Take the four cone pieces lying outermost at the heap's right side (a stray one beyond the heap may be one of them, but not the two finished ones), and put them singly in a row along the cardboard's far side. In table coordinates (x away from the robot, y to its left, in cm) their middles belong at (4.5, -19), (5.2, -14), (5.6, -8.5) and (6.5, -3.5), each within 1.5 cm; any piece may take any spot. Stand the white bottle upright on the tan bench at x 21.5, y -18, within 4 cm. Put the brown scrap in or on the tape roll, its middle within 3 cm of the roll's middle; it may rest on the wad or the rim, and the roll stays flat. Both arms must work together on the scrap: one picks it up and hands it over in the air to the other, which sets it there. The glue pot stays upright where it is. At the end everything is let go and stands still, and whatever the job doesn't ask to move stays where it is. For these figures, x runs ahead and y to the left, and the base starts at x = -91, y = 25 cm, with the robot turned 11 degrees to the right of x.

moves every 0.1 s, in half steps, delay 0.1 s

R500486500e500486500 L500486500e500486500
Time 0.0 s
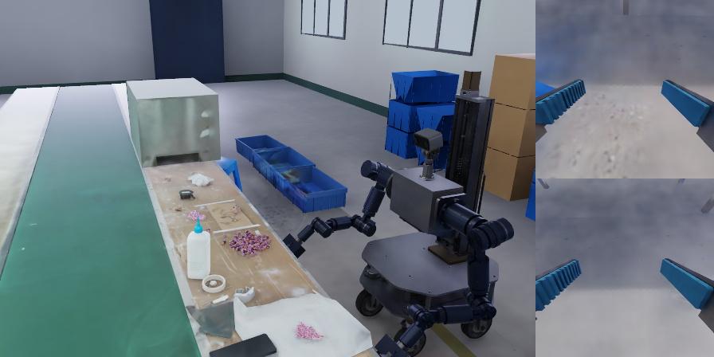C520 R507826804429565473466502594091e625787855 L600843614433569472462501593091e719790656 E500515

R501472503e501472503 L499470497e497472501
R501464503e501464503 L499462497e497464501
R500464500e499464502 L501462498e500464500
R500464500e500464500 L501464498e500464500
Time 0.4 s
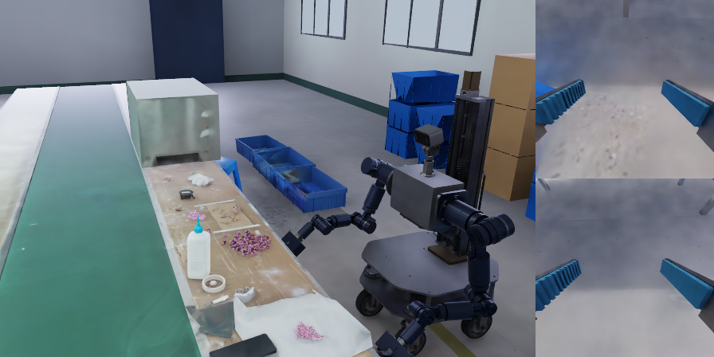C520 R507820804429565473466502594091e625782855 L600838614433569472463501593091e719785656 E500515

R502464501e502464501 L500464500e499464502
R502464501e501464503 L500464500e499464502
R499464502e501464503 L499462497e498464499
R499464502e499464502 L499462497e498464499
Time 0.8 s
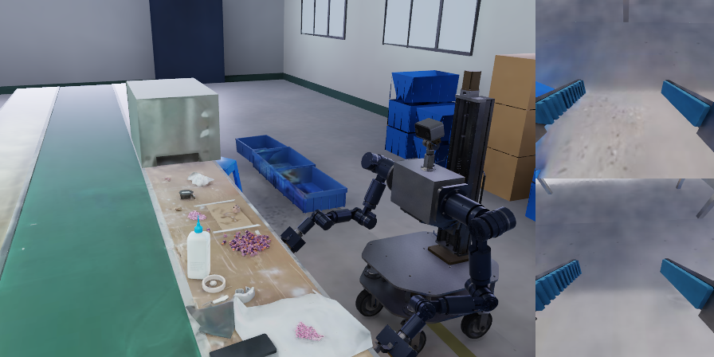C520 R507813804429565473467503594091e625775855 L600831614433569472463501593091e719778656 E500515

R502464501e502464501 L500464500e499464502
R502464501e502464501 L501464498e499464502
R500464500e501464503 L501462498e500464500
R499464502e499464502 L500462500e500464500
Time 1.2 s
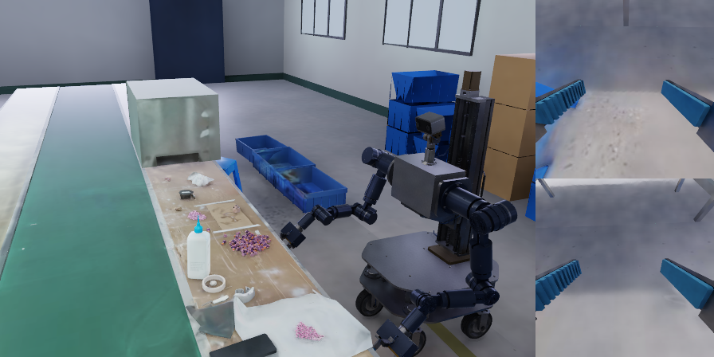C520 R507806804429565473467503594091e625768855 L600824614433569472462501593091e719771656 E500515

R501464503e501466503 L498464499e497464501
R502464501e502466501 L499464497e497464501
R500464500e502464501 L501462498e500464500
R500464500e499464502 L501462498e500464500
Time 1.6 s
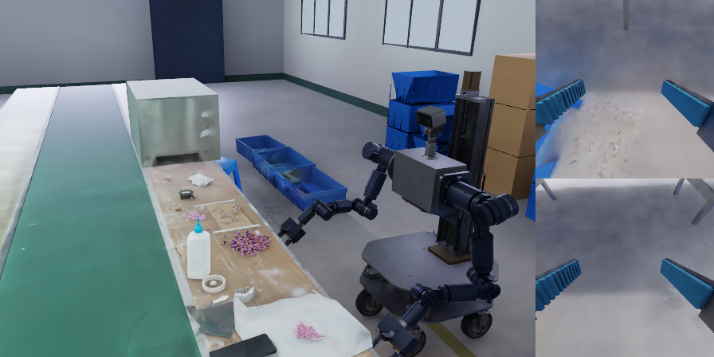C520 R507799804429565473467503594091e625761855 L600817614433569472462501593091e719764656 E500515

R501464503e501464503 L501464498e500464500
R501464503e501464503 L501464498e499464502
R500464500e501464503 L501464498e497464501
R500464500e500464500 L498462499e498464499
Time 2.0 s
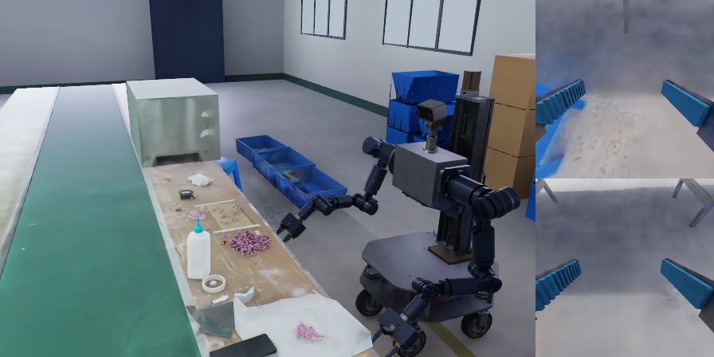C520 R507792804429565473467503594091e625754855 L600810614433569472462501593091e719757656 E500515

R502464501e502464501 L498462499e498464499
R502464501e501466503 L501462498e499464502
R499464502e501464503 L501464498e499466502
R499466502e499464502 L501464498e498464499
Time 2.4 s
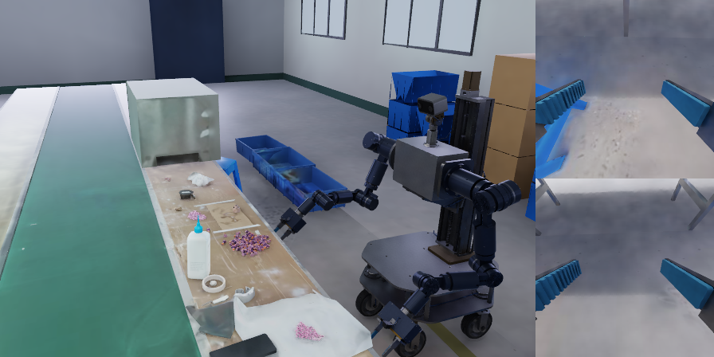C520 R507785804429565473467503594091e625747855 L600803614433569472462501593091e719750656 E500515

R502466501e502464501 L501464498e498464499
R502464501e502464501 L498464499e497464501
R500464500e499464502 L498462499e497464501
R499464502e499464502 L501462498e500464500
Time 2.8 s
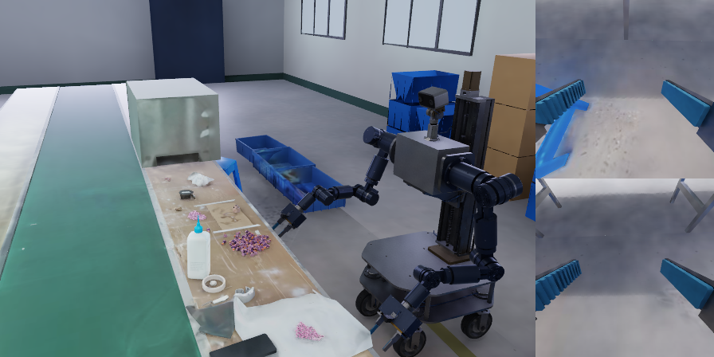C520 R507778804429565473467503594091e625740855 L600796614433569472462501593091e719743656 E500515

R501464503e501464503 L501464498e500464500
R502464501e502464501 L501464498e497464501
R499464502e500464500 L501462498e497464501
R499464502e499464502 L498462499e498464499
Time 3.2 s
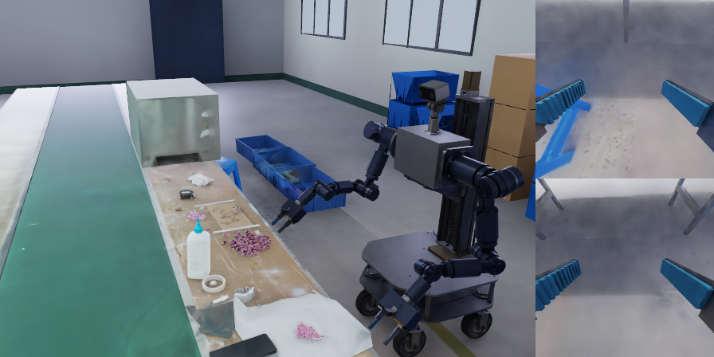C520 R507771804429565473467503594091e625733855 L600789614433569472462501593091e719736656 E500515

R502464501e501464503 L498464499e498464499
R502464501e501464503 L501464498e499464502
R500464500e502464501 L501464498e499464502
R499464502e502466501 L500462500e500464500
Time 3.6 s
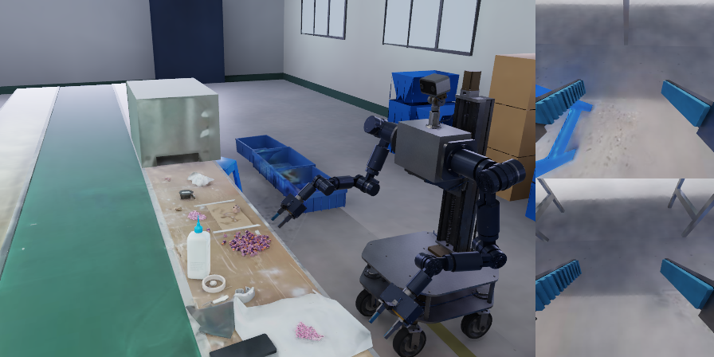C520 R507764804429565473467503594091e625726855 L600782614433569472462501593091e719729656 E500515

R501464503e501466503 L498462499e498466499
R502464501e501464503 L501464498e497464501
R500464500e501464503 L501464498e499464502
R500464500e501464503 L501462498e498464499
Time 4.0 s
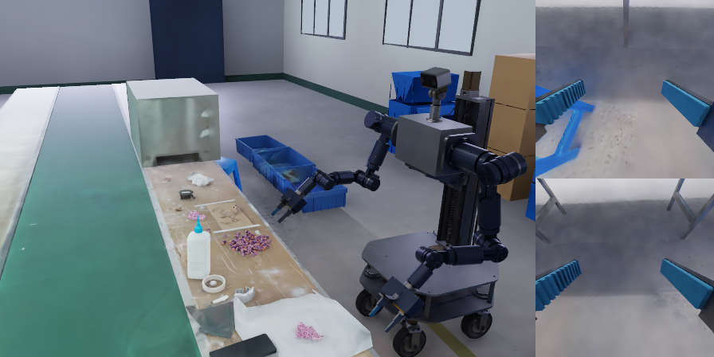C520 R507757804429565473467503594091e625719855 L600775614433569472462501593091e719722656 E500515

R501464503e502464501 L499462497e498464499
R501464503e502464501 L499464497e497464501
R500464500e501464503 L500464500e499464502
R500466500e501464503 L500464500e500464500
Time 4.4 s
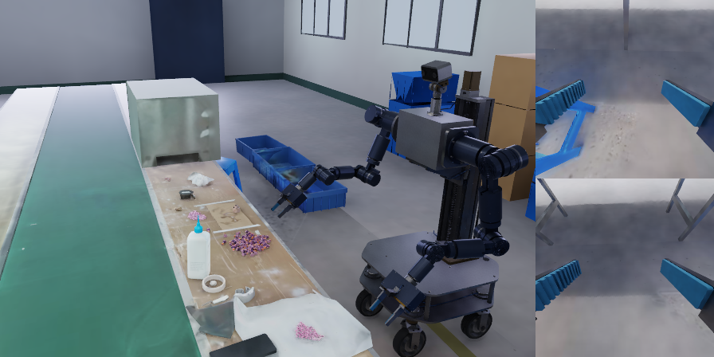C520 R507750804429565473466503594091e625712855 L600768614433569472462501593091e719715656 E500515

R501464503e501464503 L501462498e500464500
R501464503e502466501 L501462498e499464502
R500464500e502464501 L500464500e497464501
R500464500e499464502 L500464500e498464499
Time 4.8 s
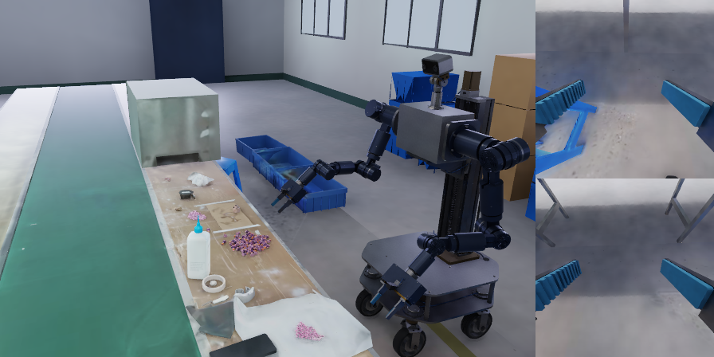C520 R507743804429565473467502594091e625705855 L600761614433569472462501593091e719708656 E500515

R502464501e501464503 L499462497e498464499
R501464503e501464503 L499464497e497464501
R500464500e499464502 L501464498e499464502
R500464500e502464501 L500462500e500464500
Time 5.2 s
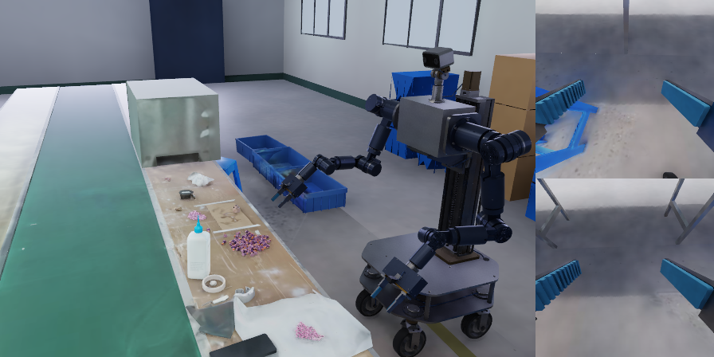C520 R507736804429565473467503594091e625698855 L600754614433569472462501593091e719701656 E500515

R501468503e502468501 L500466500e498468499
R501482503e501482503 L501482498e499482502
R500494500e501494503 L499494497e497494501
Re499500502 Le498500499
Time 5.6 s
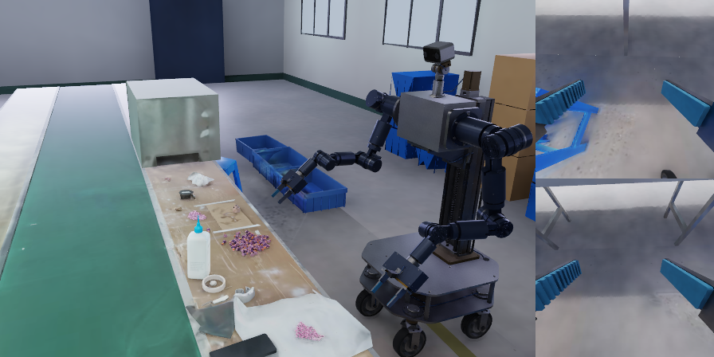C520 R507732804429565473467503594091e625693855 L600749614433569472462501593091e719697656 E499516

Re502500501 Le500500500
Re502500501 Le499500502
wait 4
E400689
E400689
E444644
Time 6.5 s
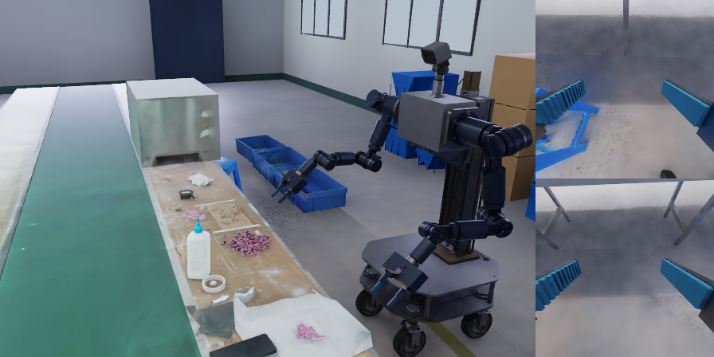C520 R507732804429565473467503594091e625693855 L600749614433569472462501593091e719697656 E490528

E487574
E499520
hold
hold
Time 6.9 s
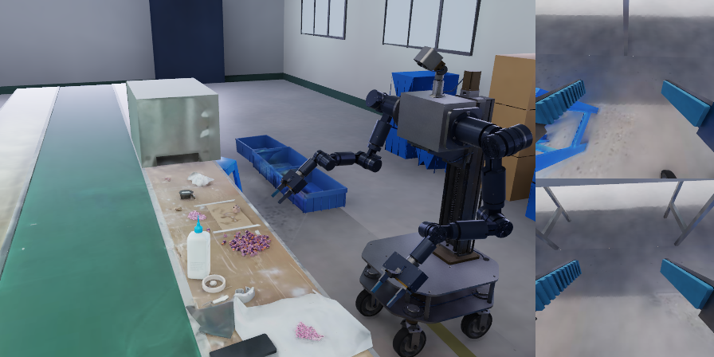C520 R507732804429565473466502594091e625693855 L600749614433569473462501593091e719697656 E480553

R520488490498510492460 L496476512500508500500
R538476478496522484460 L492456524500514498500
R566462457492536474460 L484428542500524496500
R589450445488548466470e491484400 L477404554500532496500
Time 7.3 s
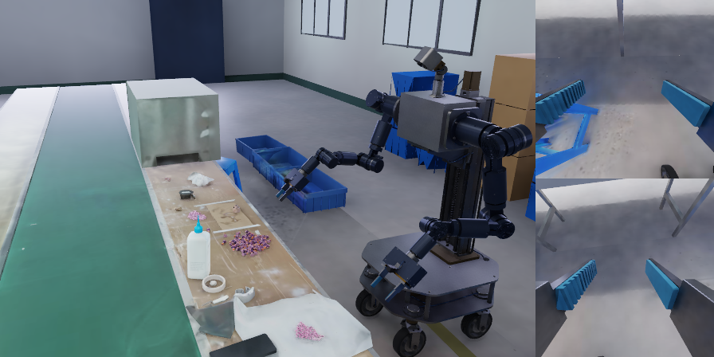C520 R513729802432571480479507598049e625693847 L599743618432570478470501595091e718696651 E480553

R599442435488552462484e481470386 L477390560500536494500
R599440437490552460495 L477388562500538494500
R601442437488552460500 L475390560500536496500
R601438431488552462500 L473386560500538496500
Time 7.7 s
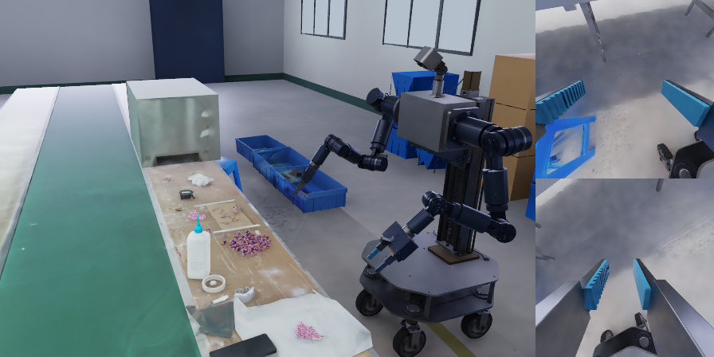C520 R534717789451587497522515596028e622686823 L593720631431573496496502600091e710691636 E480553

R603438431488552460500e467430410 L475384560500538494500
R603436433488554460500e465428424 L475384560500538494500
R597438437488550462500 L475386560500536496500
R597440435488548462500 L475388558500534496500
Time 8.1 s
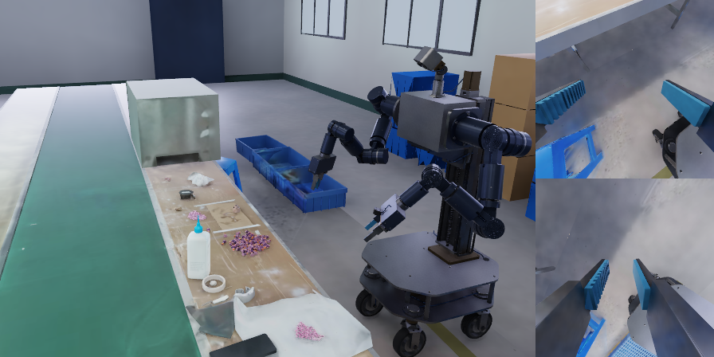C520 R556705776479598504564510576027e617672804 L588696645436575516524500597091e692681623 E480553

R575454451492538472500 L480414544500528498500
R554466465494526480500 L484432532500520500500
R528482482496512488500 L494466516500510498500
R506494496 L498490504
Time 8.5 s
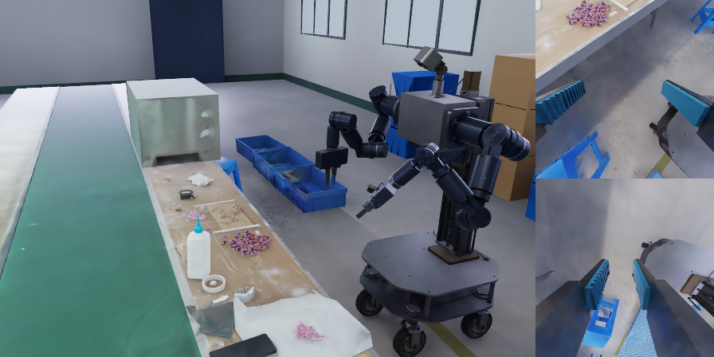C520 R571696766500600500582500557027e613664796 L584680653441576527541500591091e677670618 E480553

hold
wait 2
B505499502
B510499504
B515498505
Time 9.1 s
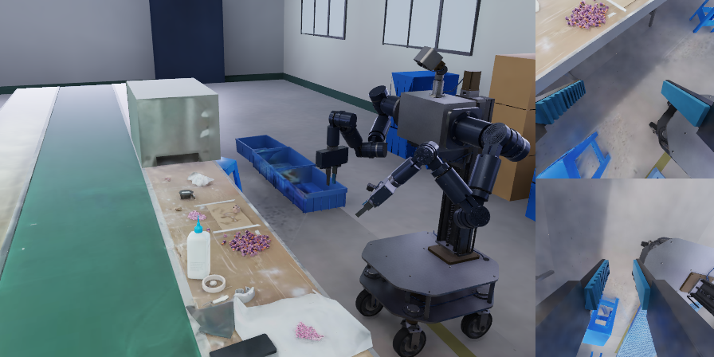C520 R571696765500600500582500557027e612663796 L584679653442577527542499591091e676669617 E480553

B518497506
B520496507
B520496507
B521496507
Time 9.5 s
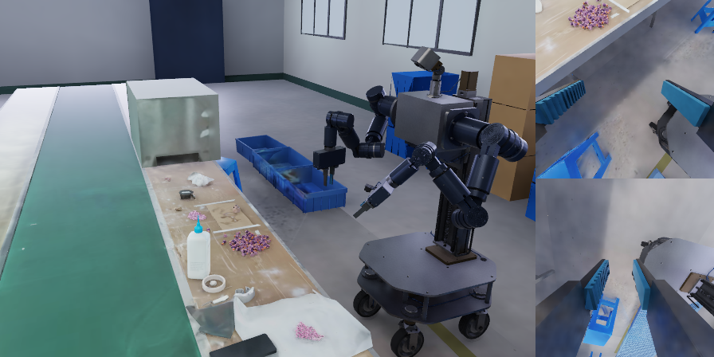C520 R568696763500600500582500558027e609663794 L582679651442577527541499591091e674669616 E480553

B521496507
B521496507
B521495507
B520495508
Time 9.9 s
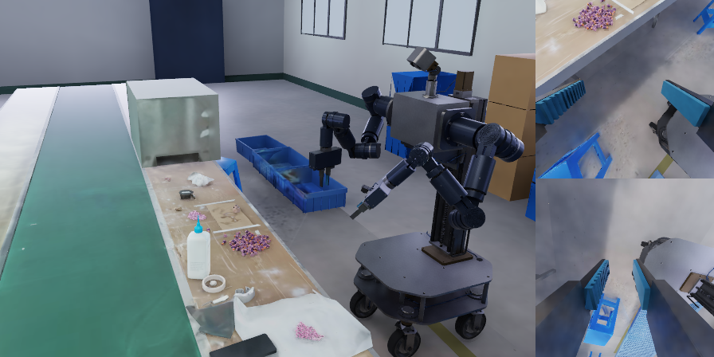C520 R563696760500600500581500559027e603663792 L578679648441577526540499592091e671669615 E480553

B520495508
B520496507
B521496507
B521496507
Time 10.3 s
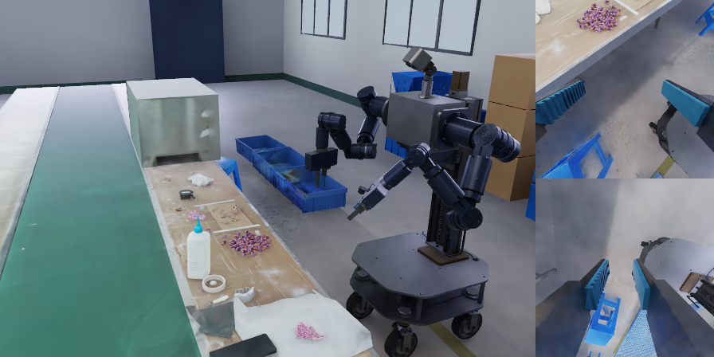C520 R558696758500600500580500560027e598663790 L575679646441577525539499592091e668669613 E480553

B521496507
B521495508
B521495508
B520495508
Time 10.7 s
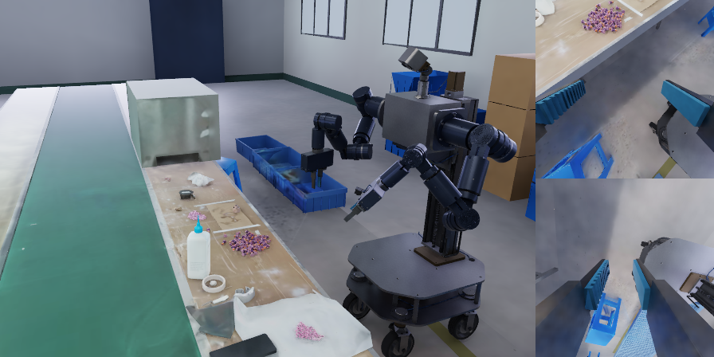C520 R553696755500600500579500561027e593663788 L571679643441577525538499593091e665669612 E480553

B520495507
B520496507
B520496507
B521496507
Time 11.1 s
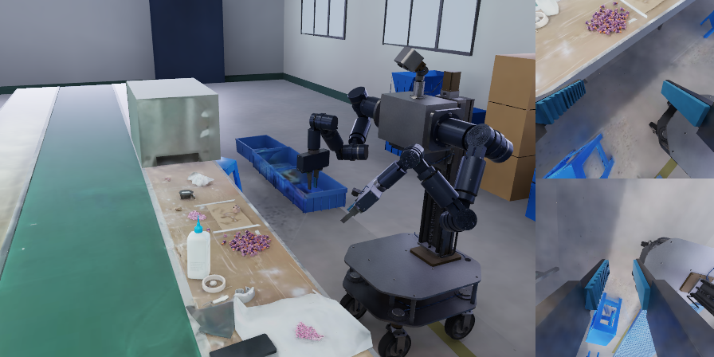C520 R548696752500600500579500562027e587663785 L568679641440577524536499593091e662669611 E480553

B521496508
B521495508
B521495508
B521495507
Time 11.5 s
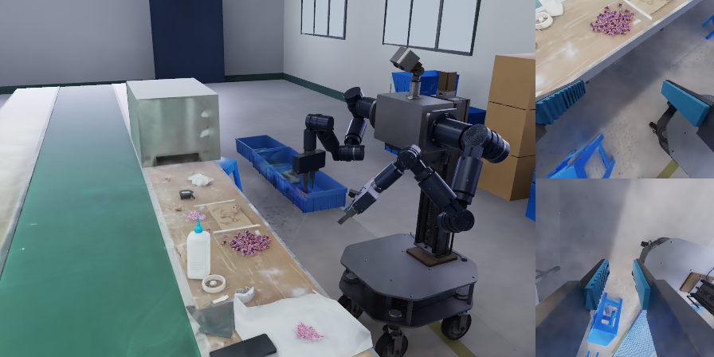C520 R543696749500600500578500563027e582663783 L565679638440577523535499594091e659669609 E480553

B520495507
B520496507
B520496507
B520496507
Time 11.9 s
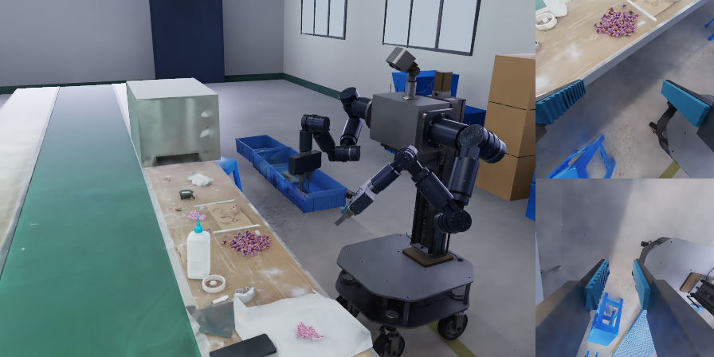C520 R539696746500600500577500564027e577663780 L562679635440577522534499594091e656669608 E480553

B521496508
B521495508
B521495508
B521495507
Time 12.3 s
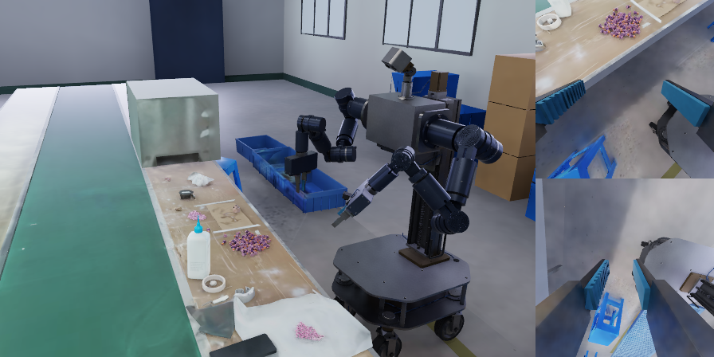C520 R534696742500600500576500565027e572663777 L559679632439577521532499595091e654669606 E480553

B521495507
B520495507
B520496507
B520496508
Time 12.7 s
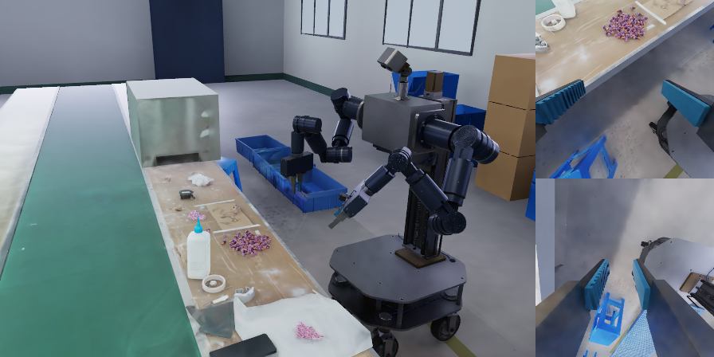C520 R529696739500600500575500566027e567663775 L555679629439577520531499595091e651669604 E480553

B520496508
B521496508
B521495507
B521495507
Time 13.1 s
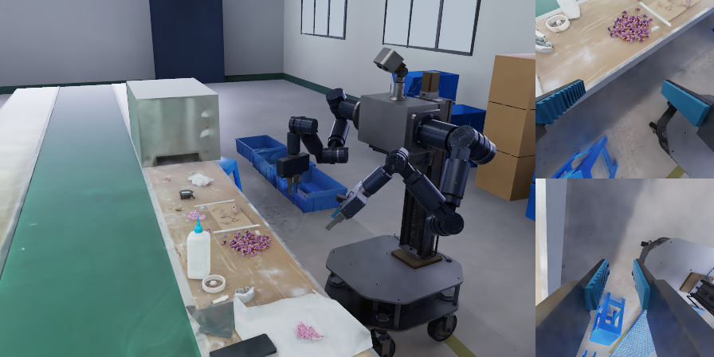C520 R525696736500600500574500567027e562663772 L552679626439577520530499595091e648669603 E480553

B521495507
B520495507
B520495507
B520495508
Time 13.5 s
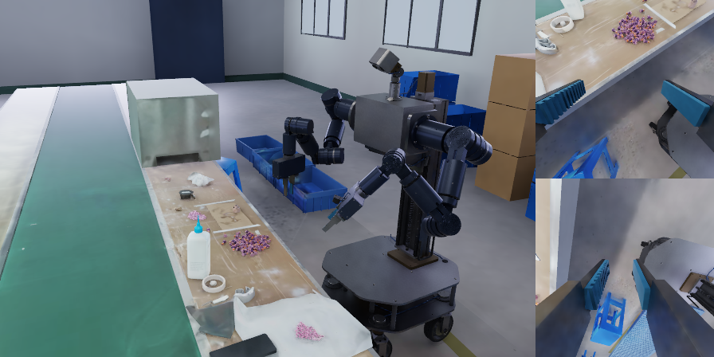C520 R520696733500600500573500568027e557663769 L549679623439577519529499596091e645669601 E480553

B520496507
B521496507
B521496508
B521496508
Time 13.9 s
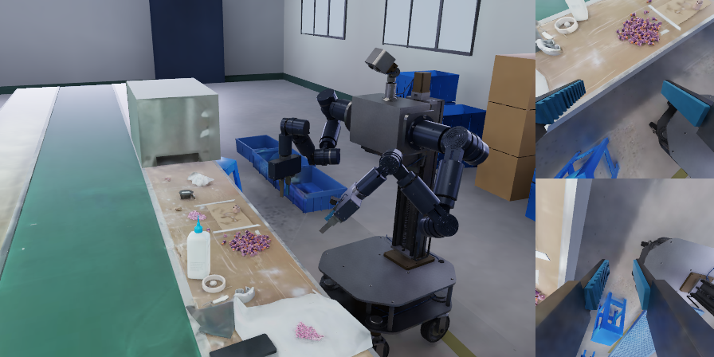C520 R516696729500600500572500569027e552663766 L546679621438577518527499596091e642669599 E480553

B521496507
B520496507
B520496507
B520496507
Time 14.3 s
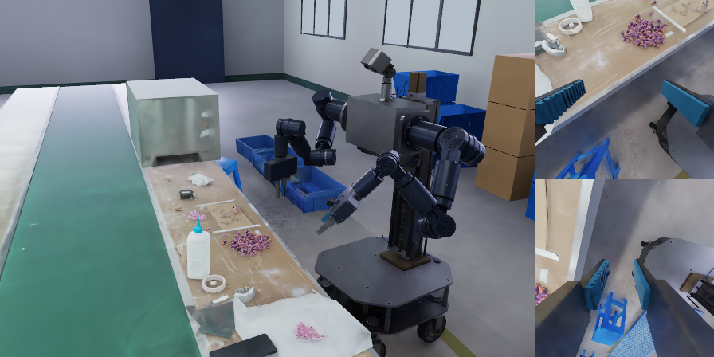C520 R511696726500600500571500570027e547663763 L543679617438577517526499597091e640669598 E480553

B520496508
B521496508
B521496508
B521496507
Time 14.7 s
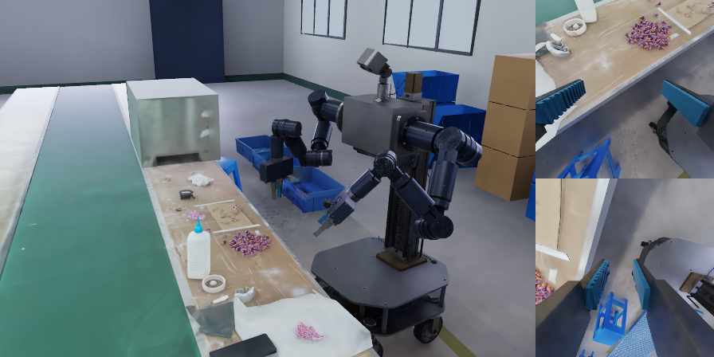C520 R507696722500600500570500571027e542663760 L540679614438577516525499597091e637669596 E480553

B521496507
B521496507
B520497507
B520497508
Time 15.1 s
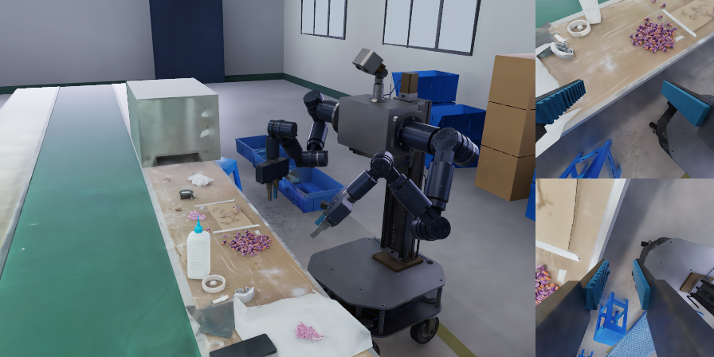C520 R502696719500600500570500572027e537663757 L537679611438577516524499597091e634669594 E480553

B520497508
B521497508
B521497507
B521497507
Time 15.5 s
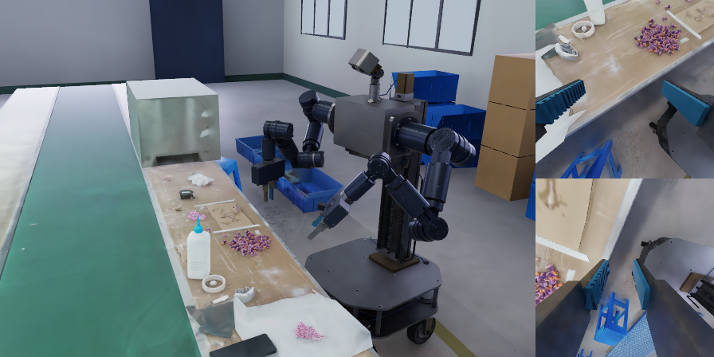C520 R498696715500600500568500573027e532663754 L534679608437577515522499598091e632669593 E480553

B521498507
B521498507
B521498508
B521498507
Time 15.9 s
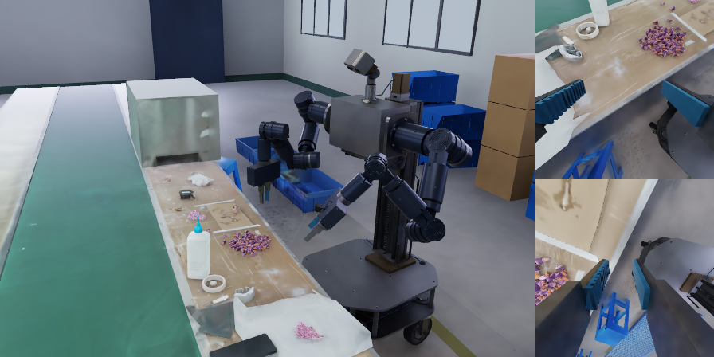C520 R494696712500600500568500574027e527663751 L531679605437577514521499598091e629669591 E480553

B521498507
B521498507
B521498507
B521498508
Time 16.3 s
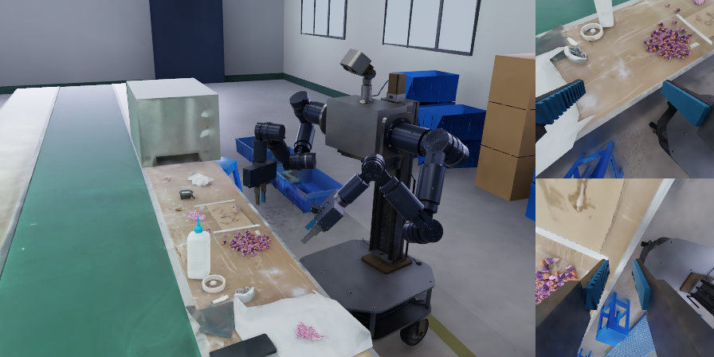C520 R490696708500600500567500575027e523663748 L529679602437577513520499598091e626669589 E480553

B521498508
B521498508
B521498508
B521497507
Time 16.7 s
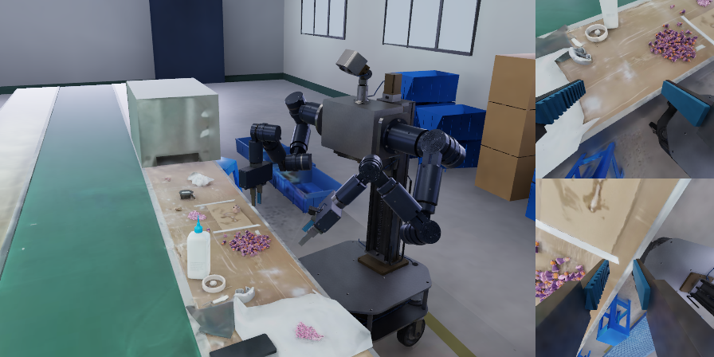C520 R486696704500600500566500576027e518663744 L526679599437577512518499598091e624669587 E480553

B521497507
B521497507
B521498507
B521498508
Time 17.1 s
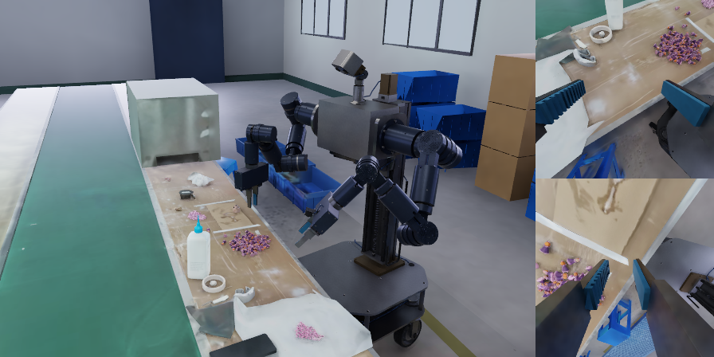C520 R481696700500600500565500576027e513663741 L523679596437577511517499599091e621669585 E480553

B521498508
B521498507
B521498507
B521498507
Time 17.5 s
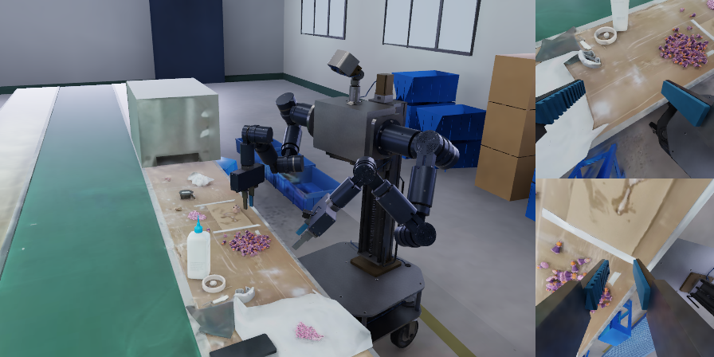C520 R477696696500600500563500577027e509663737 L521679592437577510516499599091e619669583 E480553

B521498508
B521498507
B521498508
B521498508
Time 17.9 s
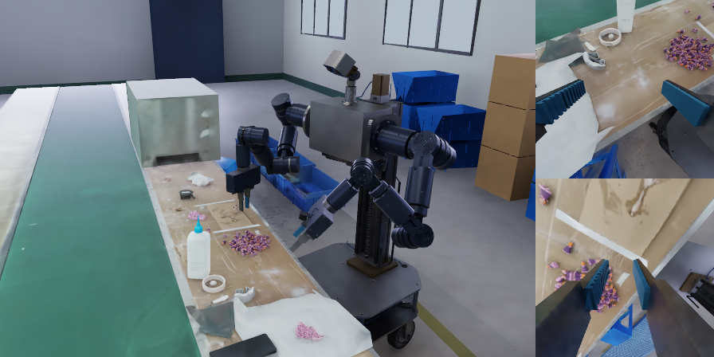C520 R473696692500600500562500578027e504663734 L518679589436577510514499599091e616669581 E480553

B521497507
B521497507
B521497507
B521498507
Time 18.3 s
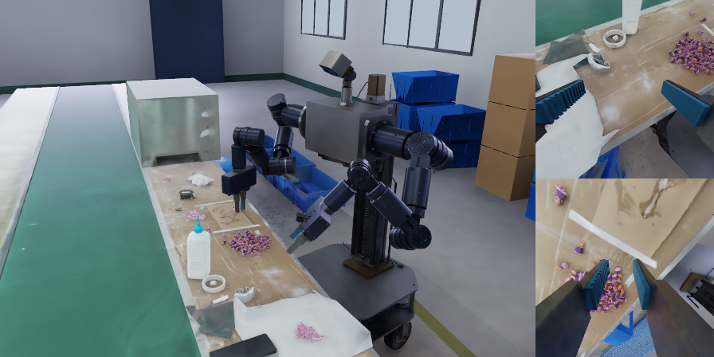C520 R469696688500600500561500579027e500663730 L515679585436577509513499599091e614669579 E480553

B521498508
B521498508
B521498507
B521498507
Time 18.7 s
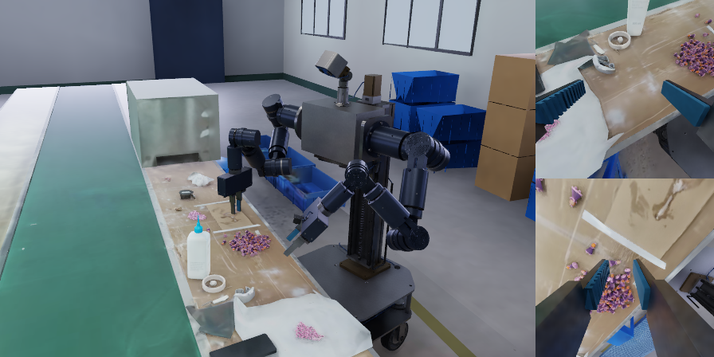C520 R466696684500600500560500580027e495663726 L513679582436577508512499599091e611669576 E480553

B521498507
B521498507
B521497508
B521497508
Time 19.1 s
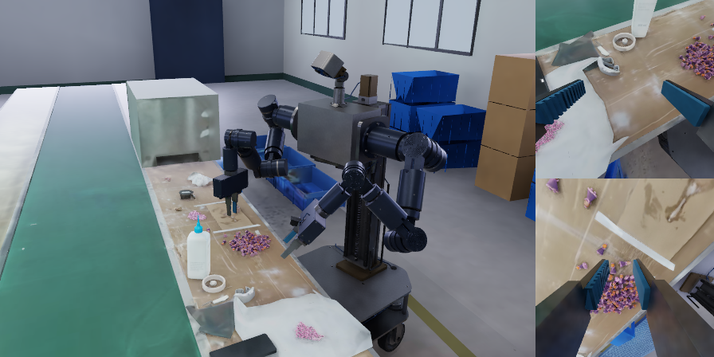C520 R462696680500600500559500581027e491663723 L511679578436577507510499599091e609669574 E480553

B521497508
B521498507
B521498507
B521498507
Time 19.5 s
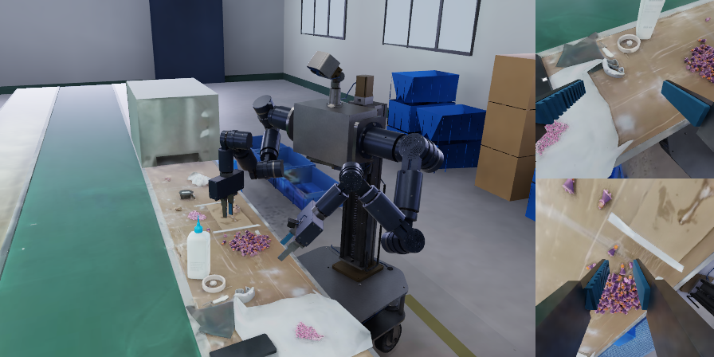C520 R458696676500600500558500581027e486663719 L508679575436577506509499600091e607669572 E480553

B516498505
B511499503
B506500502
hold
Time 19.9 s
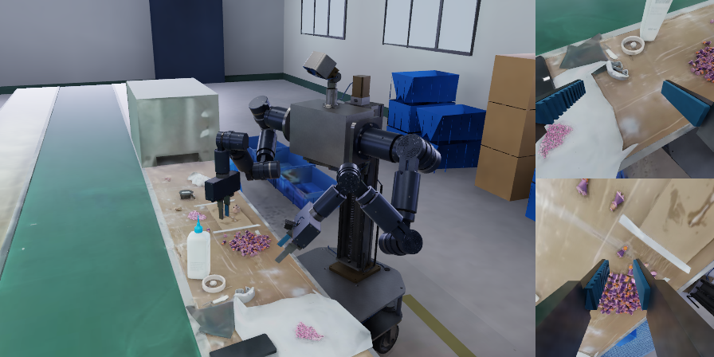C520 R455696673500600500557500582027e483663716 L506679572436577506508499600091e605669570 E480553

hold
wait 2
R501520498500530500500
R502540494500558500500
R503556493500576500500
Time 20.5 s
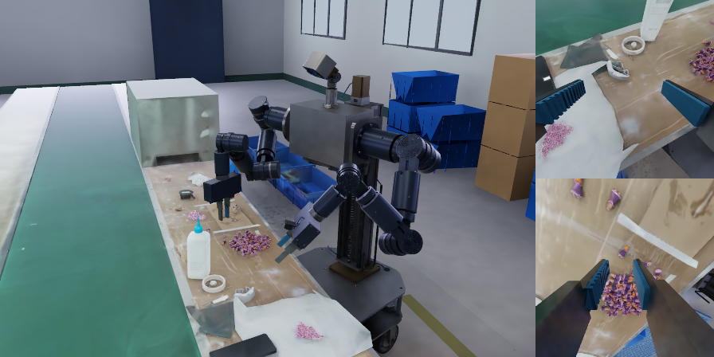C520 R455699672500600500570500572027e484664717 L506679572436577505508499600091e605669570 E480553

R503564493500586500500
R501556496500568500500
R500544500500546500500
R500534500500522500500e489516517
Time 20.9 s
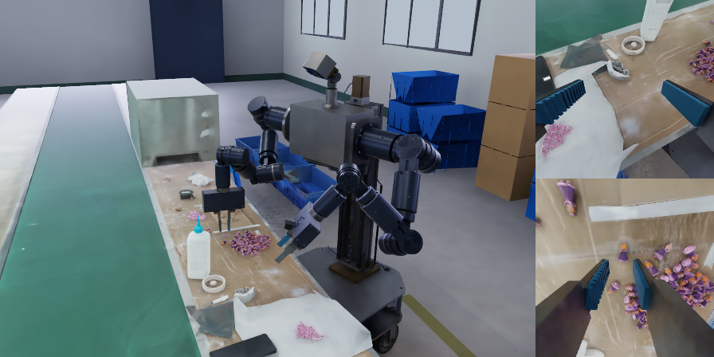C520 R455710671500600500597500525027e487669720 L506679572436577505508499600091e605669570 E480553

R502526501e479514520
R499518502
R500512500
R500506500500500500480
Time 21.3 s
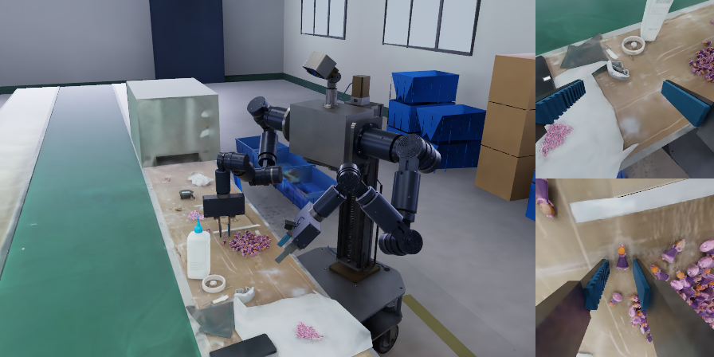C520 R455716671501600500598500519027e485672723 L506679572436577505508499600091e605669570 E480553

R500502500500500500480e487502506
R500498500500500500494e485500505
R499500502502500501494
R500500500500500500494
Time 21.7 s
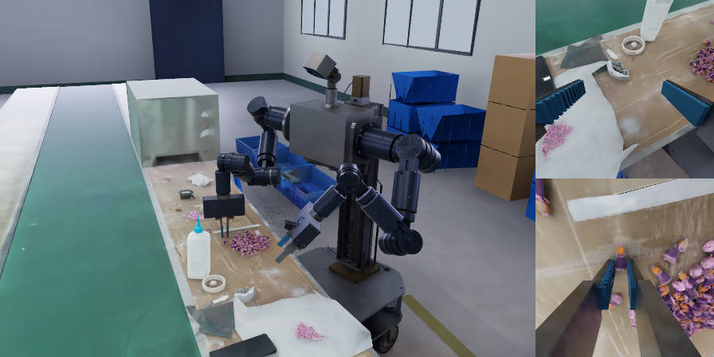C520 R455716671500600500598500519014e484672724 L506679572436577505508499600091e605669570 E480553

hold
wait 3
R500478500
R499458502
R499458508500474500490
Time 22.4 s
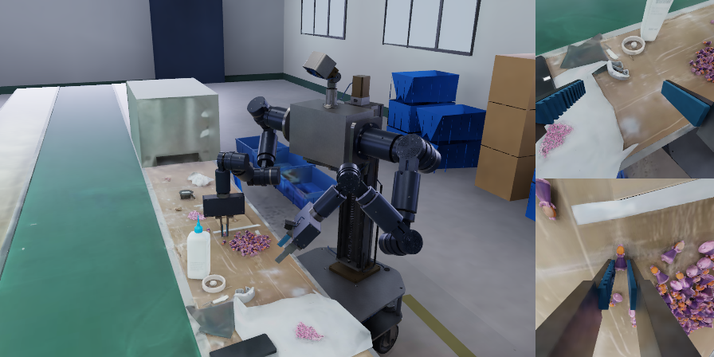C520 R455714671500600500598500519014e483672724 L506679572436577505508499600091e605669570 E480553

R499464515500448500490e454494508
R495472530500432500490e444506523
R493476547502418501490
R495486552502418501490
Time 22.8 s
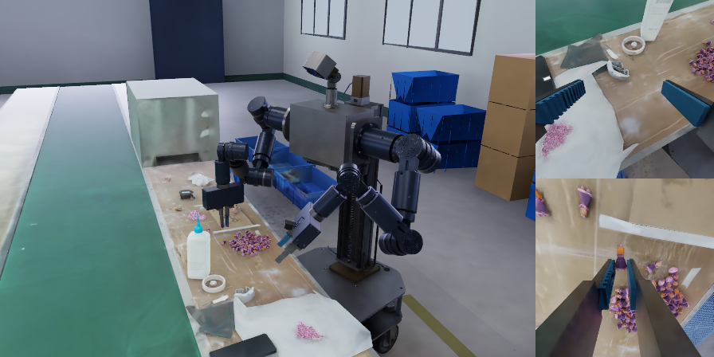C520 R455706676500600500581500558014e475671726 L506679572436577505508499600091e605669570 E480553

R495496552500420500490
R494500555500418500490e448518551
R494500555500418500490e443514553
R494504555502418501490
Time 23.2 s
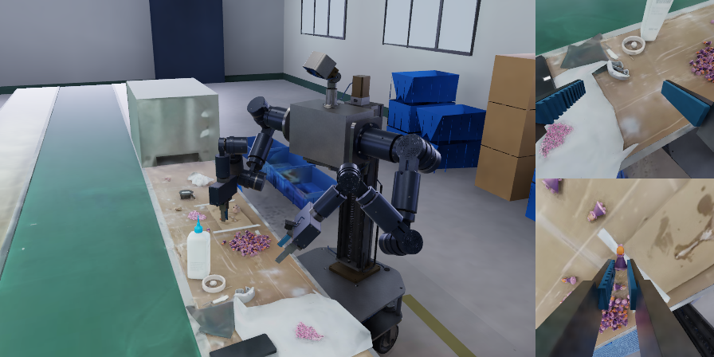C520 R454705687500600500530500595014e466675734 L506679572436577505508499600091e605669570 E480553

R494508555502418501490
R496512544500432500490
R495516535500444500490
R497526525500472500490e459498551
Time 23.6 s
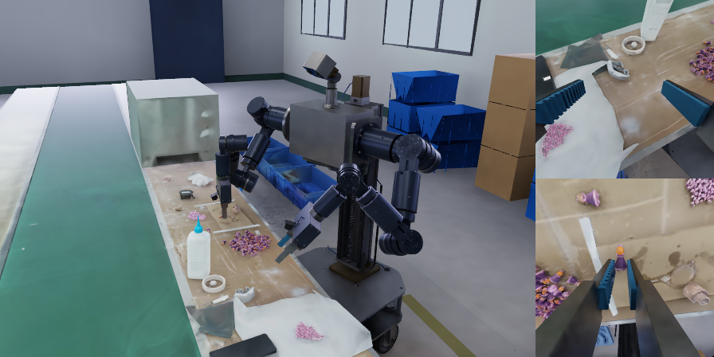C520 R453707697499600500474500597014e458677745 L506679572436577505508499600091e605669570 E480553

R498534516e464498550
R498530510
R499522504
R500514500
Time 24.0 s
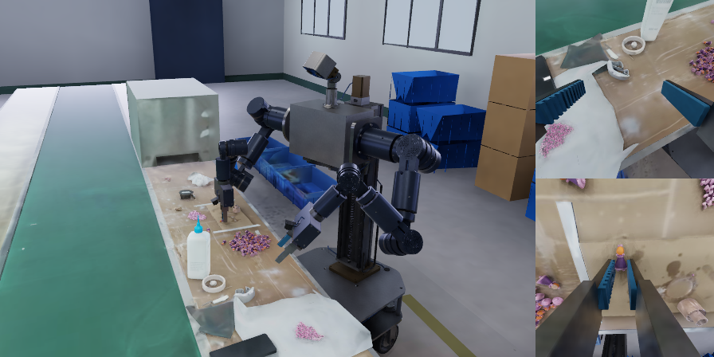C520 R453713699499600500467500594014e452678753 L506679572436577505508499600091e605669570 E480553

R500508500e475486516
R500504500500500500514e473486513
R497500501500500500511
hold
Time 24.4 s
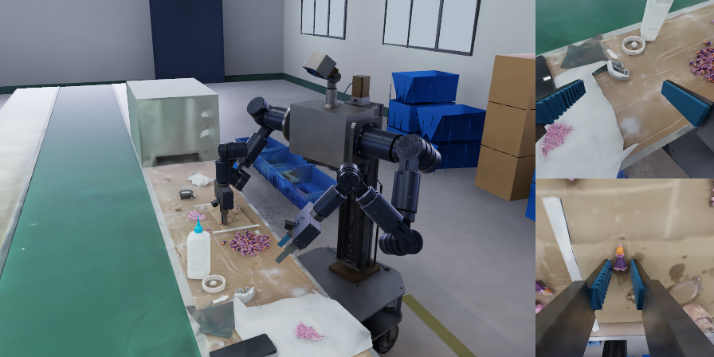C520 R453715700499600500467499595023e450677756 L506679572436577505508499600091e605669570 E480553

hold
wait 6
R500478500
R500458500
R508458484500480500500
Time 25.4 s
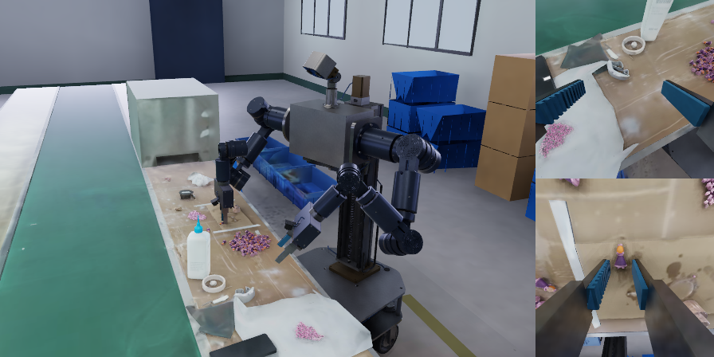C520 R453712700499600500467499594025e449675754 L506679572436577505508499600091e605669570 E480553

R518460470500460500500e460450470
R530476449500440500500e459440463
R536492435500424500500
R542500428500422500500
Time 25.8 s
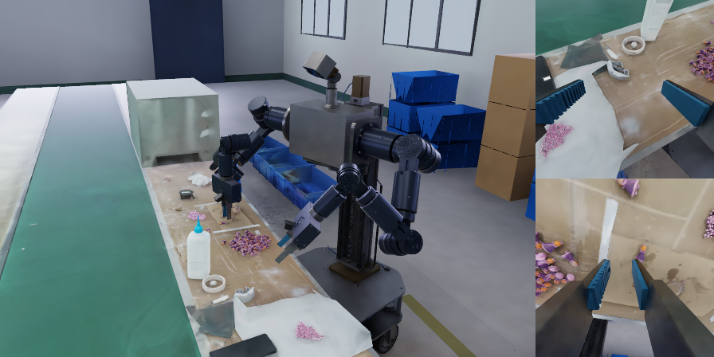C520 R457706692499600500436499577025e444667746 L506679572436577505508499600091e605669570 E480553

R543504427500422500500
R537506437500434500500
R529504451500448500500
R516500474500472500500
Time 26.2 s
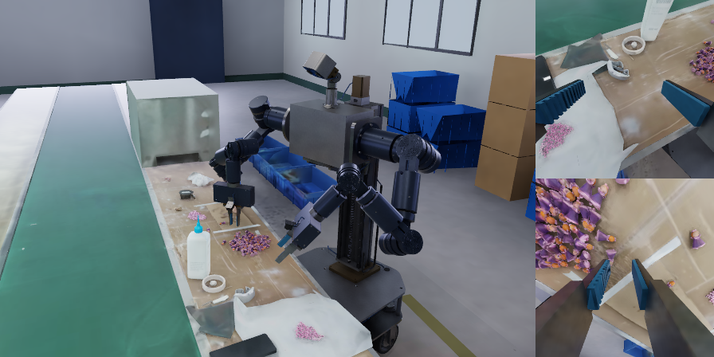C520 R466707678499600500405499532025e445660736 L506679572436577505508499600091e605669570 E480553

R504500495e510504495
Re508508501
hold
hold
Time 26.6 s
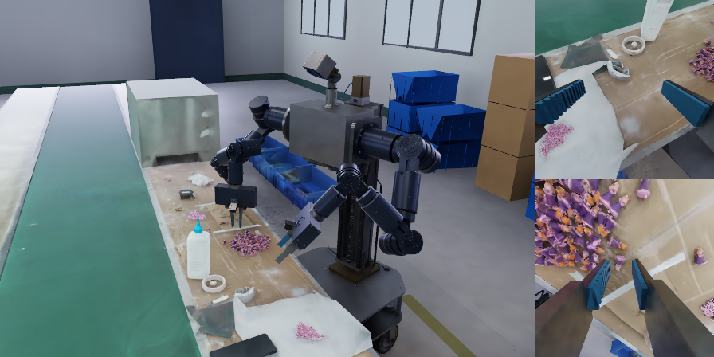C520 R467707676499600500403499524025e447659734 L506679572436577505508499600091e605669570 E480553

hold
R502518501500510500500
R504538501498522499500
R504536501498514499500
R502528501
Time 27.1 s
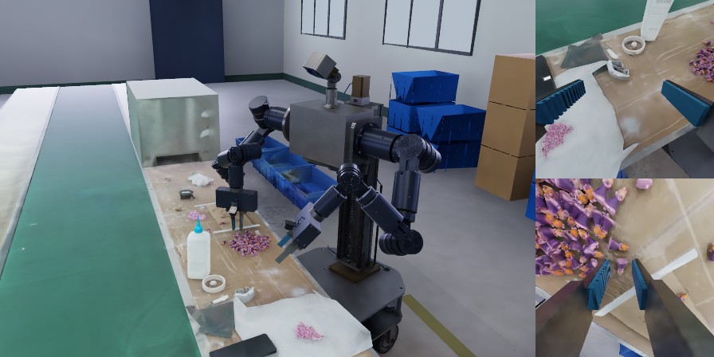C520 R468712675500600499406500533025e448662735 L506679572436577505508499600091e605669570 E480553

R500520500e516518504
R500514500e516516502
R502506501500500500482
R500500500500500500482
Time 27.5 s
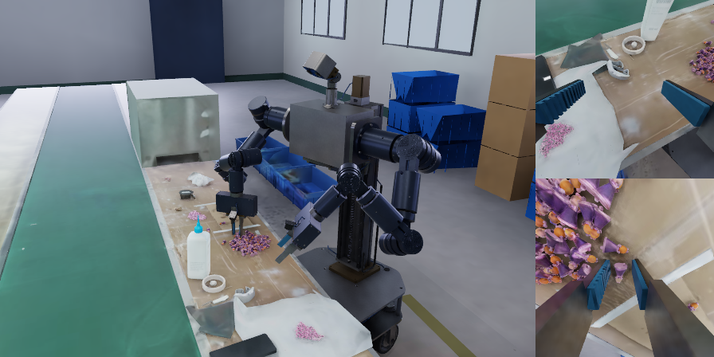C520 R468716676499600499406500534019e450665737 L506679572436577505508499600091e605669570 E480553

R500500500500500500494
R500500500500500500494
R500500500500500500494
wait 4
R499478502
R499458502
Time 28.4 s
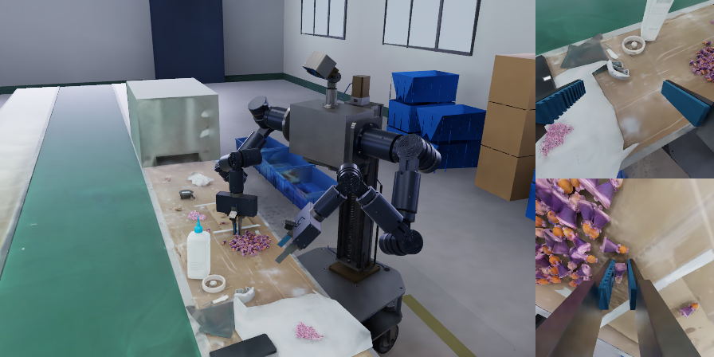C520 R468716676499600499406499534013e450665737 L506679572436577505508499600091e605669570 E480553

R482448525500524500490
R466444549502548501490
R448468574502560501490
R437492591500564500490
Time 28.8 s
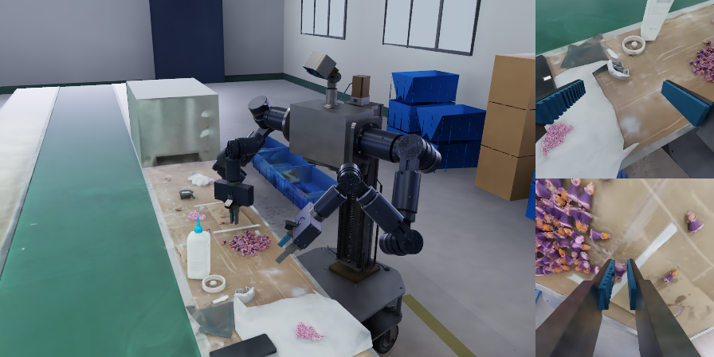C520 R463706683499600500417499555013e447665739 L507679571436577505508499600091e605669570 E480553

R435500597500566500490
R434502599500566500490e462514593
R445514580502554501490e462502588
R456524564502544501490
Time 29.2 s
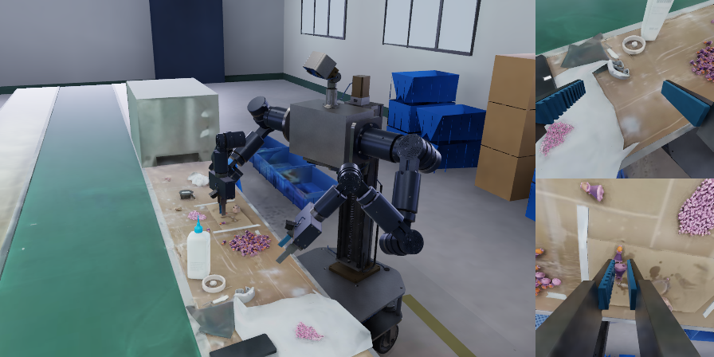C520 R449706703499600500453499588013e442670755 L507679571436577505507499600091e605669570 E480553

R475532537500522500490
R489534517e487496544
R497528507e483488532
R499518504
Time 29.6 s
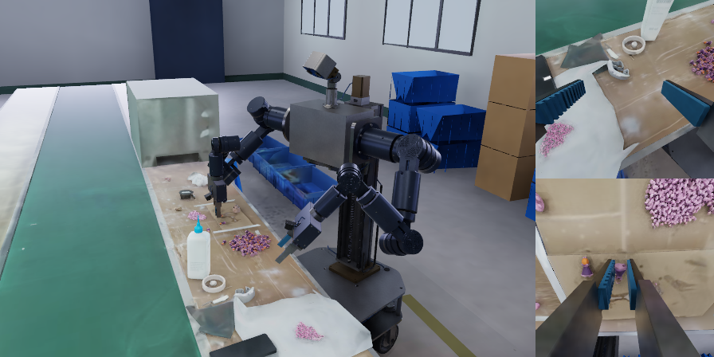C520 R444712710499600500466499594013e439671767 L507679571436577505508499600091e605669570 E480553

R500514500
R500510500
R500504500500500500514
R500500500500500500511e492490505
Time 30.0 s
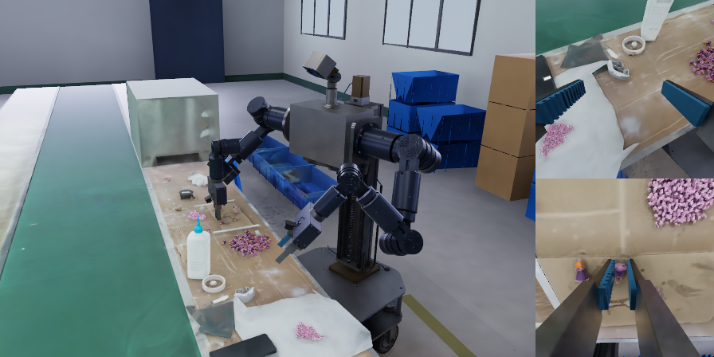C520 R445715710499600500466500594017e438671769 L507679571436577505508499600091e605669570 E480553

Re490490505
hold
hold
hold
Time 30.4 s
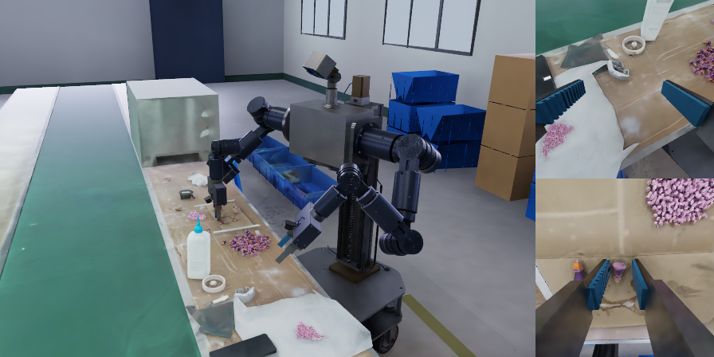C520 R445715710499600500466499594025e437670769 L507679571436577505508499600091e605669570 E480553

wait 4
R501478498
R501456498
R507452460500486500500
R513454421500472500500e482448420
R519474396498464499500e491448411
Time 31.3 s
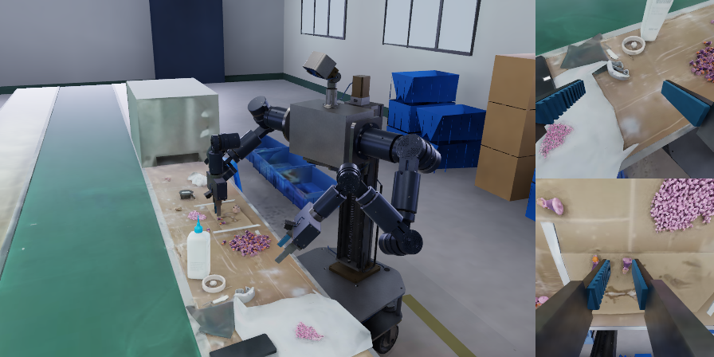C520 R445707705499600501460499592025e436666762 L506679572436577506508499600091e605669570 E480553

R520496386498462499500
R522504382500462500500
R522504380500462500500
R523502385498464499500e551472406
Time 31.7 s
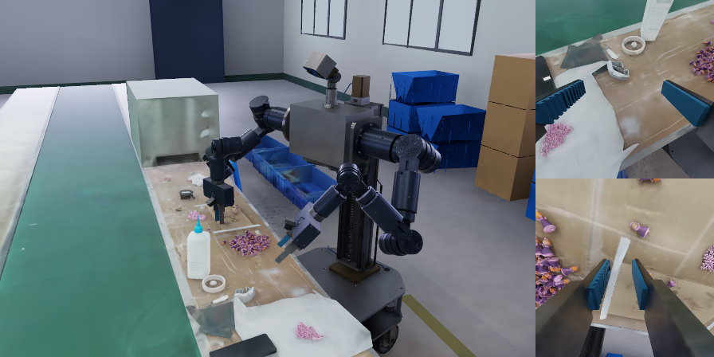C520 R450706681500600501435500576025e438656742 L506679572436577505508499600091e605669570 E480553

R523502391497466501500e560474411
R520502415499474502500
R514500435500480500500
R506500468500490500500
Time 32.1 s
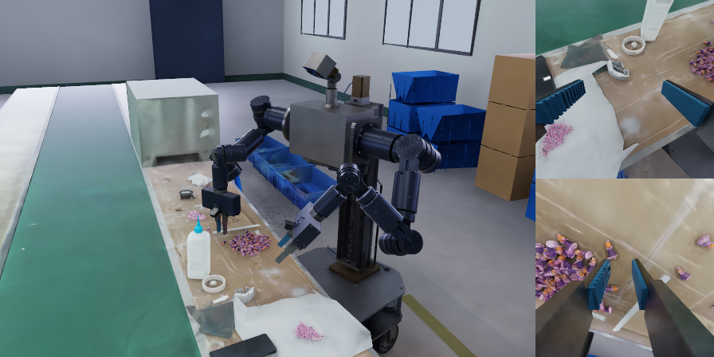C520 R454707660500600500419500559025e447650726 L506679572436577505508499600091e605669570 E480553

R500498494e514504492
Re510508497
hold
hold
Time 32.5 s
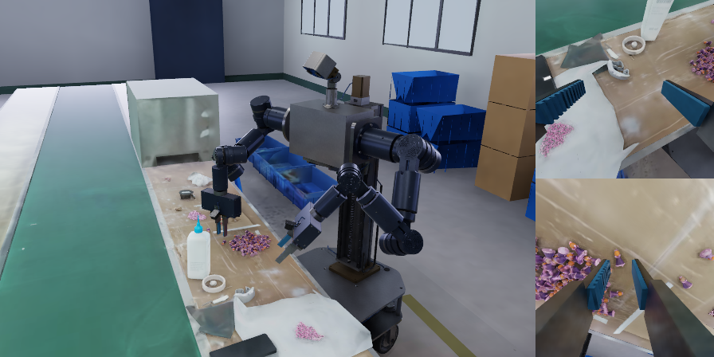C520 R454707657499600499418500557025e450649723 L507679571436577505508499600091e605669570 E480553

hold
R506518502500520500500
R510538506500540500500
R509536505500522500500
R504530501e521526502
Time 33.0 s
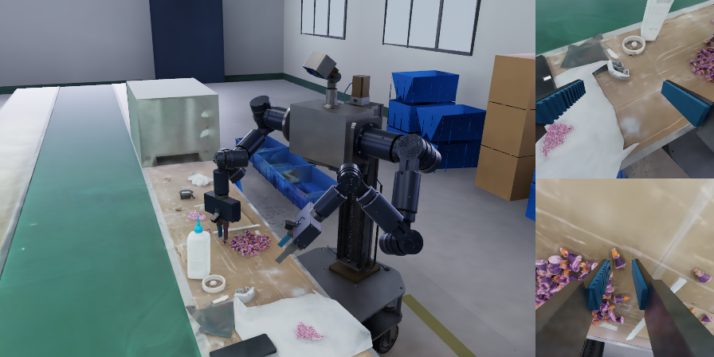C520 R455712658499600500428500569025e451653724 L507679571436577505508499600091e605669570 E480553

R500520500e522522500
R502514501
R503506503
R506502507
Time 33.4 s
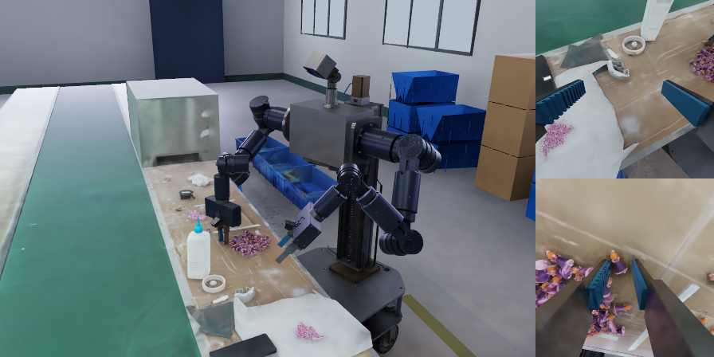C520 R456716658499600500428500570025e454656725 L507679571436577505508499600091e605669570 E480553

R505500504500500500483
R502498501500500500483
R500498500500500500494
R500500500500500500495
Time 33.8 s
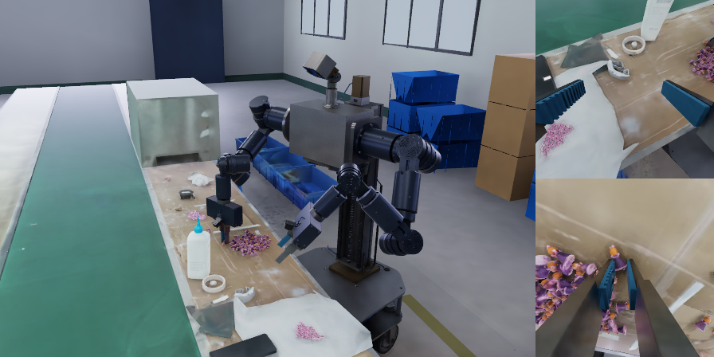C520 R457716659499600500428500569013e454657725 L507679571436577505508499600091e605669570 E480553

R500500500500500500495
hold
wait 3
R499474502
R499450504500502500490
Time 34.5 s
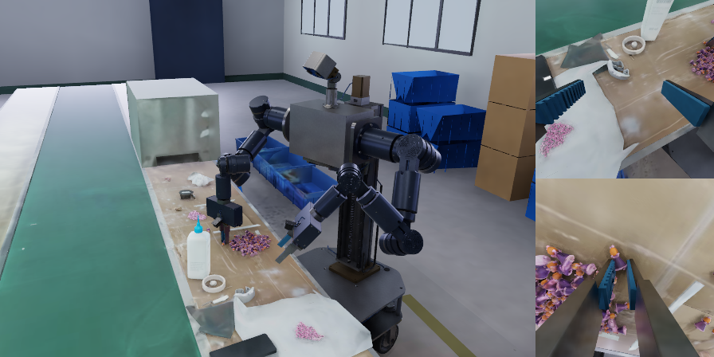C520 R457715659499600500428500569013e453657726 L507679571436577505508499600091e605669570 E480553

R489448545500512500490
R481450589500520500490
R472474616503524499490e480556569
R469494625503524499490e483562582
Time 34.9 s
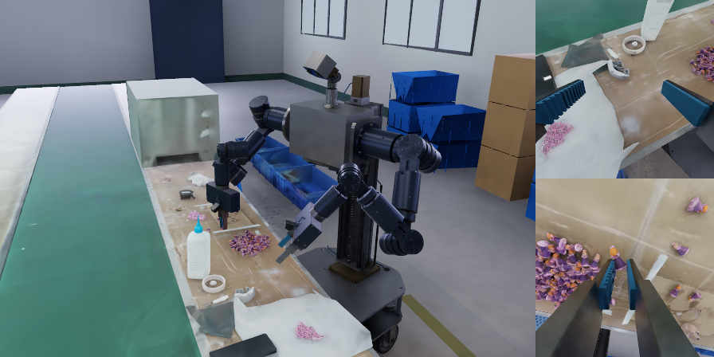C520 R454705671499600500436500576013e449660732 L507679571436577505507499600091e605669570 E480553

R470502628500524500490
R471502630500524500490
R471502630500524500490
R470500628500524500490e465516611
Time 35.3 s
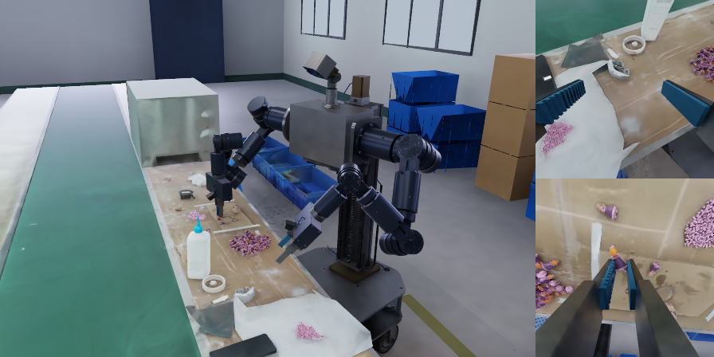C520 R448705698500600500451500587013e445671750 L507679571436577505507499600091e605669570 E480553

R473508618502522501490e463506617
R475516608502520501490
R486528570500512500490
R491538535e490492571
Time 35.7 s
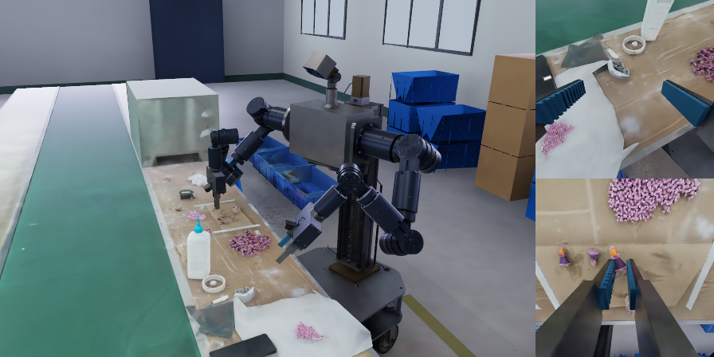C520 R442707722499600500465500594013e441675772 L507679571436577505508499600091e605669570 E480553

R497534514e482482553
R498524506
R499516502
R499510502
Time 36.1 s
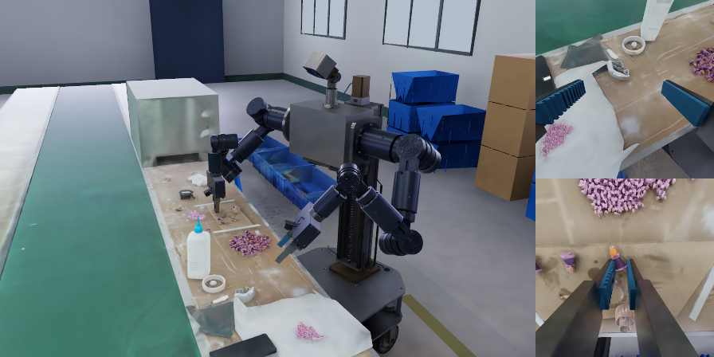C520 R442714725500600500466500594013e440674782 L506679571436577505508499600091e605669570 E480553

R500504500500502500514e488484510
R500502500500502500512e486484508
hold
hold
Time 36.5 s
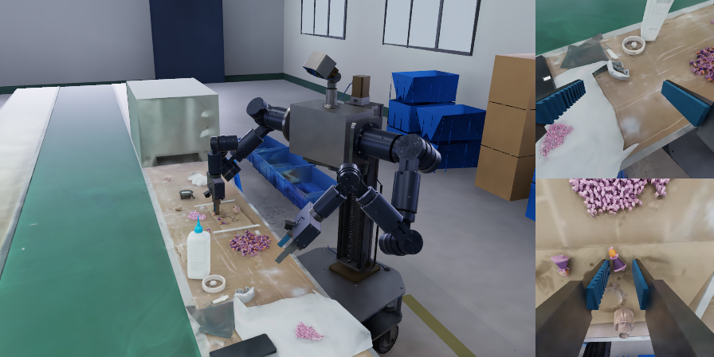C520 R442715725500600500467500595025e439672784 L506679571436577505508499600091e605669570 E480553

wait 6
R501474498
R501450496
R518450458500524500500
R534458423500550500500e481472405
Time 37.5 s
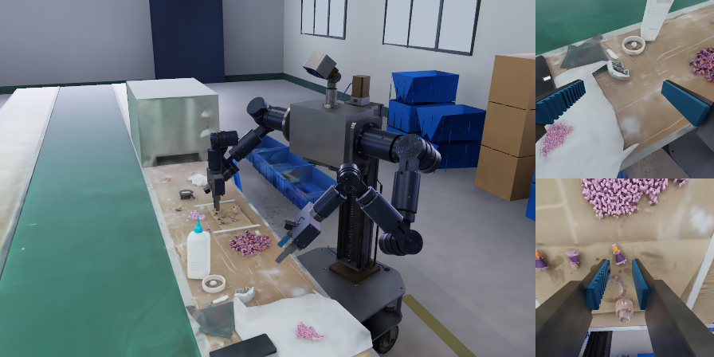C520 R442709723499600500472499596025e437671778 L506679572436577506508499600091e605669570 E480553

R546480398500558500500e491470396
R550498386500562500500
R554504381500564500500
R555506380500564500500
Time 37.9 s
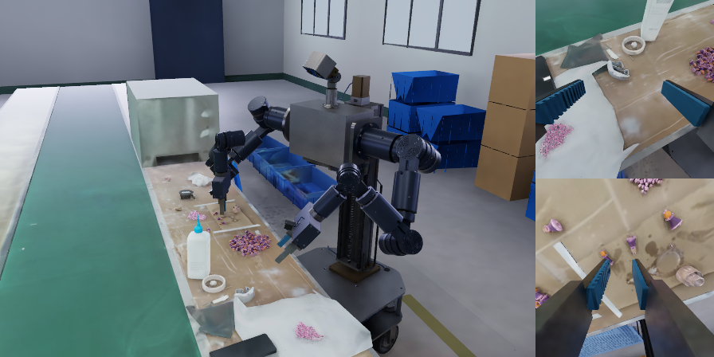C520 R452706702500600501519499598025e439667756 L506679572436577505508499600091e605669570 E480553

R554504386500562500500e542478402
R552502387499562502500e546472408
R540502413499548502500
R532502433500534500500
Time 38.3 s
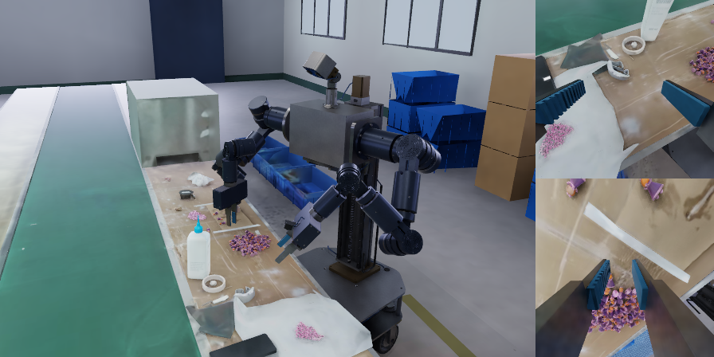C520 R463707678500600501561499579025e448664736 L506679572436577505508499600091e605669570 E480553

R517500468500516500500
R505498491
hold
hold
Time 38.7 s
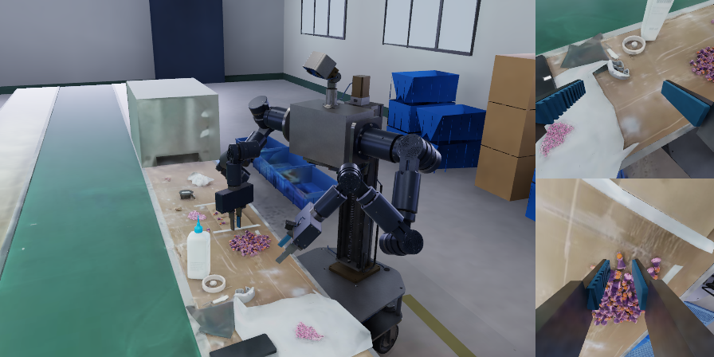C520 R466707672501600501570499572025e453662730 L507679571436577505508499600091e605669570 E480553

hold
R499518502498510499500
R497536503498520499500
R499536504500514500500
R500528500
R500520500
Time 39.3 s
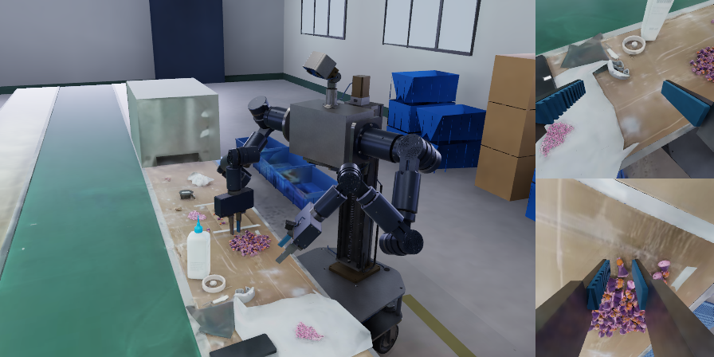C520 R466713672500600500576500565025e453665733 L507679571436577505508499600091e605669570 E480553

R500512500
R504506495
R507502492
R510500491
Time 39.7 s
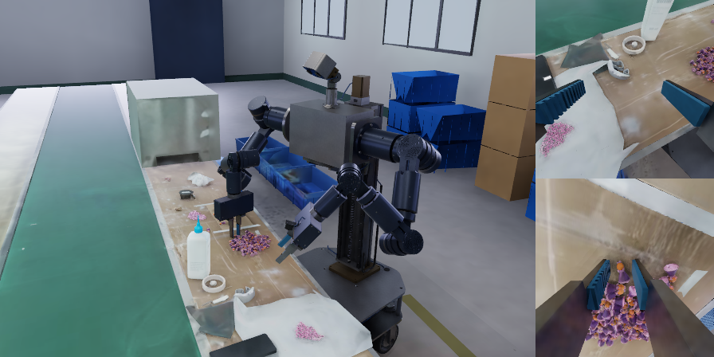C520 R466716672500600500576500565025e454666733 L507679571436577505508499600091e605669570 E480553

R511500489
R505500493500498500482
R501500498500500500482
R500500500500500500494e508506501
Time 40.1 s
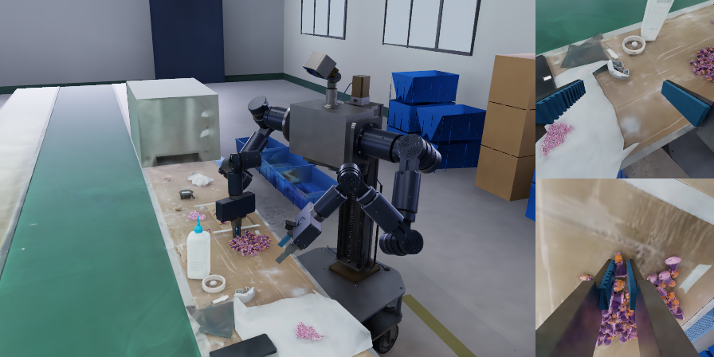C520 R467716670500600501576499565013e455666732 L507679571436577505508499600091e605669570 E480553

R500498500498500499494
R502498501498500499494
hold
hold
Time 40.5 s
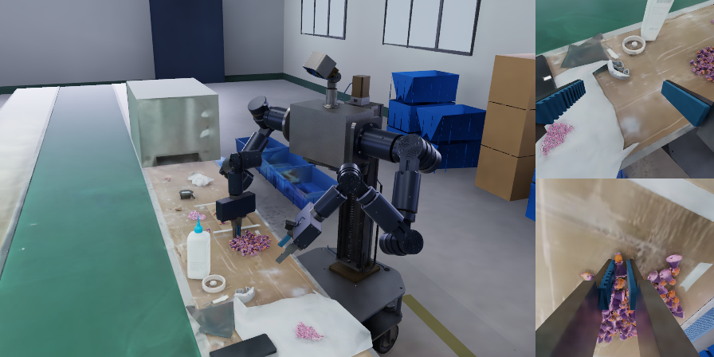C520 R467716670500600500576500565013e456666732 L507679571436577505508499600091e605669570 E480553

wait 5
R500478500
R499456502500498500490
R483448534500476500490
R467448569502454501490
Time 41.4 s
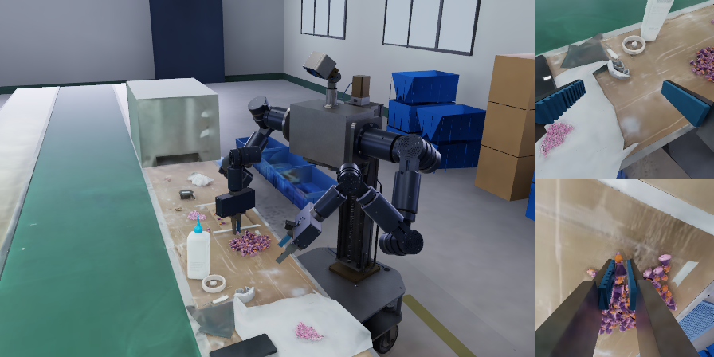C520 R467711672500600500573500569013e454665732 L507679571436577505508499600091e605669570 E480553

R452472595502448501490
R445492608500448500490
R443500613500448500490
R446500612502446501490
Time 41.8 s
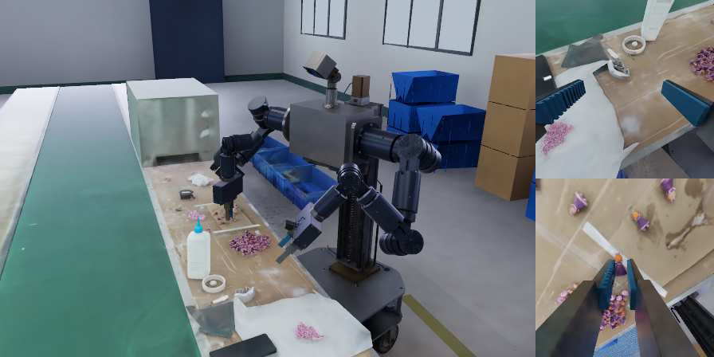C520 R457705691500600500540500592013e443666746 L507679571436577505507499600091e605669570 E480553

R446500612502446501490e437482617
R446500612500448500490e441472629
R443500613500448500490
R446500612500448500490
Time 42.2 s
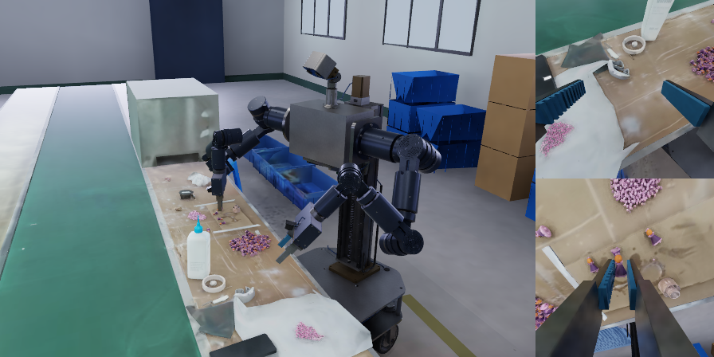C520 R446705715499600500498500600013e432664771 L507679571436577505507499600091e605669570 E480553

R454510596502456501490
R463522580502464501490
R477530549500482500490e506486573
R489534524e509496544
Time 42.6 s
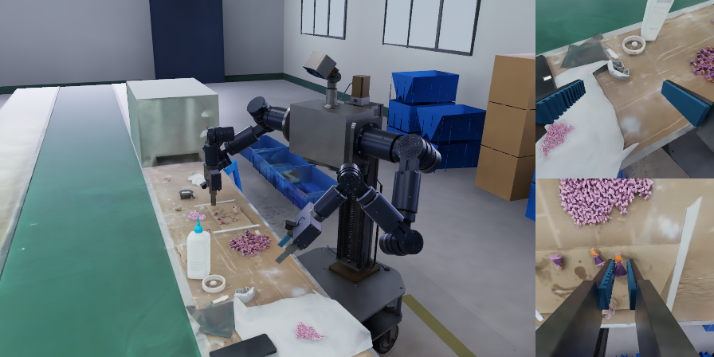C520 R437708733499600500467500594013e431661793 L507679571436577505508499600091e605669570 E480553

R496528509
R501522503
R500514500
R500510500
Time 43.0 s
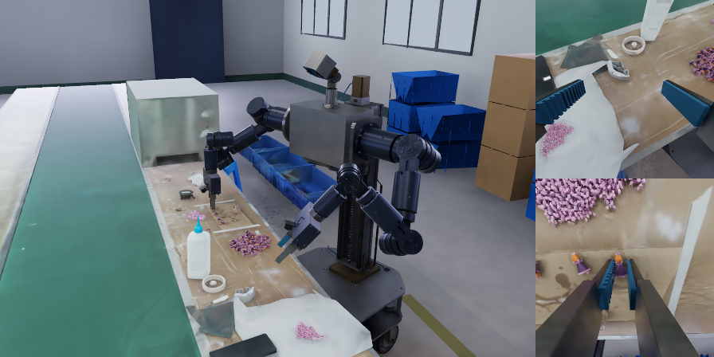C520 R436714735499600500467500594013e433662799 L506679571436577505508499600091e605669570 E480553

R500504500500500500514
R500500500500500500512
hold
hold
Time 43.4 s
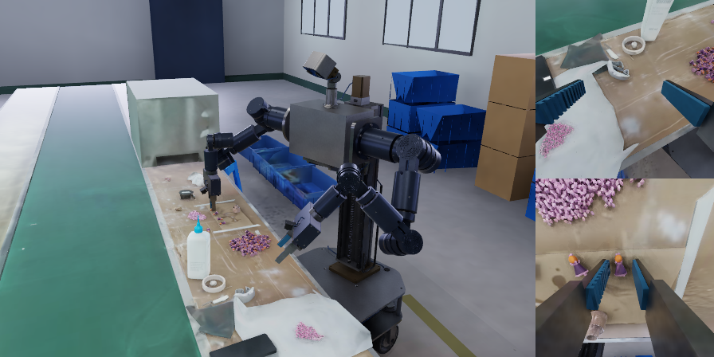C520 R436715735499600500467500594026e433662799 L506679571436577505508499600091e605669570 E480553

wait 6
R500480500
R500462500
R477450500500516500500
R453442499500532500500
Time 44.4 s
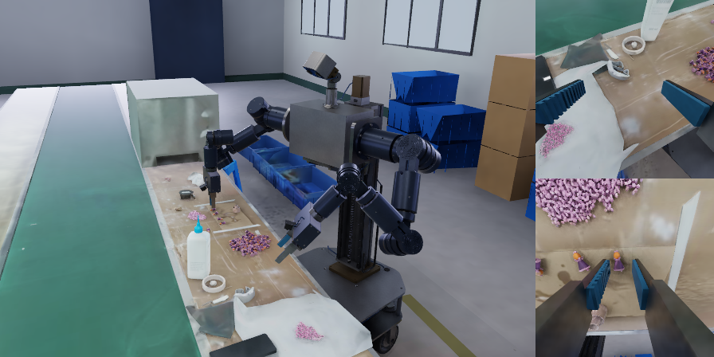C520 R435710736499600501469499595025e432660798 L506679571436577505508499600091e605669570 E480553

R422466498500546500509
R398492497500556500509
R397502499500556500500
R402504499500554500500
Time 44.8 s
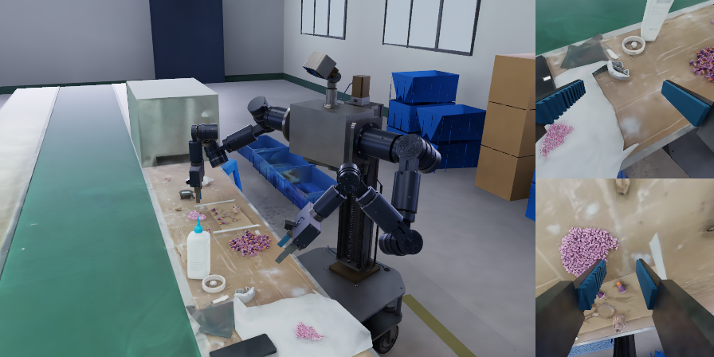C520 R418705735500600501504499600034e428657796 L506679571436577505508499600091e605669570 E480553

R423504498500542500500
R443502497499530502500
R473500498500514500500
R492500499
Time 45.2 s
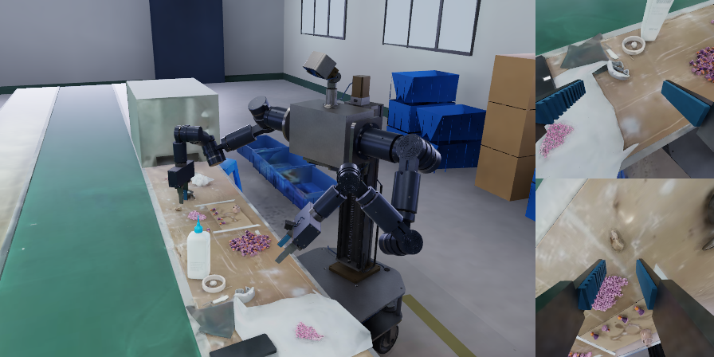C520 R403706736500600501532499595034e427654794 L506679571436577505508499600091e605669570 E480553

hold
hold
hold
R497508501497478501500
R493516502497456501500
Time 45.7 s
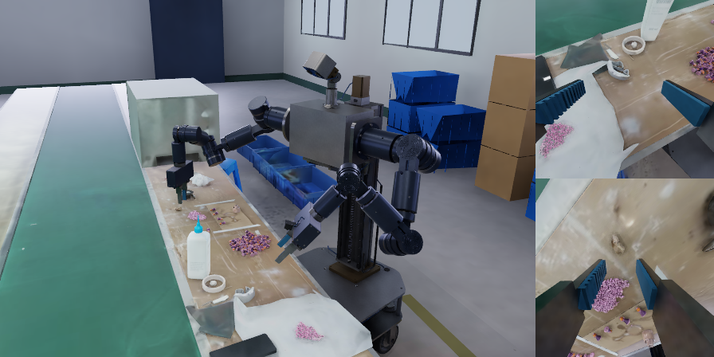C520 R402706735500600501529499596034e426654794 L506679571436577505508499600091e605669570 E480553

R492522503500450500500
R492524503500448500500
R493526502499468502500
R496528500499490502500
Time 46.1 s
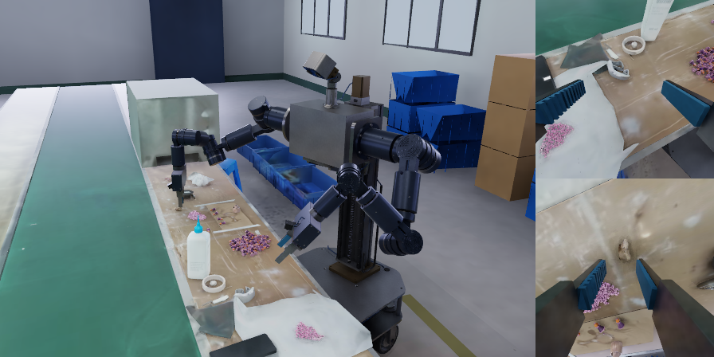C520 R401710735499600499494501600034e427654796 L506679571436577505508499600091e605669570 E480553

R499522502
R499516502
R500512500
R501510498e504510495
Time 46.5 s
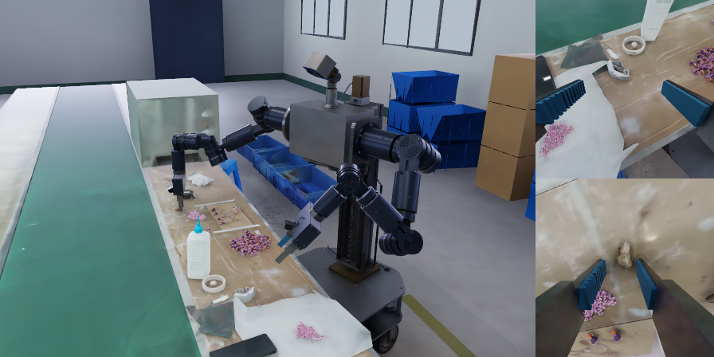C520 R401715735499600499491501600034e428655797 L506679571436577505508499600091e605669570 E480553

R500506500500500500471
R502502501501500498471
R500498500500500500489
hold
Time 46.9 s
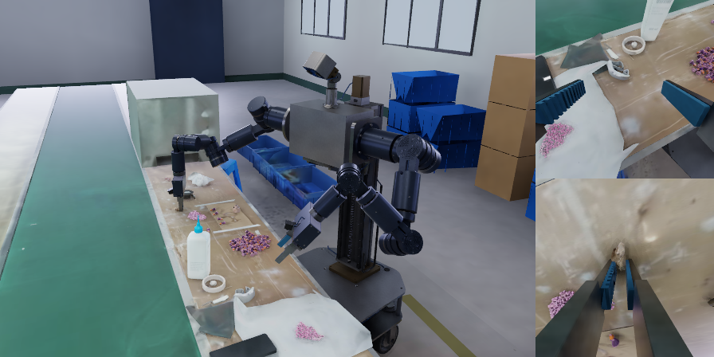C520 R400716736499600500491500600011e428656797 L506679571436577505508499600091e605669570 E480553

hold
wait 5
R500476500
R500452500
R512424485498484506490
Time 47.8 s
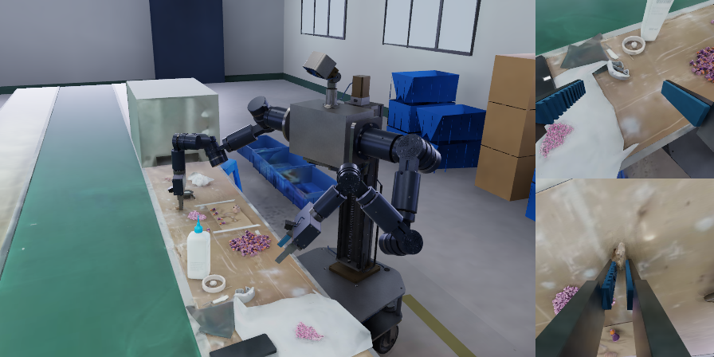C520 R401713735499600500491500600010e428656796 L506679571436577505508499600091e605669570 E480553

R525404469494468510491
R548426441493462512491
R570452418492460514491e497514435
R580476409492460514491e505526427
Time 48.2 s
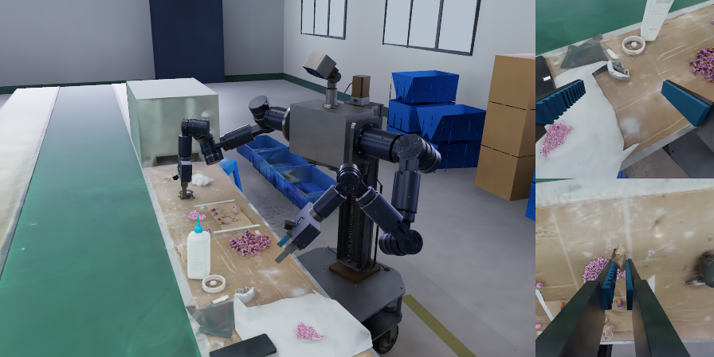C520 R408697726492599494468503595010e425652790 L506679571436577506508499600091e605669570 E480553

R585492402491460514491
R586494404491460514491
R584494404492460514491
R584494404492458514491
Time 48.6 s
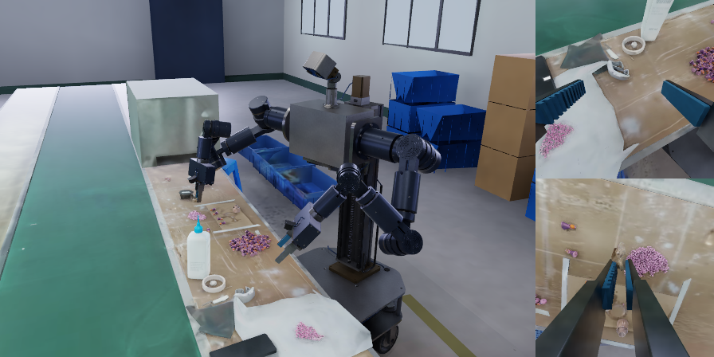C520 R426694707485598485442503581010e427657774 L506679571436577506508499600091e605669570 E480553

R586494404492458514491e530518411
R586494404491460512491e537520414 L496494522501516503460
R587494403488460508491 L492488544504534506460
R587492403484460507491 L490484558506544507460
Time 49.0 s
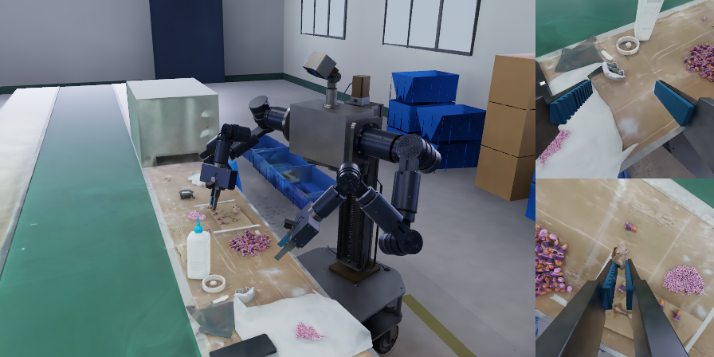C520 R444693686482595473420501559009e432659756 L506679575436576512517499598065e604668569 E480553

R587492403483460504491e541516443 L490482565506548507476
R583494406484460502491e546520447 L489482567506550507490
R588496405484462502492 L489480567508550507500
R588494405484462502492 L489480567508550507500
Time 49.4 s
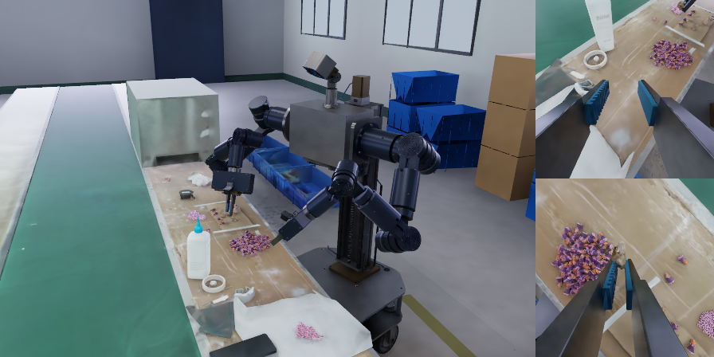C520 R463692665489590458405503532009e440662745 L504676589442572538552497585034e601664568 E480553

R588492405484460502492 L489484567508550507500
R586494404484460502492e545510455 L489490568506550507500
R588494405484460502492e551512455 L490496571506550507500
R580494415484466502492 L489504567506550507500
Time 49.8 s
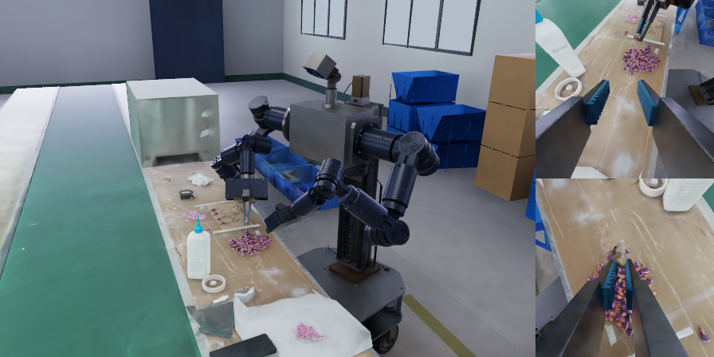C520 R481691645501584446400503501009e447662736 L501673603457566561580498560033e592659568 E480553

R573494423487470501492 L489512567507552505500
R551494445491476501492 L490520558507544505500
R538494461493482502492 L491526552505536504500
R519498479496492500492 L493524540504518501500
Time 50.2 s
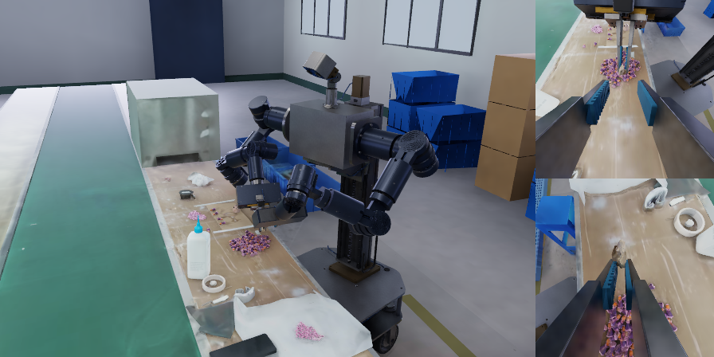C520 R495690630512579440402500481009e453661729 L499677616478562575596500528033e579654573 E480553

R507500494 L493518529
L496512516
L499502504
R500498500500500500504
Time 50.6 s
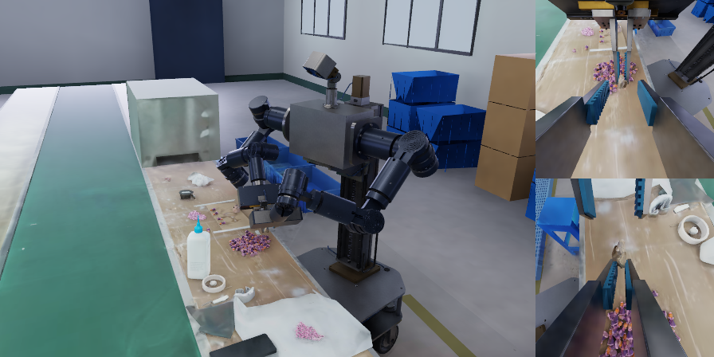C520 R496690628514578439402500478009e454660728 L499680622482561577597500523033e576654576 E480553

hold
R500500500500500500490 L494508515
L489516530
L491516529
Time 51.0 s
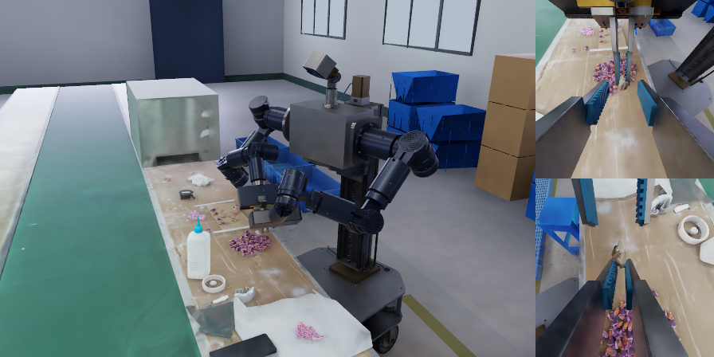C520 R496690628514578439402500478009e454660728 L498682624482561577597500523033e576655577 E480553

L494514521498500499500
L497510514
L498506510
L498504506500500500472
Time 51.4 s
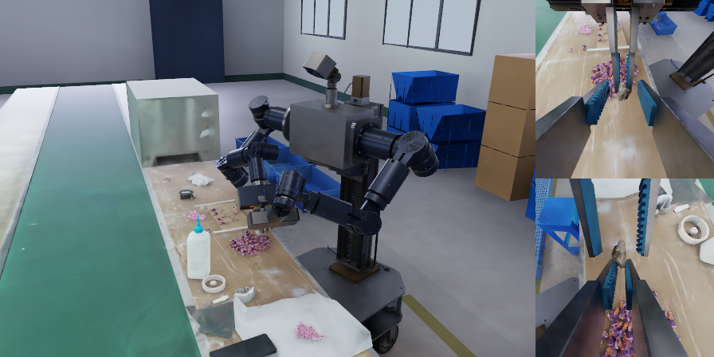C520 R496690628514578439402500478009e454660728 L497684628482561577597500523033e575657579 E480553

L499500502500500500472
L500500500500500500490
hold
hold
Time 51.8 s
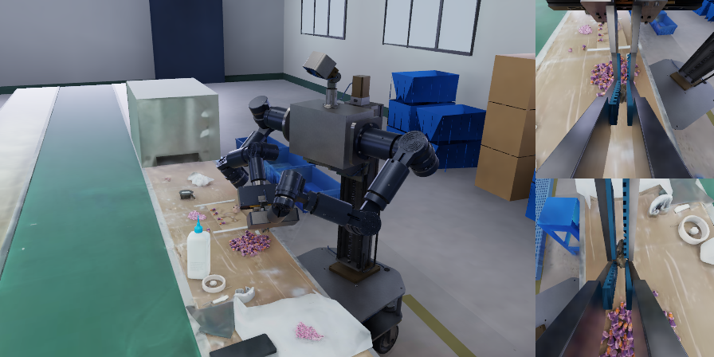C520 R497690628514578439402500478009e454660728 L496685628482561577597500523007e575657579 E480553

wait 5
R500498500500500500522
R498498499502500501522
R500500500500500500511
hold
hold
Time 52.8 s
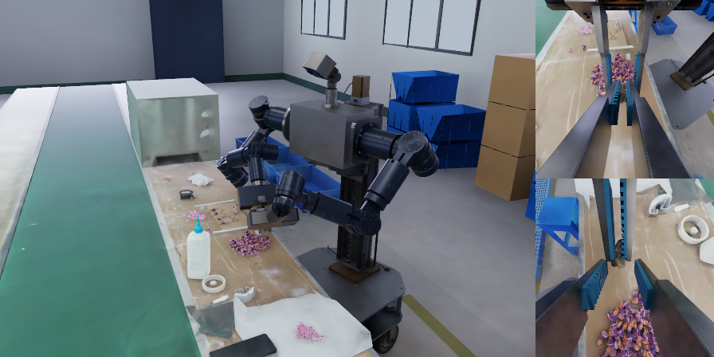C520 R496690628514578439402500478031e454660728 L496685628482561577597500523007e575657579 E480553

hold
L503484480498498499500
L505470459
L472476429487478499500
L440488406477460500500
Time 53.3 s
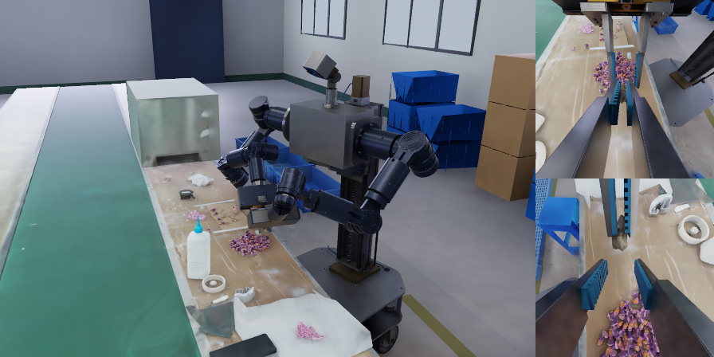C520 R496690628514578439402500478031e454660728 L496682622480564575596499527007e575655577 E480553

Re492488499 L418506406473454503500
Re490488498 L403520411473452503500
L402526415473454503500
L398526414471454502500
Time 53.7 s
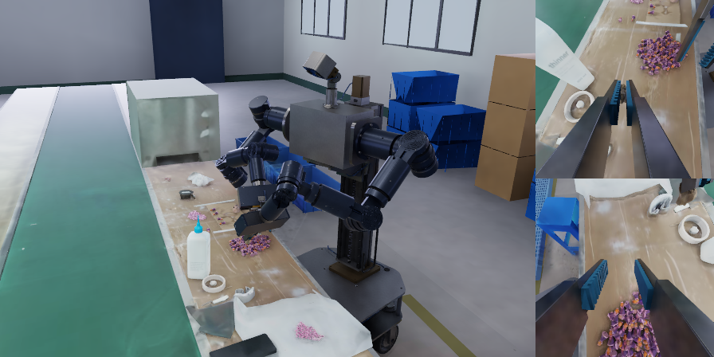C520 R496690628514578439402500478031e453659728 L478684602457575550581508558007e573651576 E480553

L400530419472454500500
L400534421471454502500
L420550446476462501500
L441566469480470501500
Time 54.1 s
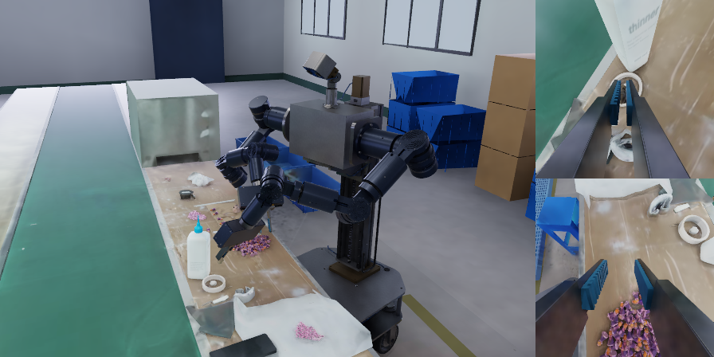C520 R496690628514578439402500478031e453659728 L457693585446582516557522579006e566647582 E480553

L464558488489486500500
L480544501
L493520502
hold
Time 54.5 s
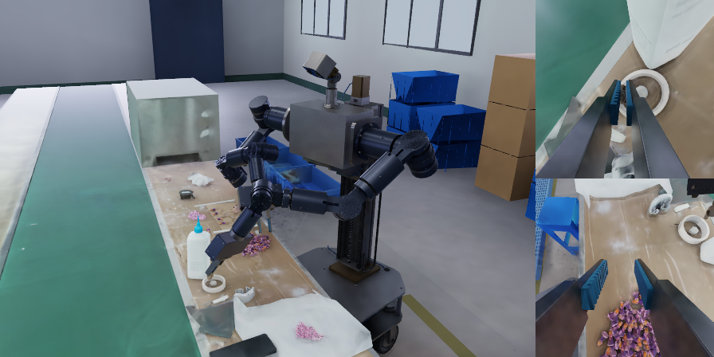C520 R496690628514578439402500478031e453659728 L450704582445583505549527583006e562647588 E480553

hold
hold
hold
L497512501
L496524505
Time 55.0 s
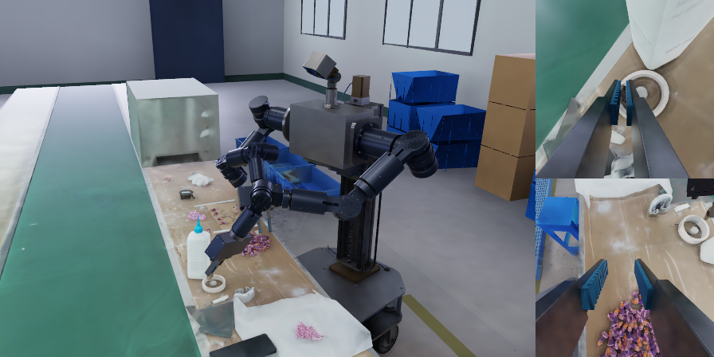C520 R496690628514578439402500478031e453659728 L450704582445583505549527583006e561647588 E480553

L498520506
L499514504
L499508502499500502518
L499502502499500502518
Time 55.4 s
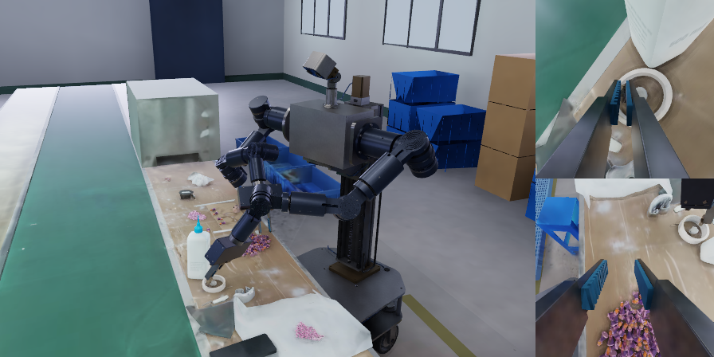C520 R496690628514578439402500478031e453659728 L449708583444583505549527583012e561649589 E480553

L500500500500500500505
hold
hold
hold
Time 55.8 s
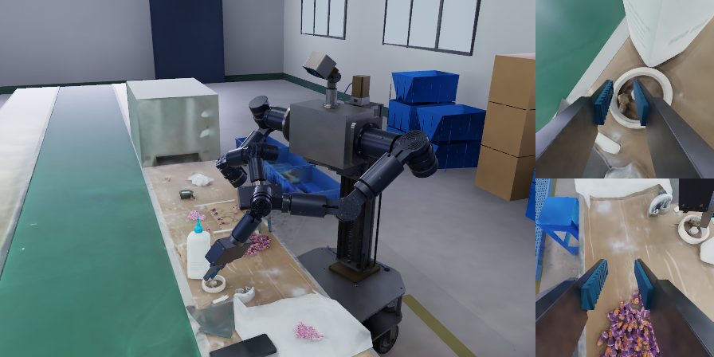C520 R496690628514578439402500478031e452659728 L449709583444583505549528583024e562649589 E480553

hold
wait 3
R475492497496506500540 L504474500
R451486494489510500540 L509450499
R414480489480518501540 L538426495
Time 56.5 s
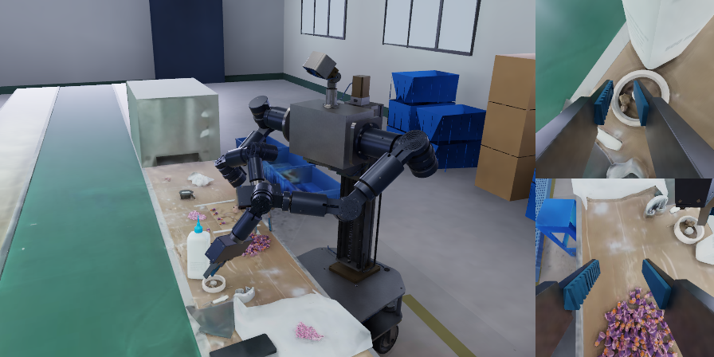C520 R493689628512577437402499481059e451660730 L450705583444583505549528583024e563650588 E480553

R384474485474524501523 L567406492
R371472485472526500508 L597424488
R369472484472528500500 L615442486
R371472485472528500500 L604462486
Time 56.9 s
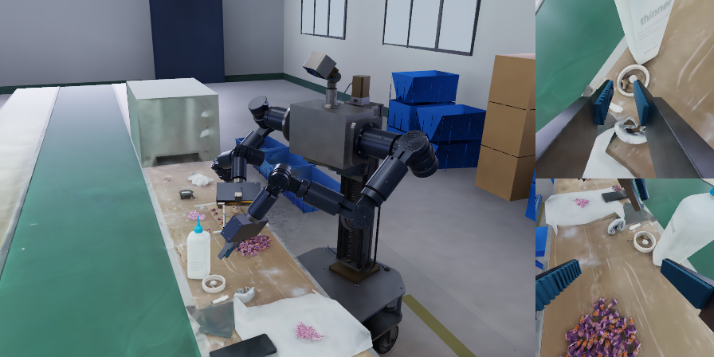C520 R469683624499563422400497499092e445665742 L465687582444582505549528582024e571653580 E480553

R375472486472526500500e483514549 L586472488
R406478489478520500500e487508534 L560482493
R426484493485514501500 L543488495
R463492496494506500500 L520494497
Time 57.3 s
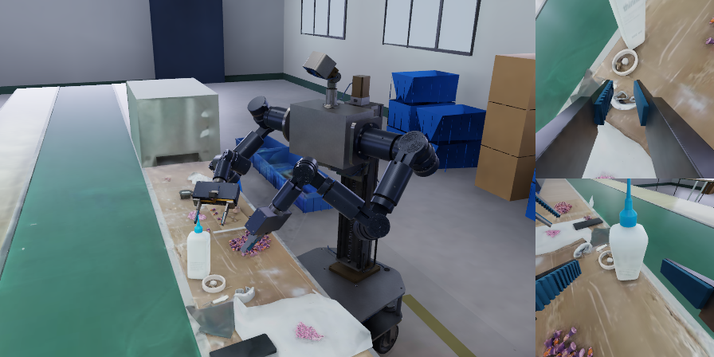C520 R446678621486548414401499516092e442668751 L481681580444583505549528582024e581657574 E480553

R489498500 L504500500
hold
hold
R502510479
R501520458
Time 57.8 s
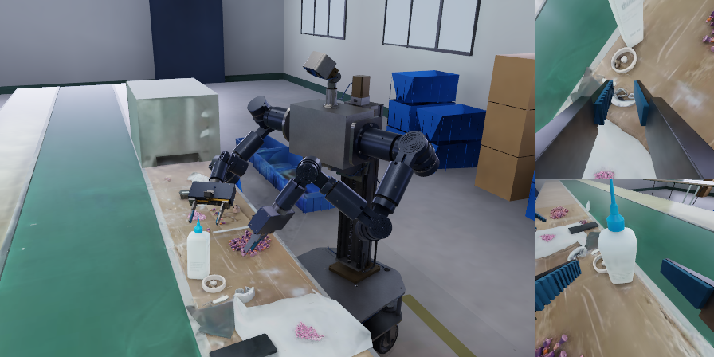C520 R442678621484547413402500518092e443668750 L483680580444583505549528582024e582658573 E480553

R498534428
R494544410498500499500
R491538424
R495526440
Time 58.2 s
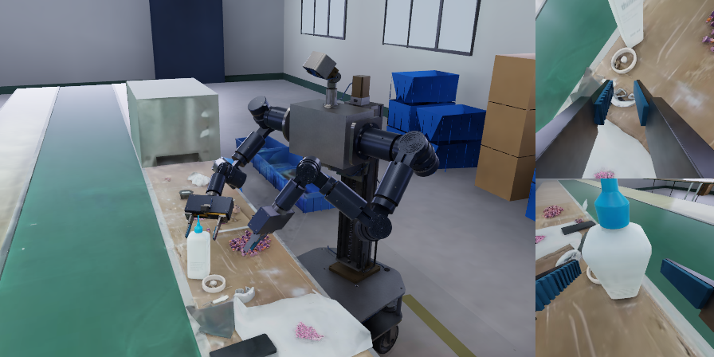C520 R441686606484547413402500519092e447667741 L483680580444583505549528582024e582658573 E480553

R496518460
R498512471
R499506485500498500460
R501500496500498500460
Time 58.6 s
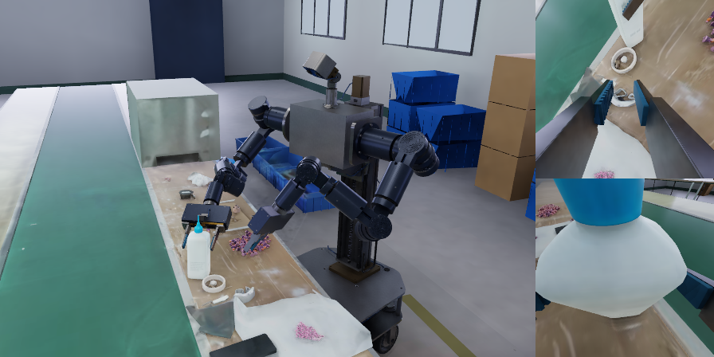C520 R440690598484546413402500518083e450664735 L483680580444583505549528582024e582658573 E480553

R500498500500500500466
R500500500500500500469
R500498500500500500469
R500498500500500500469
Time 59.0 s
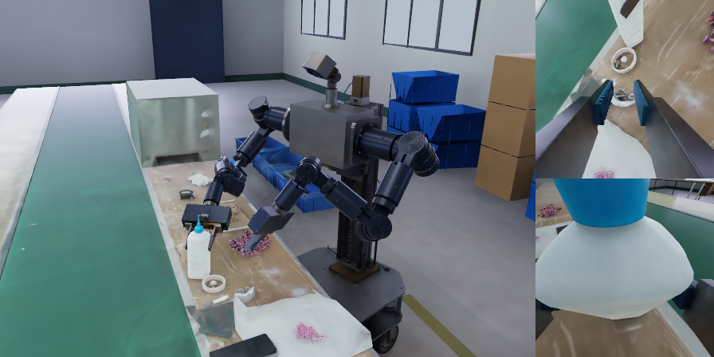C520 R440690597485547413402500518072e450664735 L483680580444583505549528582024e582658573 E480553

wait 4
R499482502
R499466502
R486462537500504500490
R472462573
R457482599499508502490
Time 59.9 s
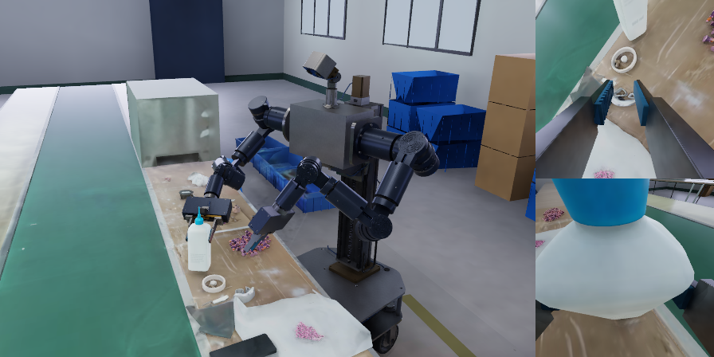C520 R440683602484546413402500518071e447664738 L483680580444583505549528583024e582658573 E480553

R453498617500512500490
R452504619500512500490
R453504621500512500490
R453502621502512501490
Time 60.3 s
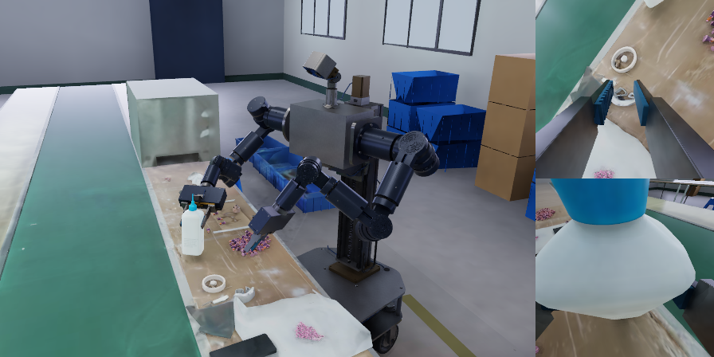C520 R430682626477546414403500526071e441670758 L483680580444583505549528583024e582658573 E480553

R453502621502510501490
R453504621500510500490e505516609
R452502619500512500490e512510608
R453502621500512500490
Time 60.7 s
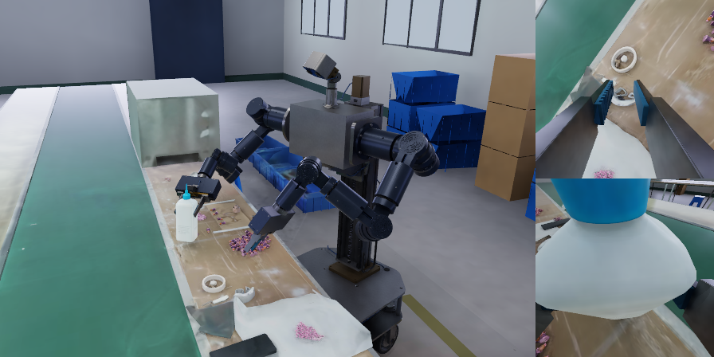C520 R420682652471546416406500533072e440674781 L483681580444583505549528583024e582658573 E480553

R453502621500510500490
R455502622500510500490
R455506622502512501490
R455502622502512501490
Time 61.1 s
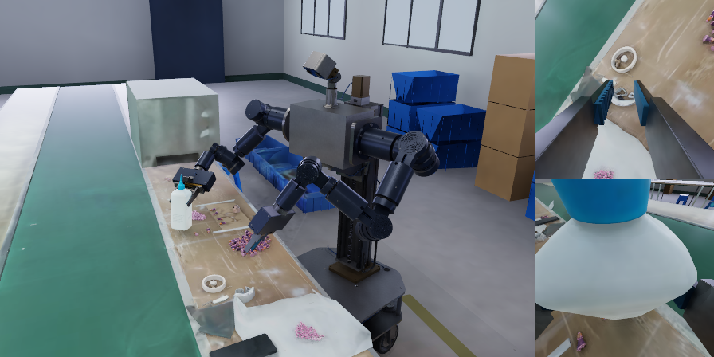C520 R410682677464546419409500541072e444670806 L483681580444583505549528583024e582658573 E480553

R455502622500510500490
R461508605500510500490
R466510594503508499490
R478520562
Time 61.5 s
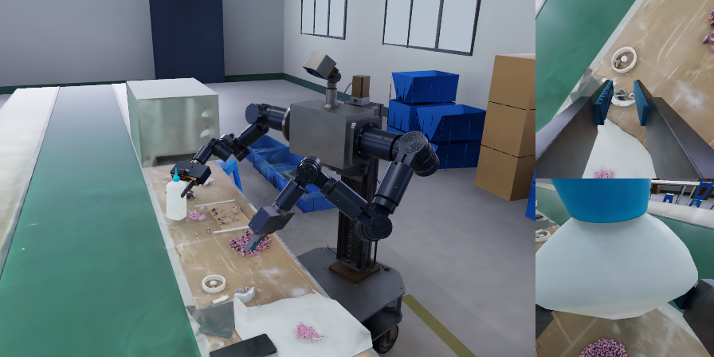C520 R401683702457546422412500548072e451661828 L483681580444583505549528583024e582658573 E480553

R491532535e530494527
R498528516e524510509
R500524504
R500516500
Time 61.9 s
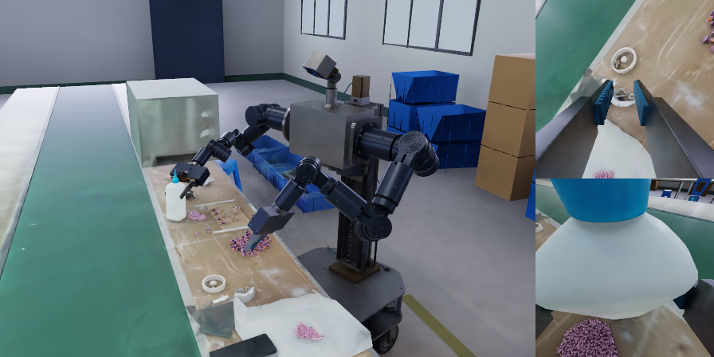C520 R398689710457547423413500549072e456658835 L483681580444583505549528582024e582658573 E480553

R500510500
hold
hold
hold
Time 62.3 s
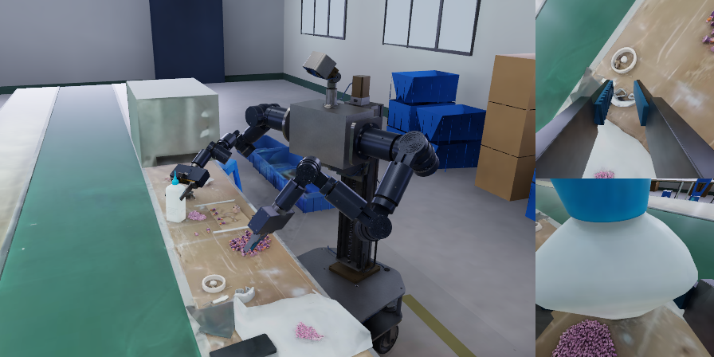C520 R398690709457547423413500549072e457659835 L483681580444583505549528582024e582658573 E480553

hold
R500498500500500500521
R500498500500502500521
R500500500500502500513
hold
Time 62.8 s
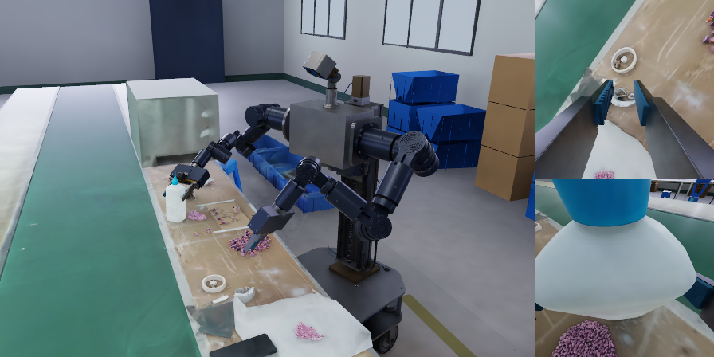C520 R398690709456546423413500549092e457659834 L483681580444583505549528582024e582658573 E480553

hold
hold
R508490514
R516482525
R524462544
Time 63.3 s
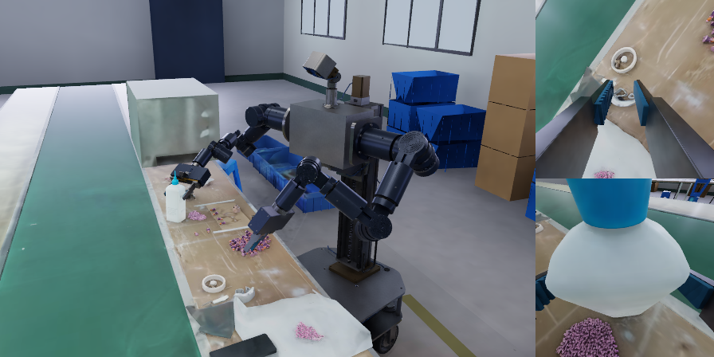C520 R400689711456546423413501550092e458658836 L483681580444583505549528582024e582658573 E480553

R532440557
R526436549
R519438535
R514450525
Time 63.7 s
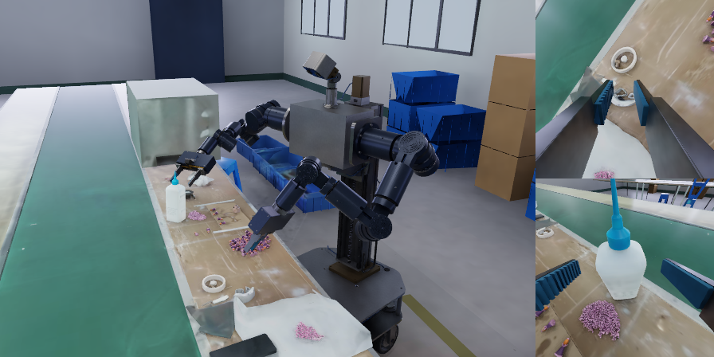C520 R405676721456546423413500550092e463646846 L483681580444583505549528583024e582658573 E480553

R509468516
R503482508
R501498503
hold
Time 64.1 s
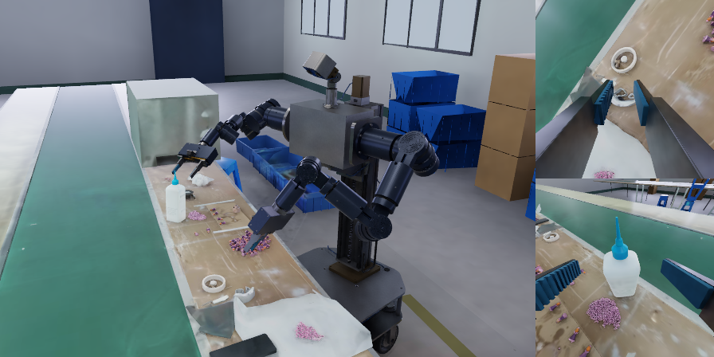C520 R406670724456546423413500550092e464639849 L483681580444583505549528582024e582658573 E480553

Re501490503
Re501490503
hold
hold
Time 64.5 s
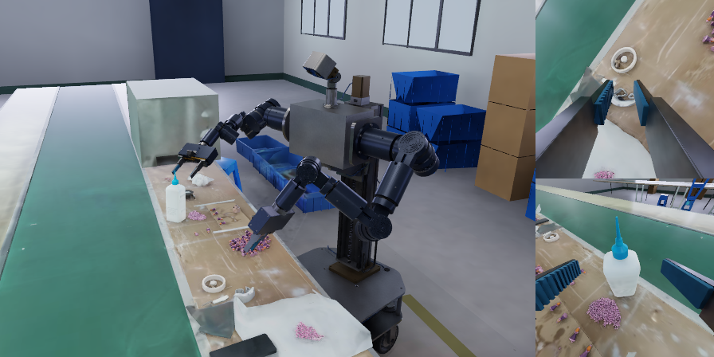C520 R406670724456546423413500550092e464638850 L483681580444583505549528582024e582658573 E480553

hold
hold
hold
hold
hold
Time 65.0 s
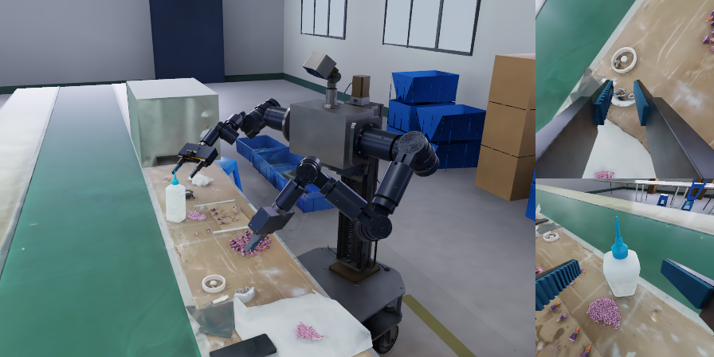C520 R406670724456546423413500550092e464638850 L483681580444583505549528582024e582658573 E480553

hold
hold
hold
hold
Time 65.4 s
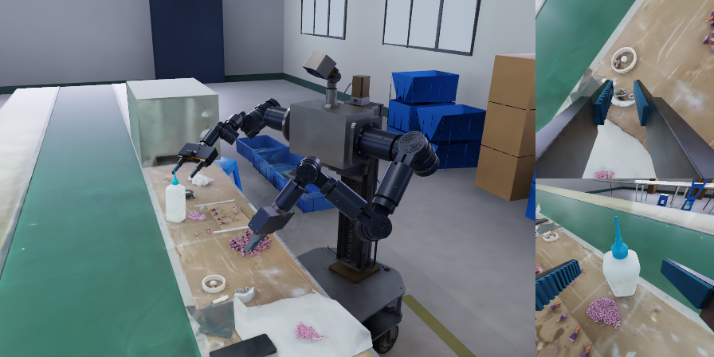C520 R406670724456546423413500550092e464638850 L483681580444583505549528582024e582658573 E480553

done
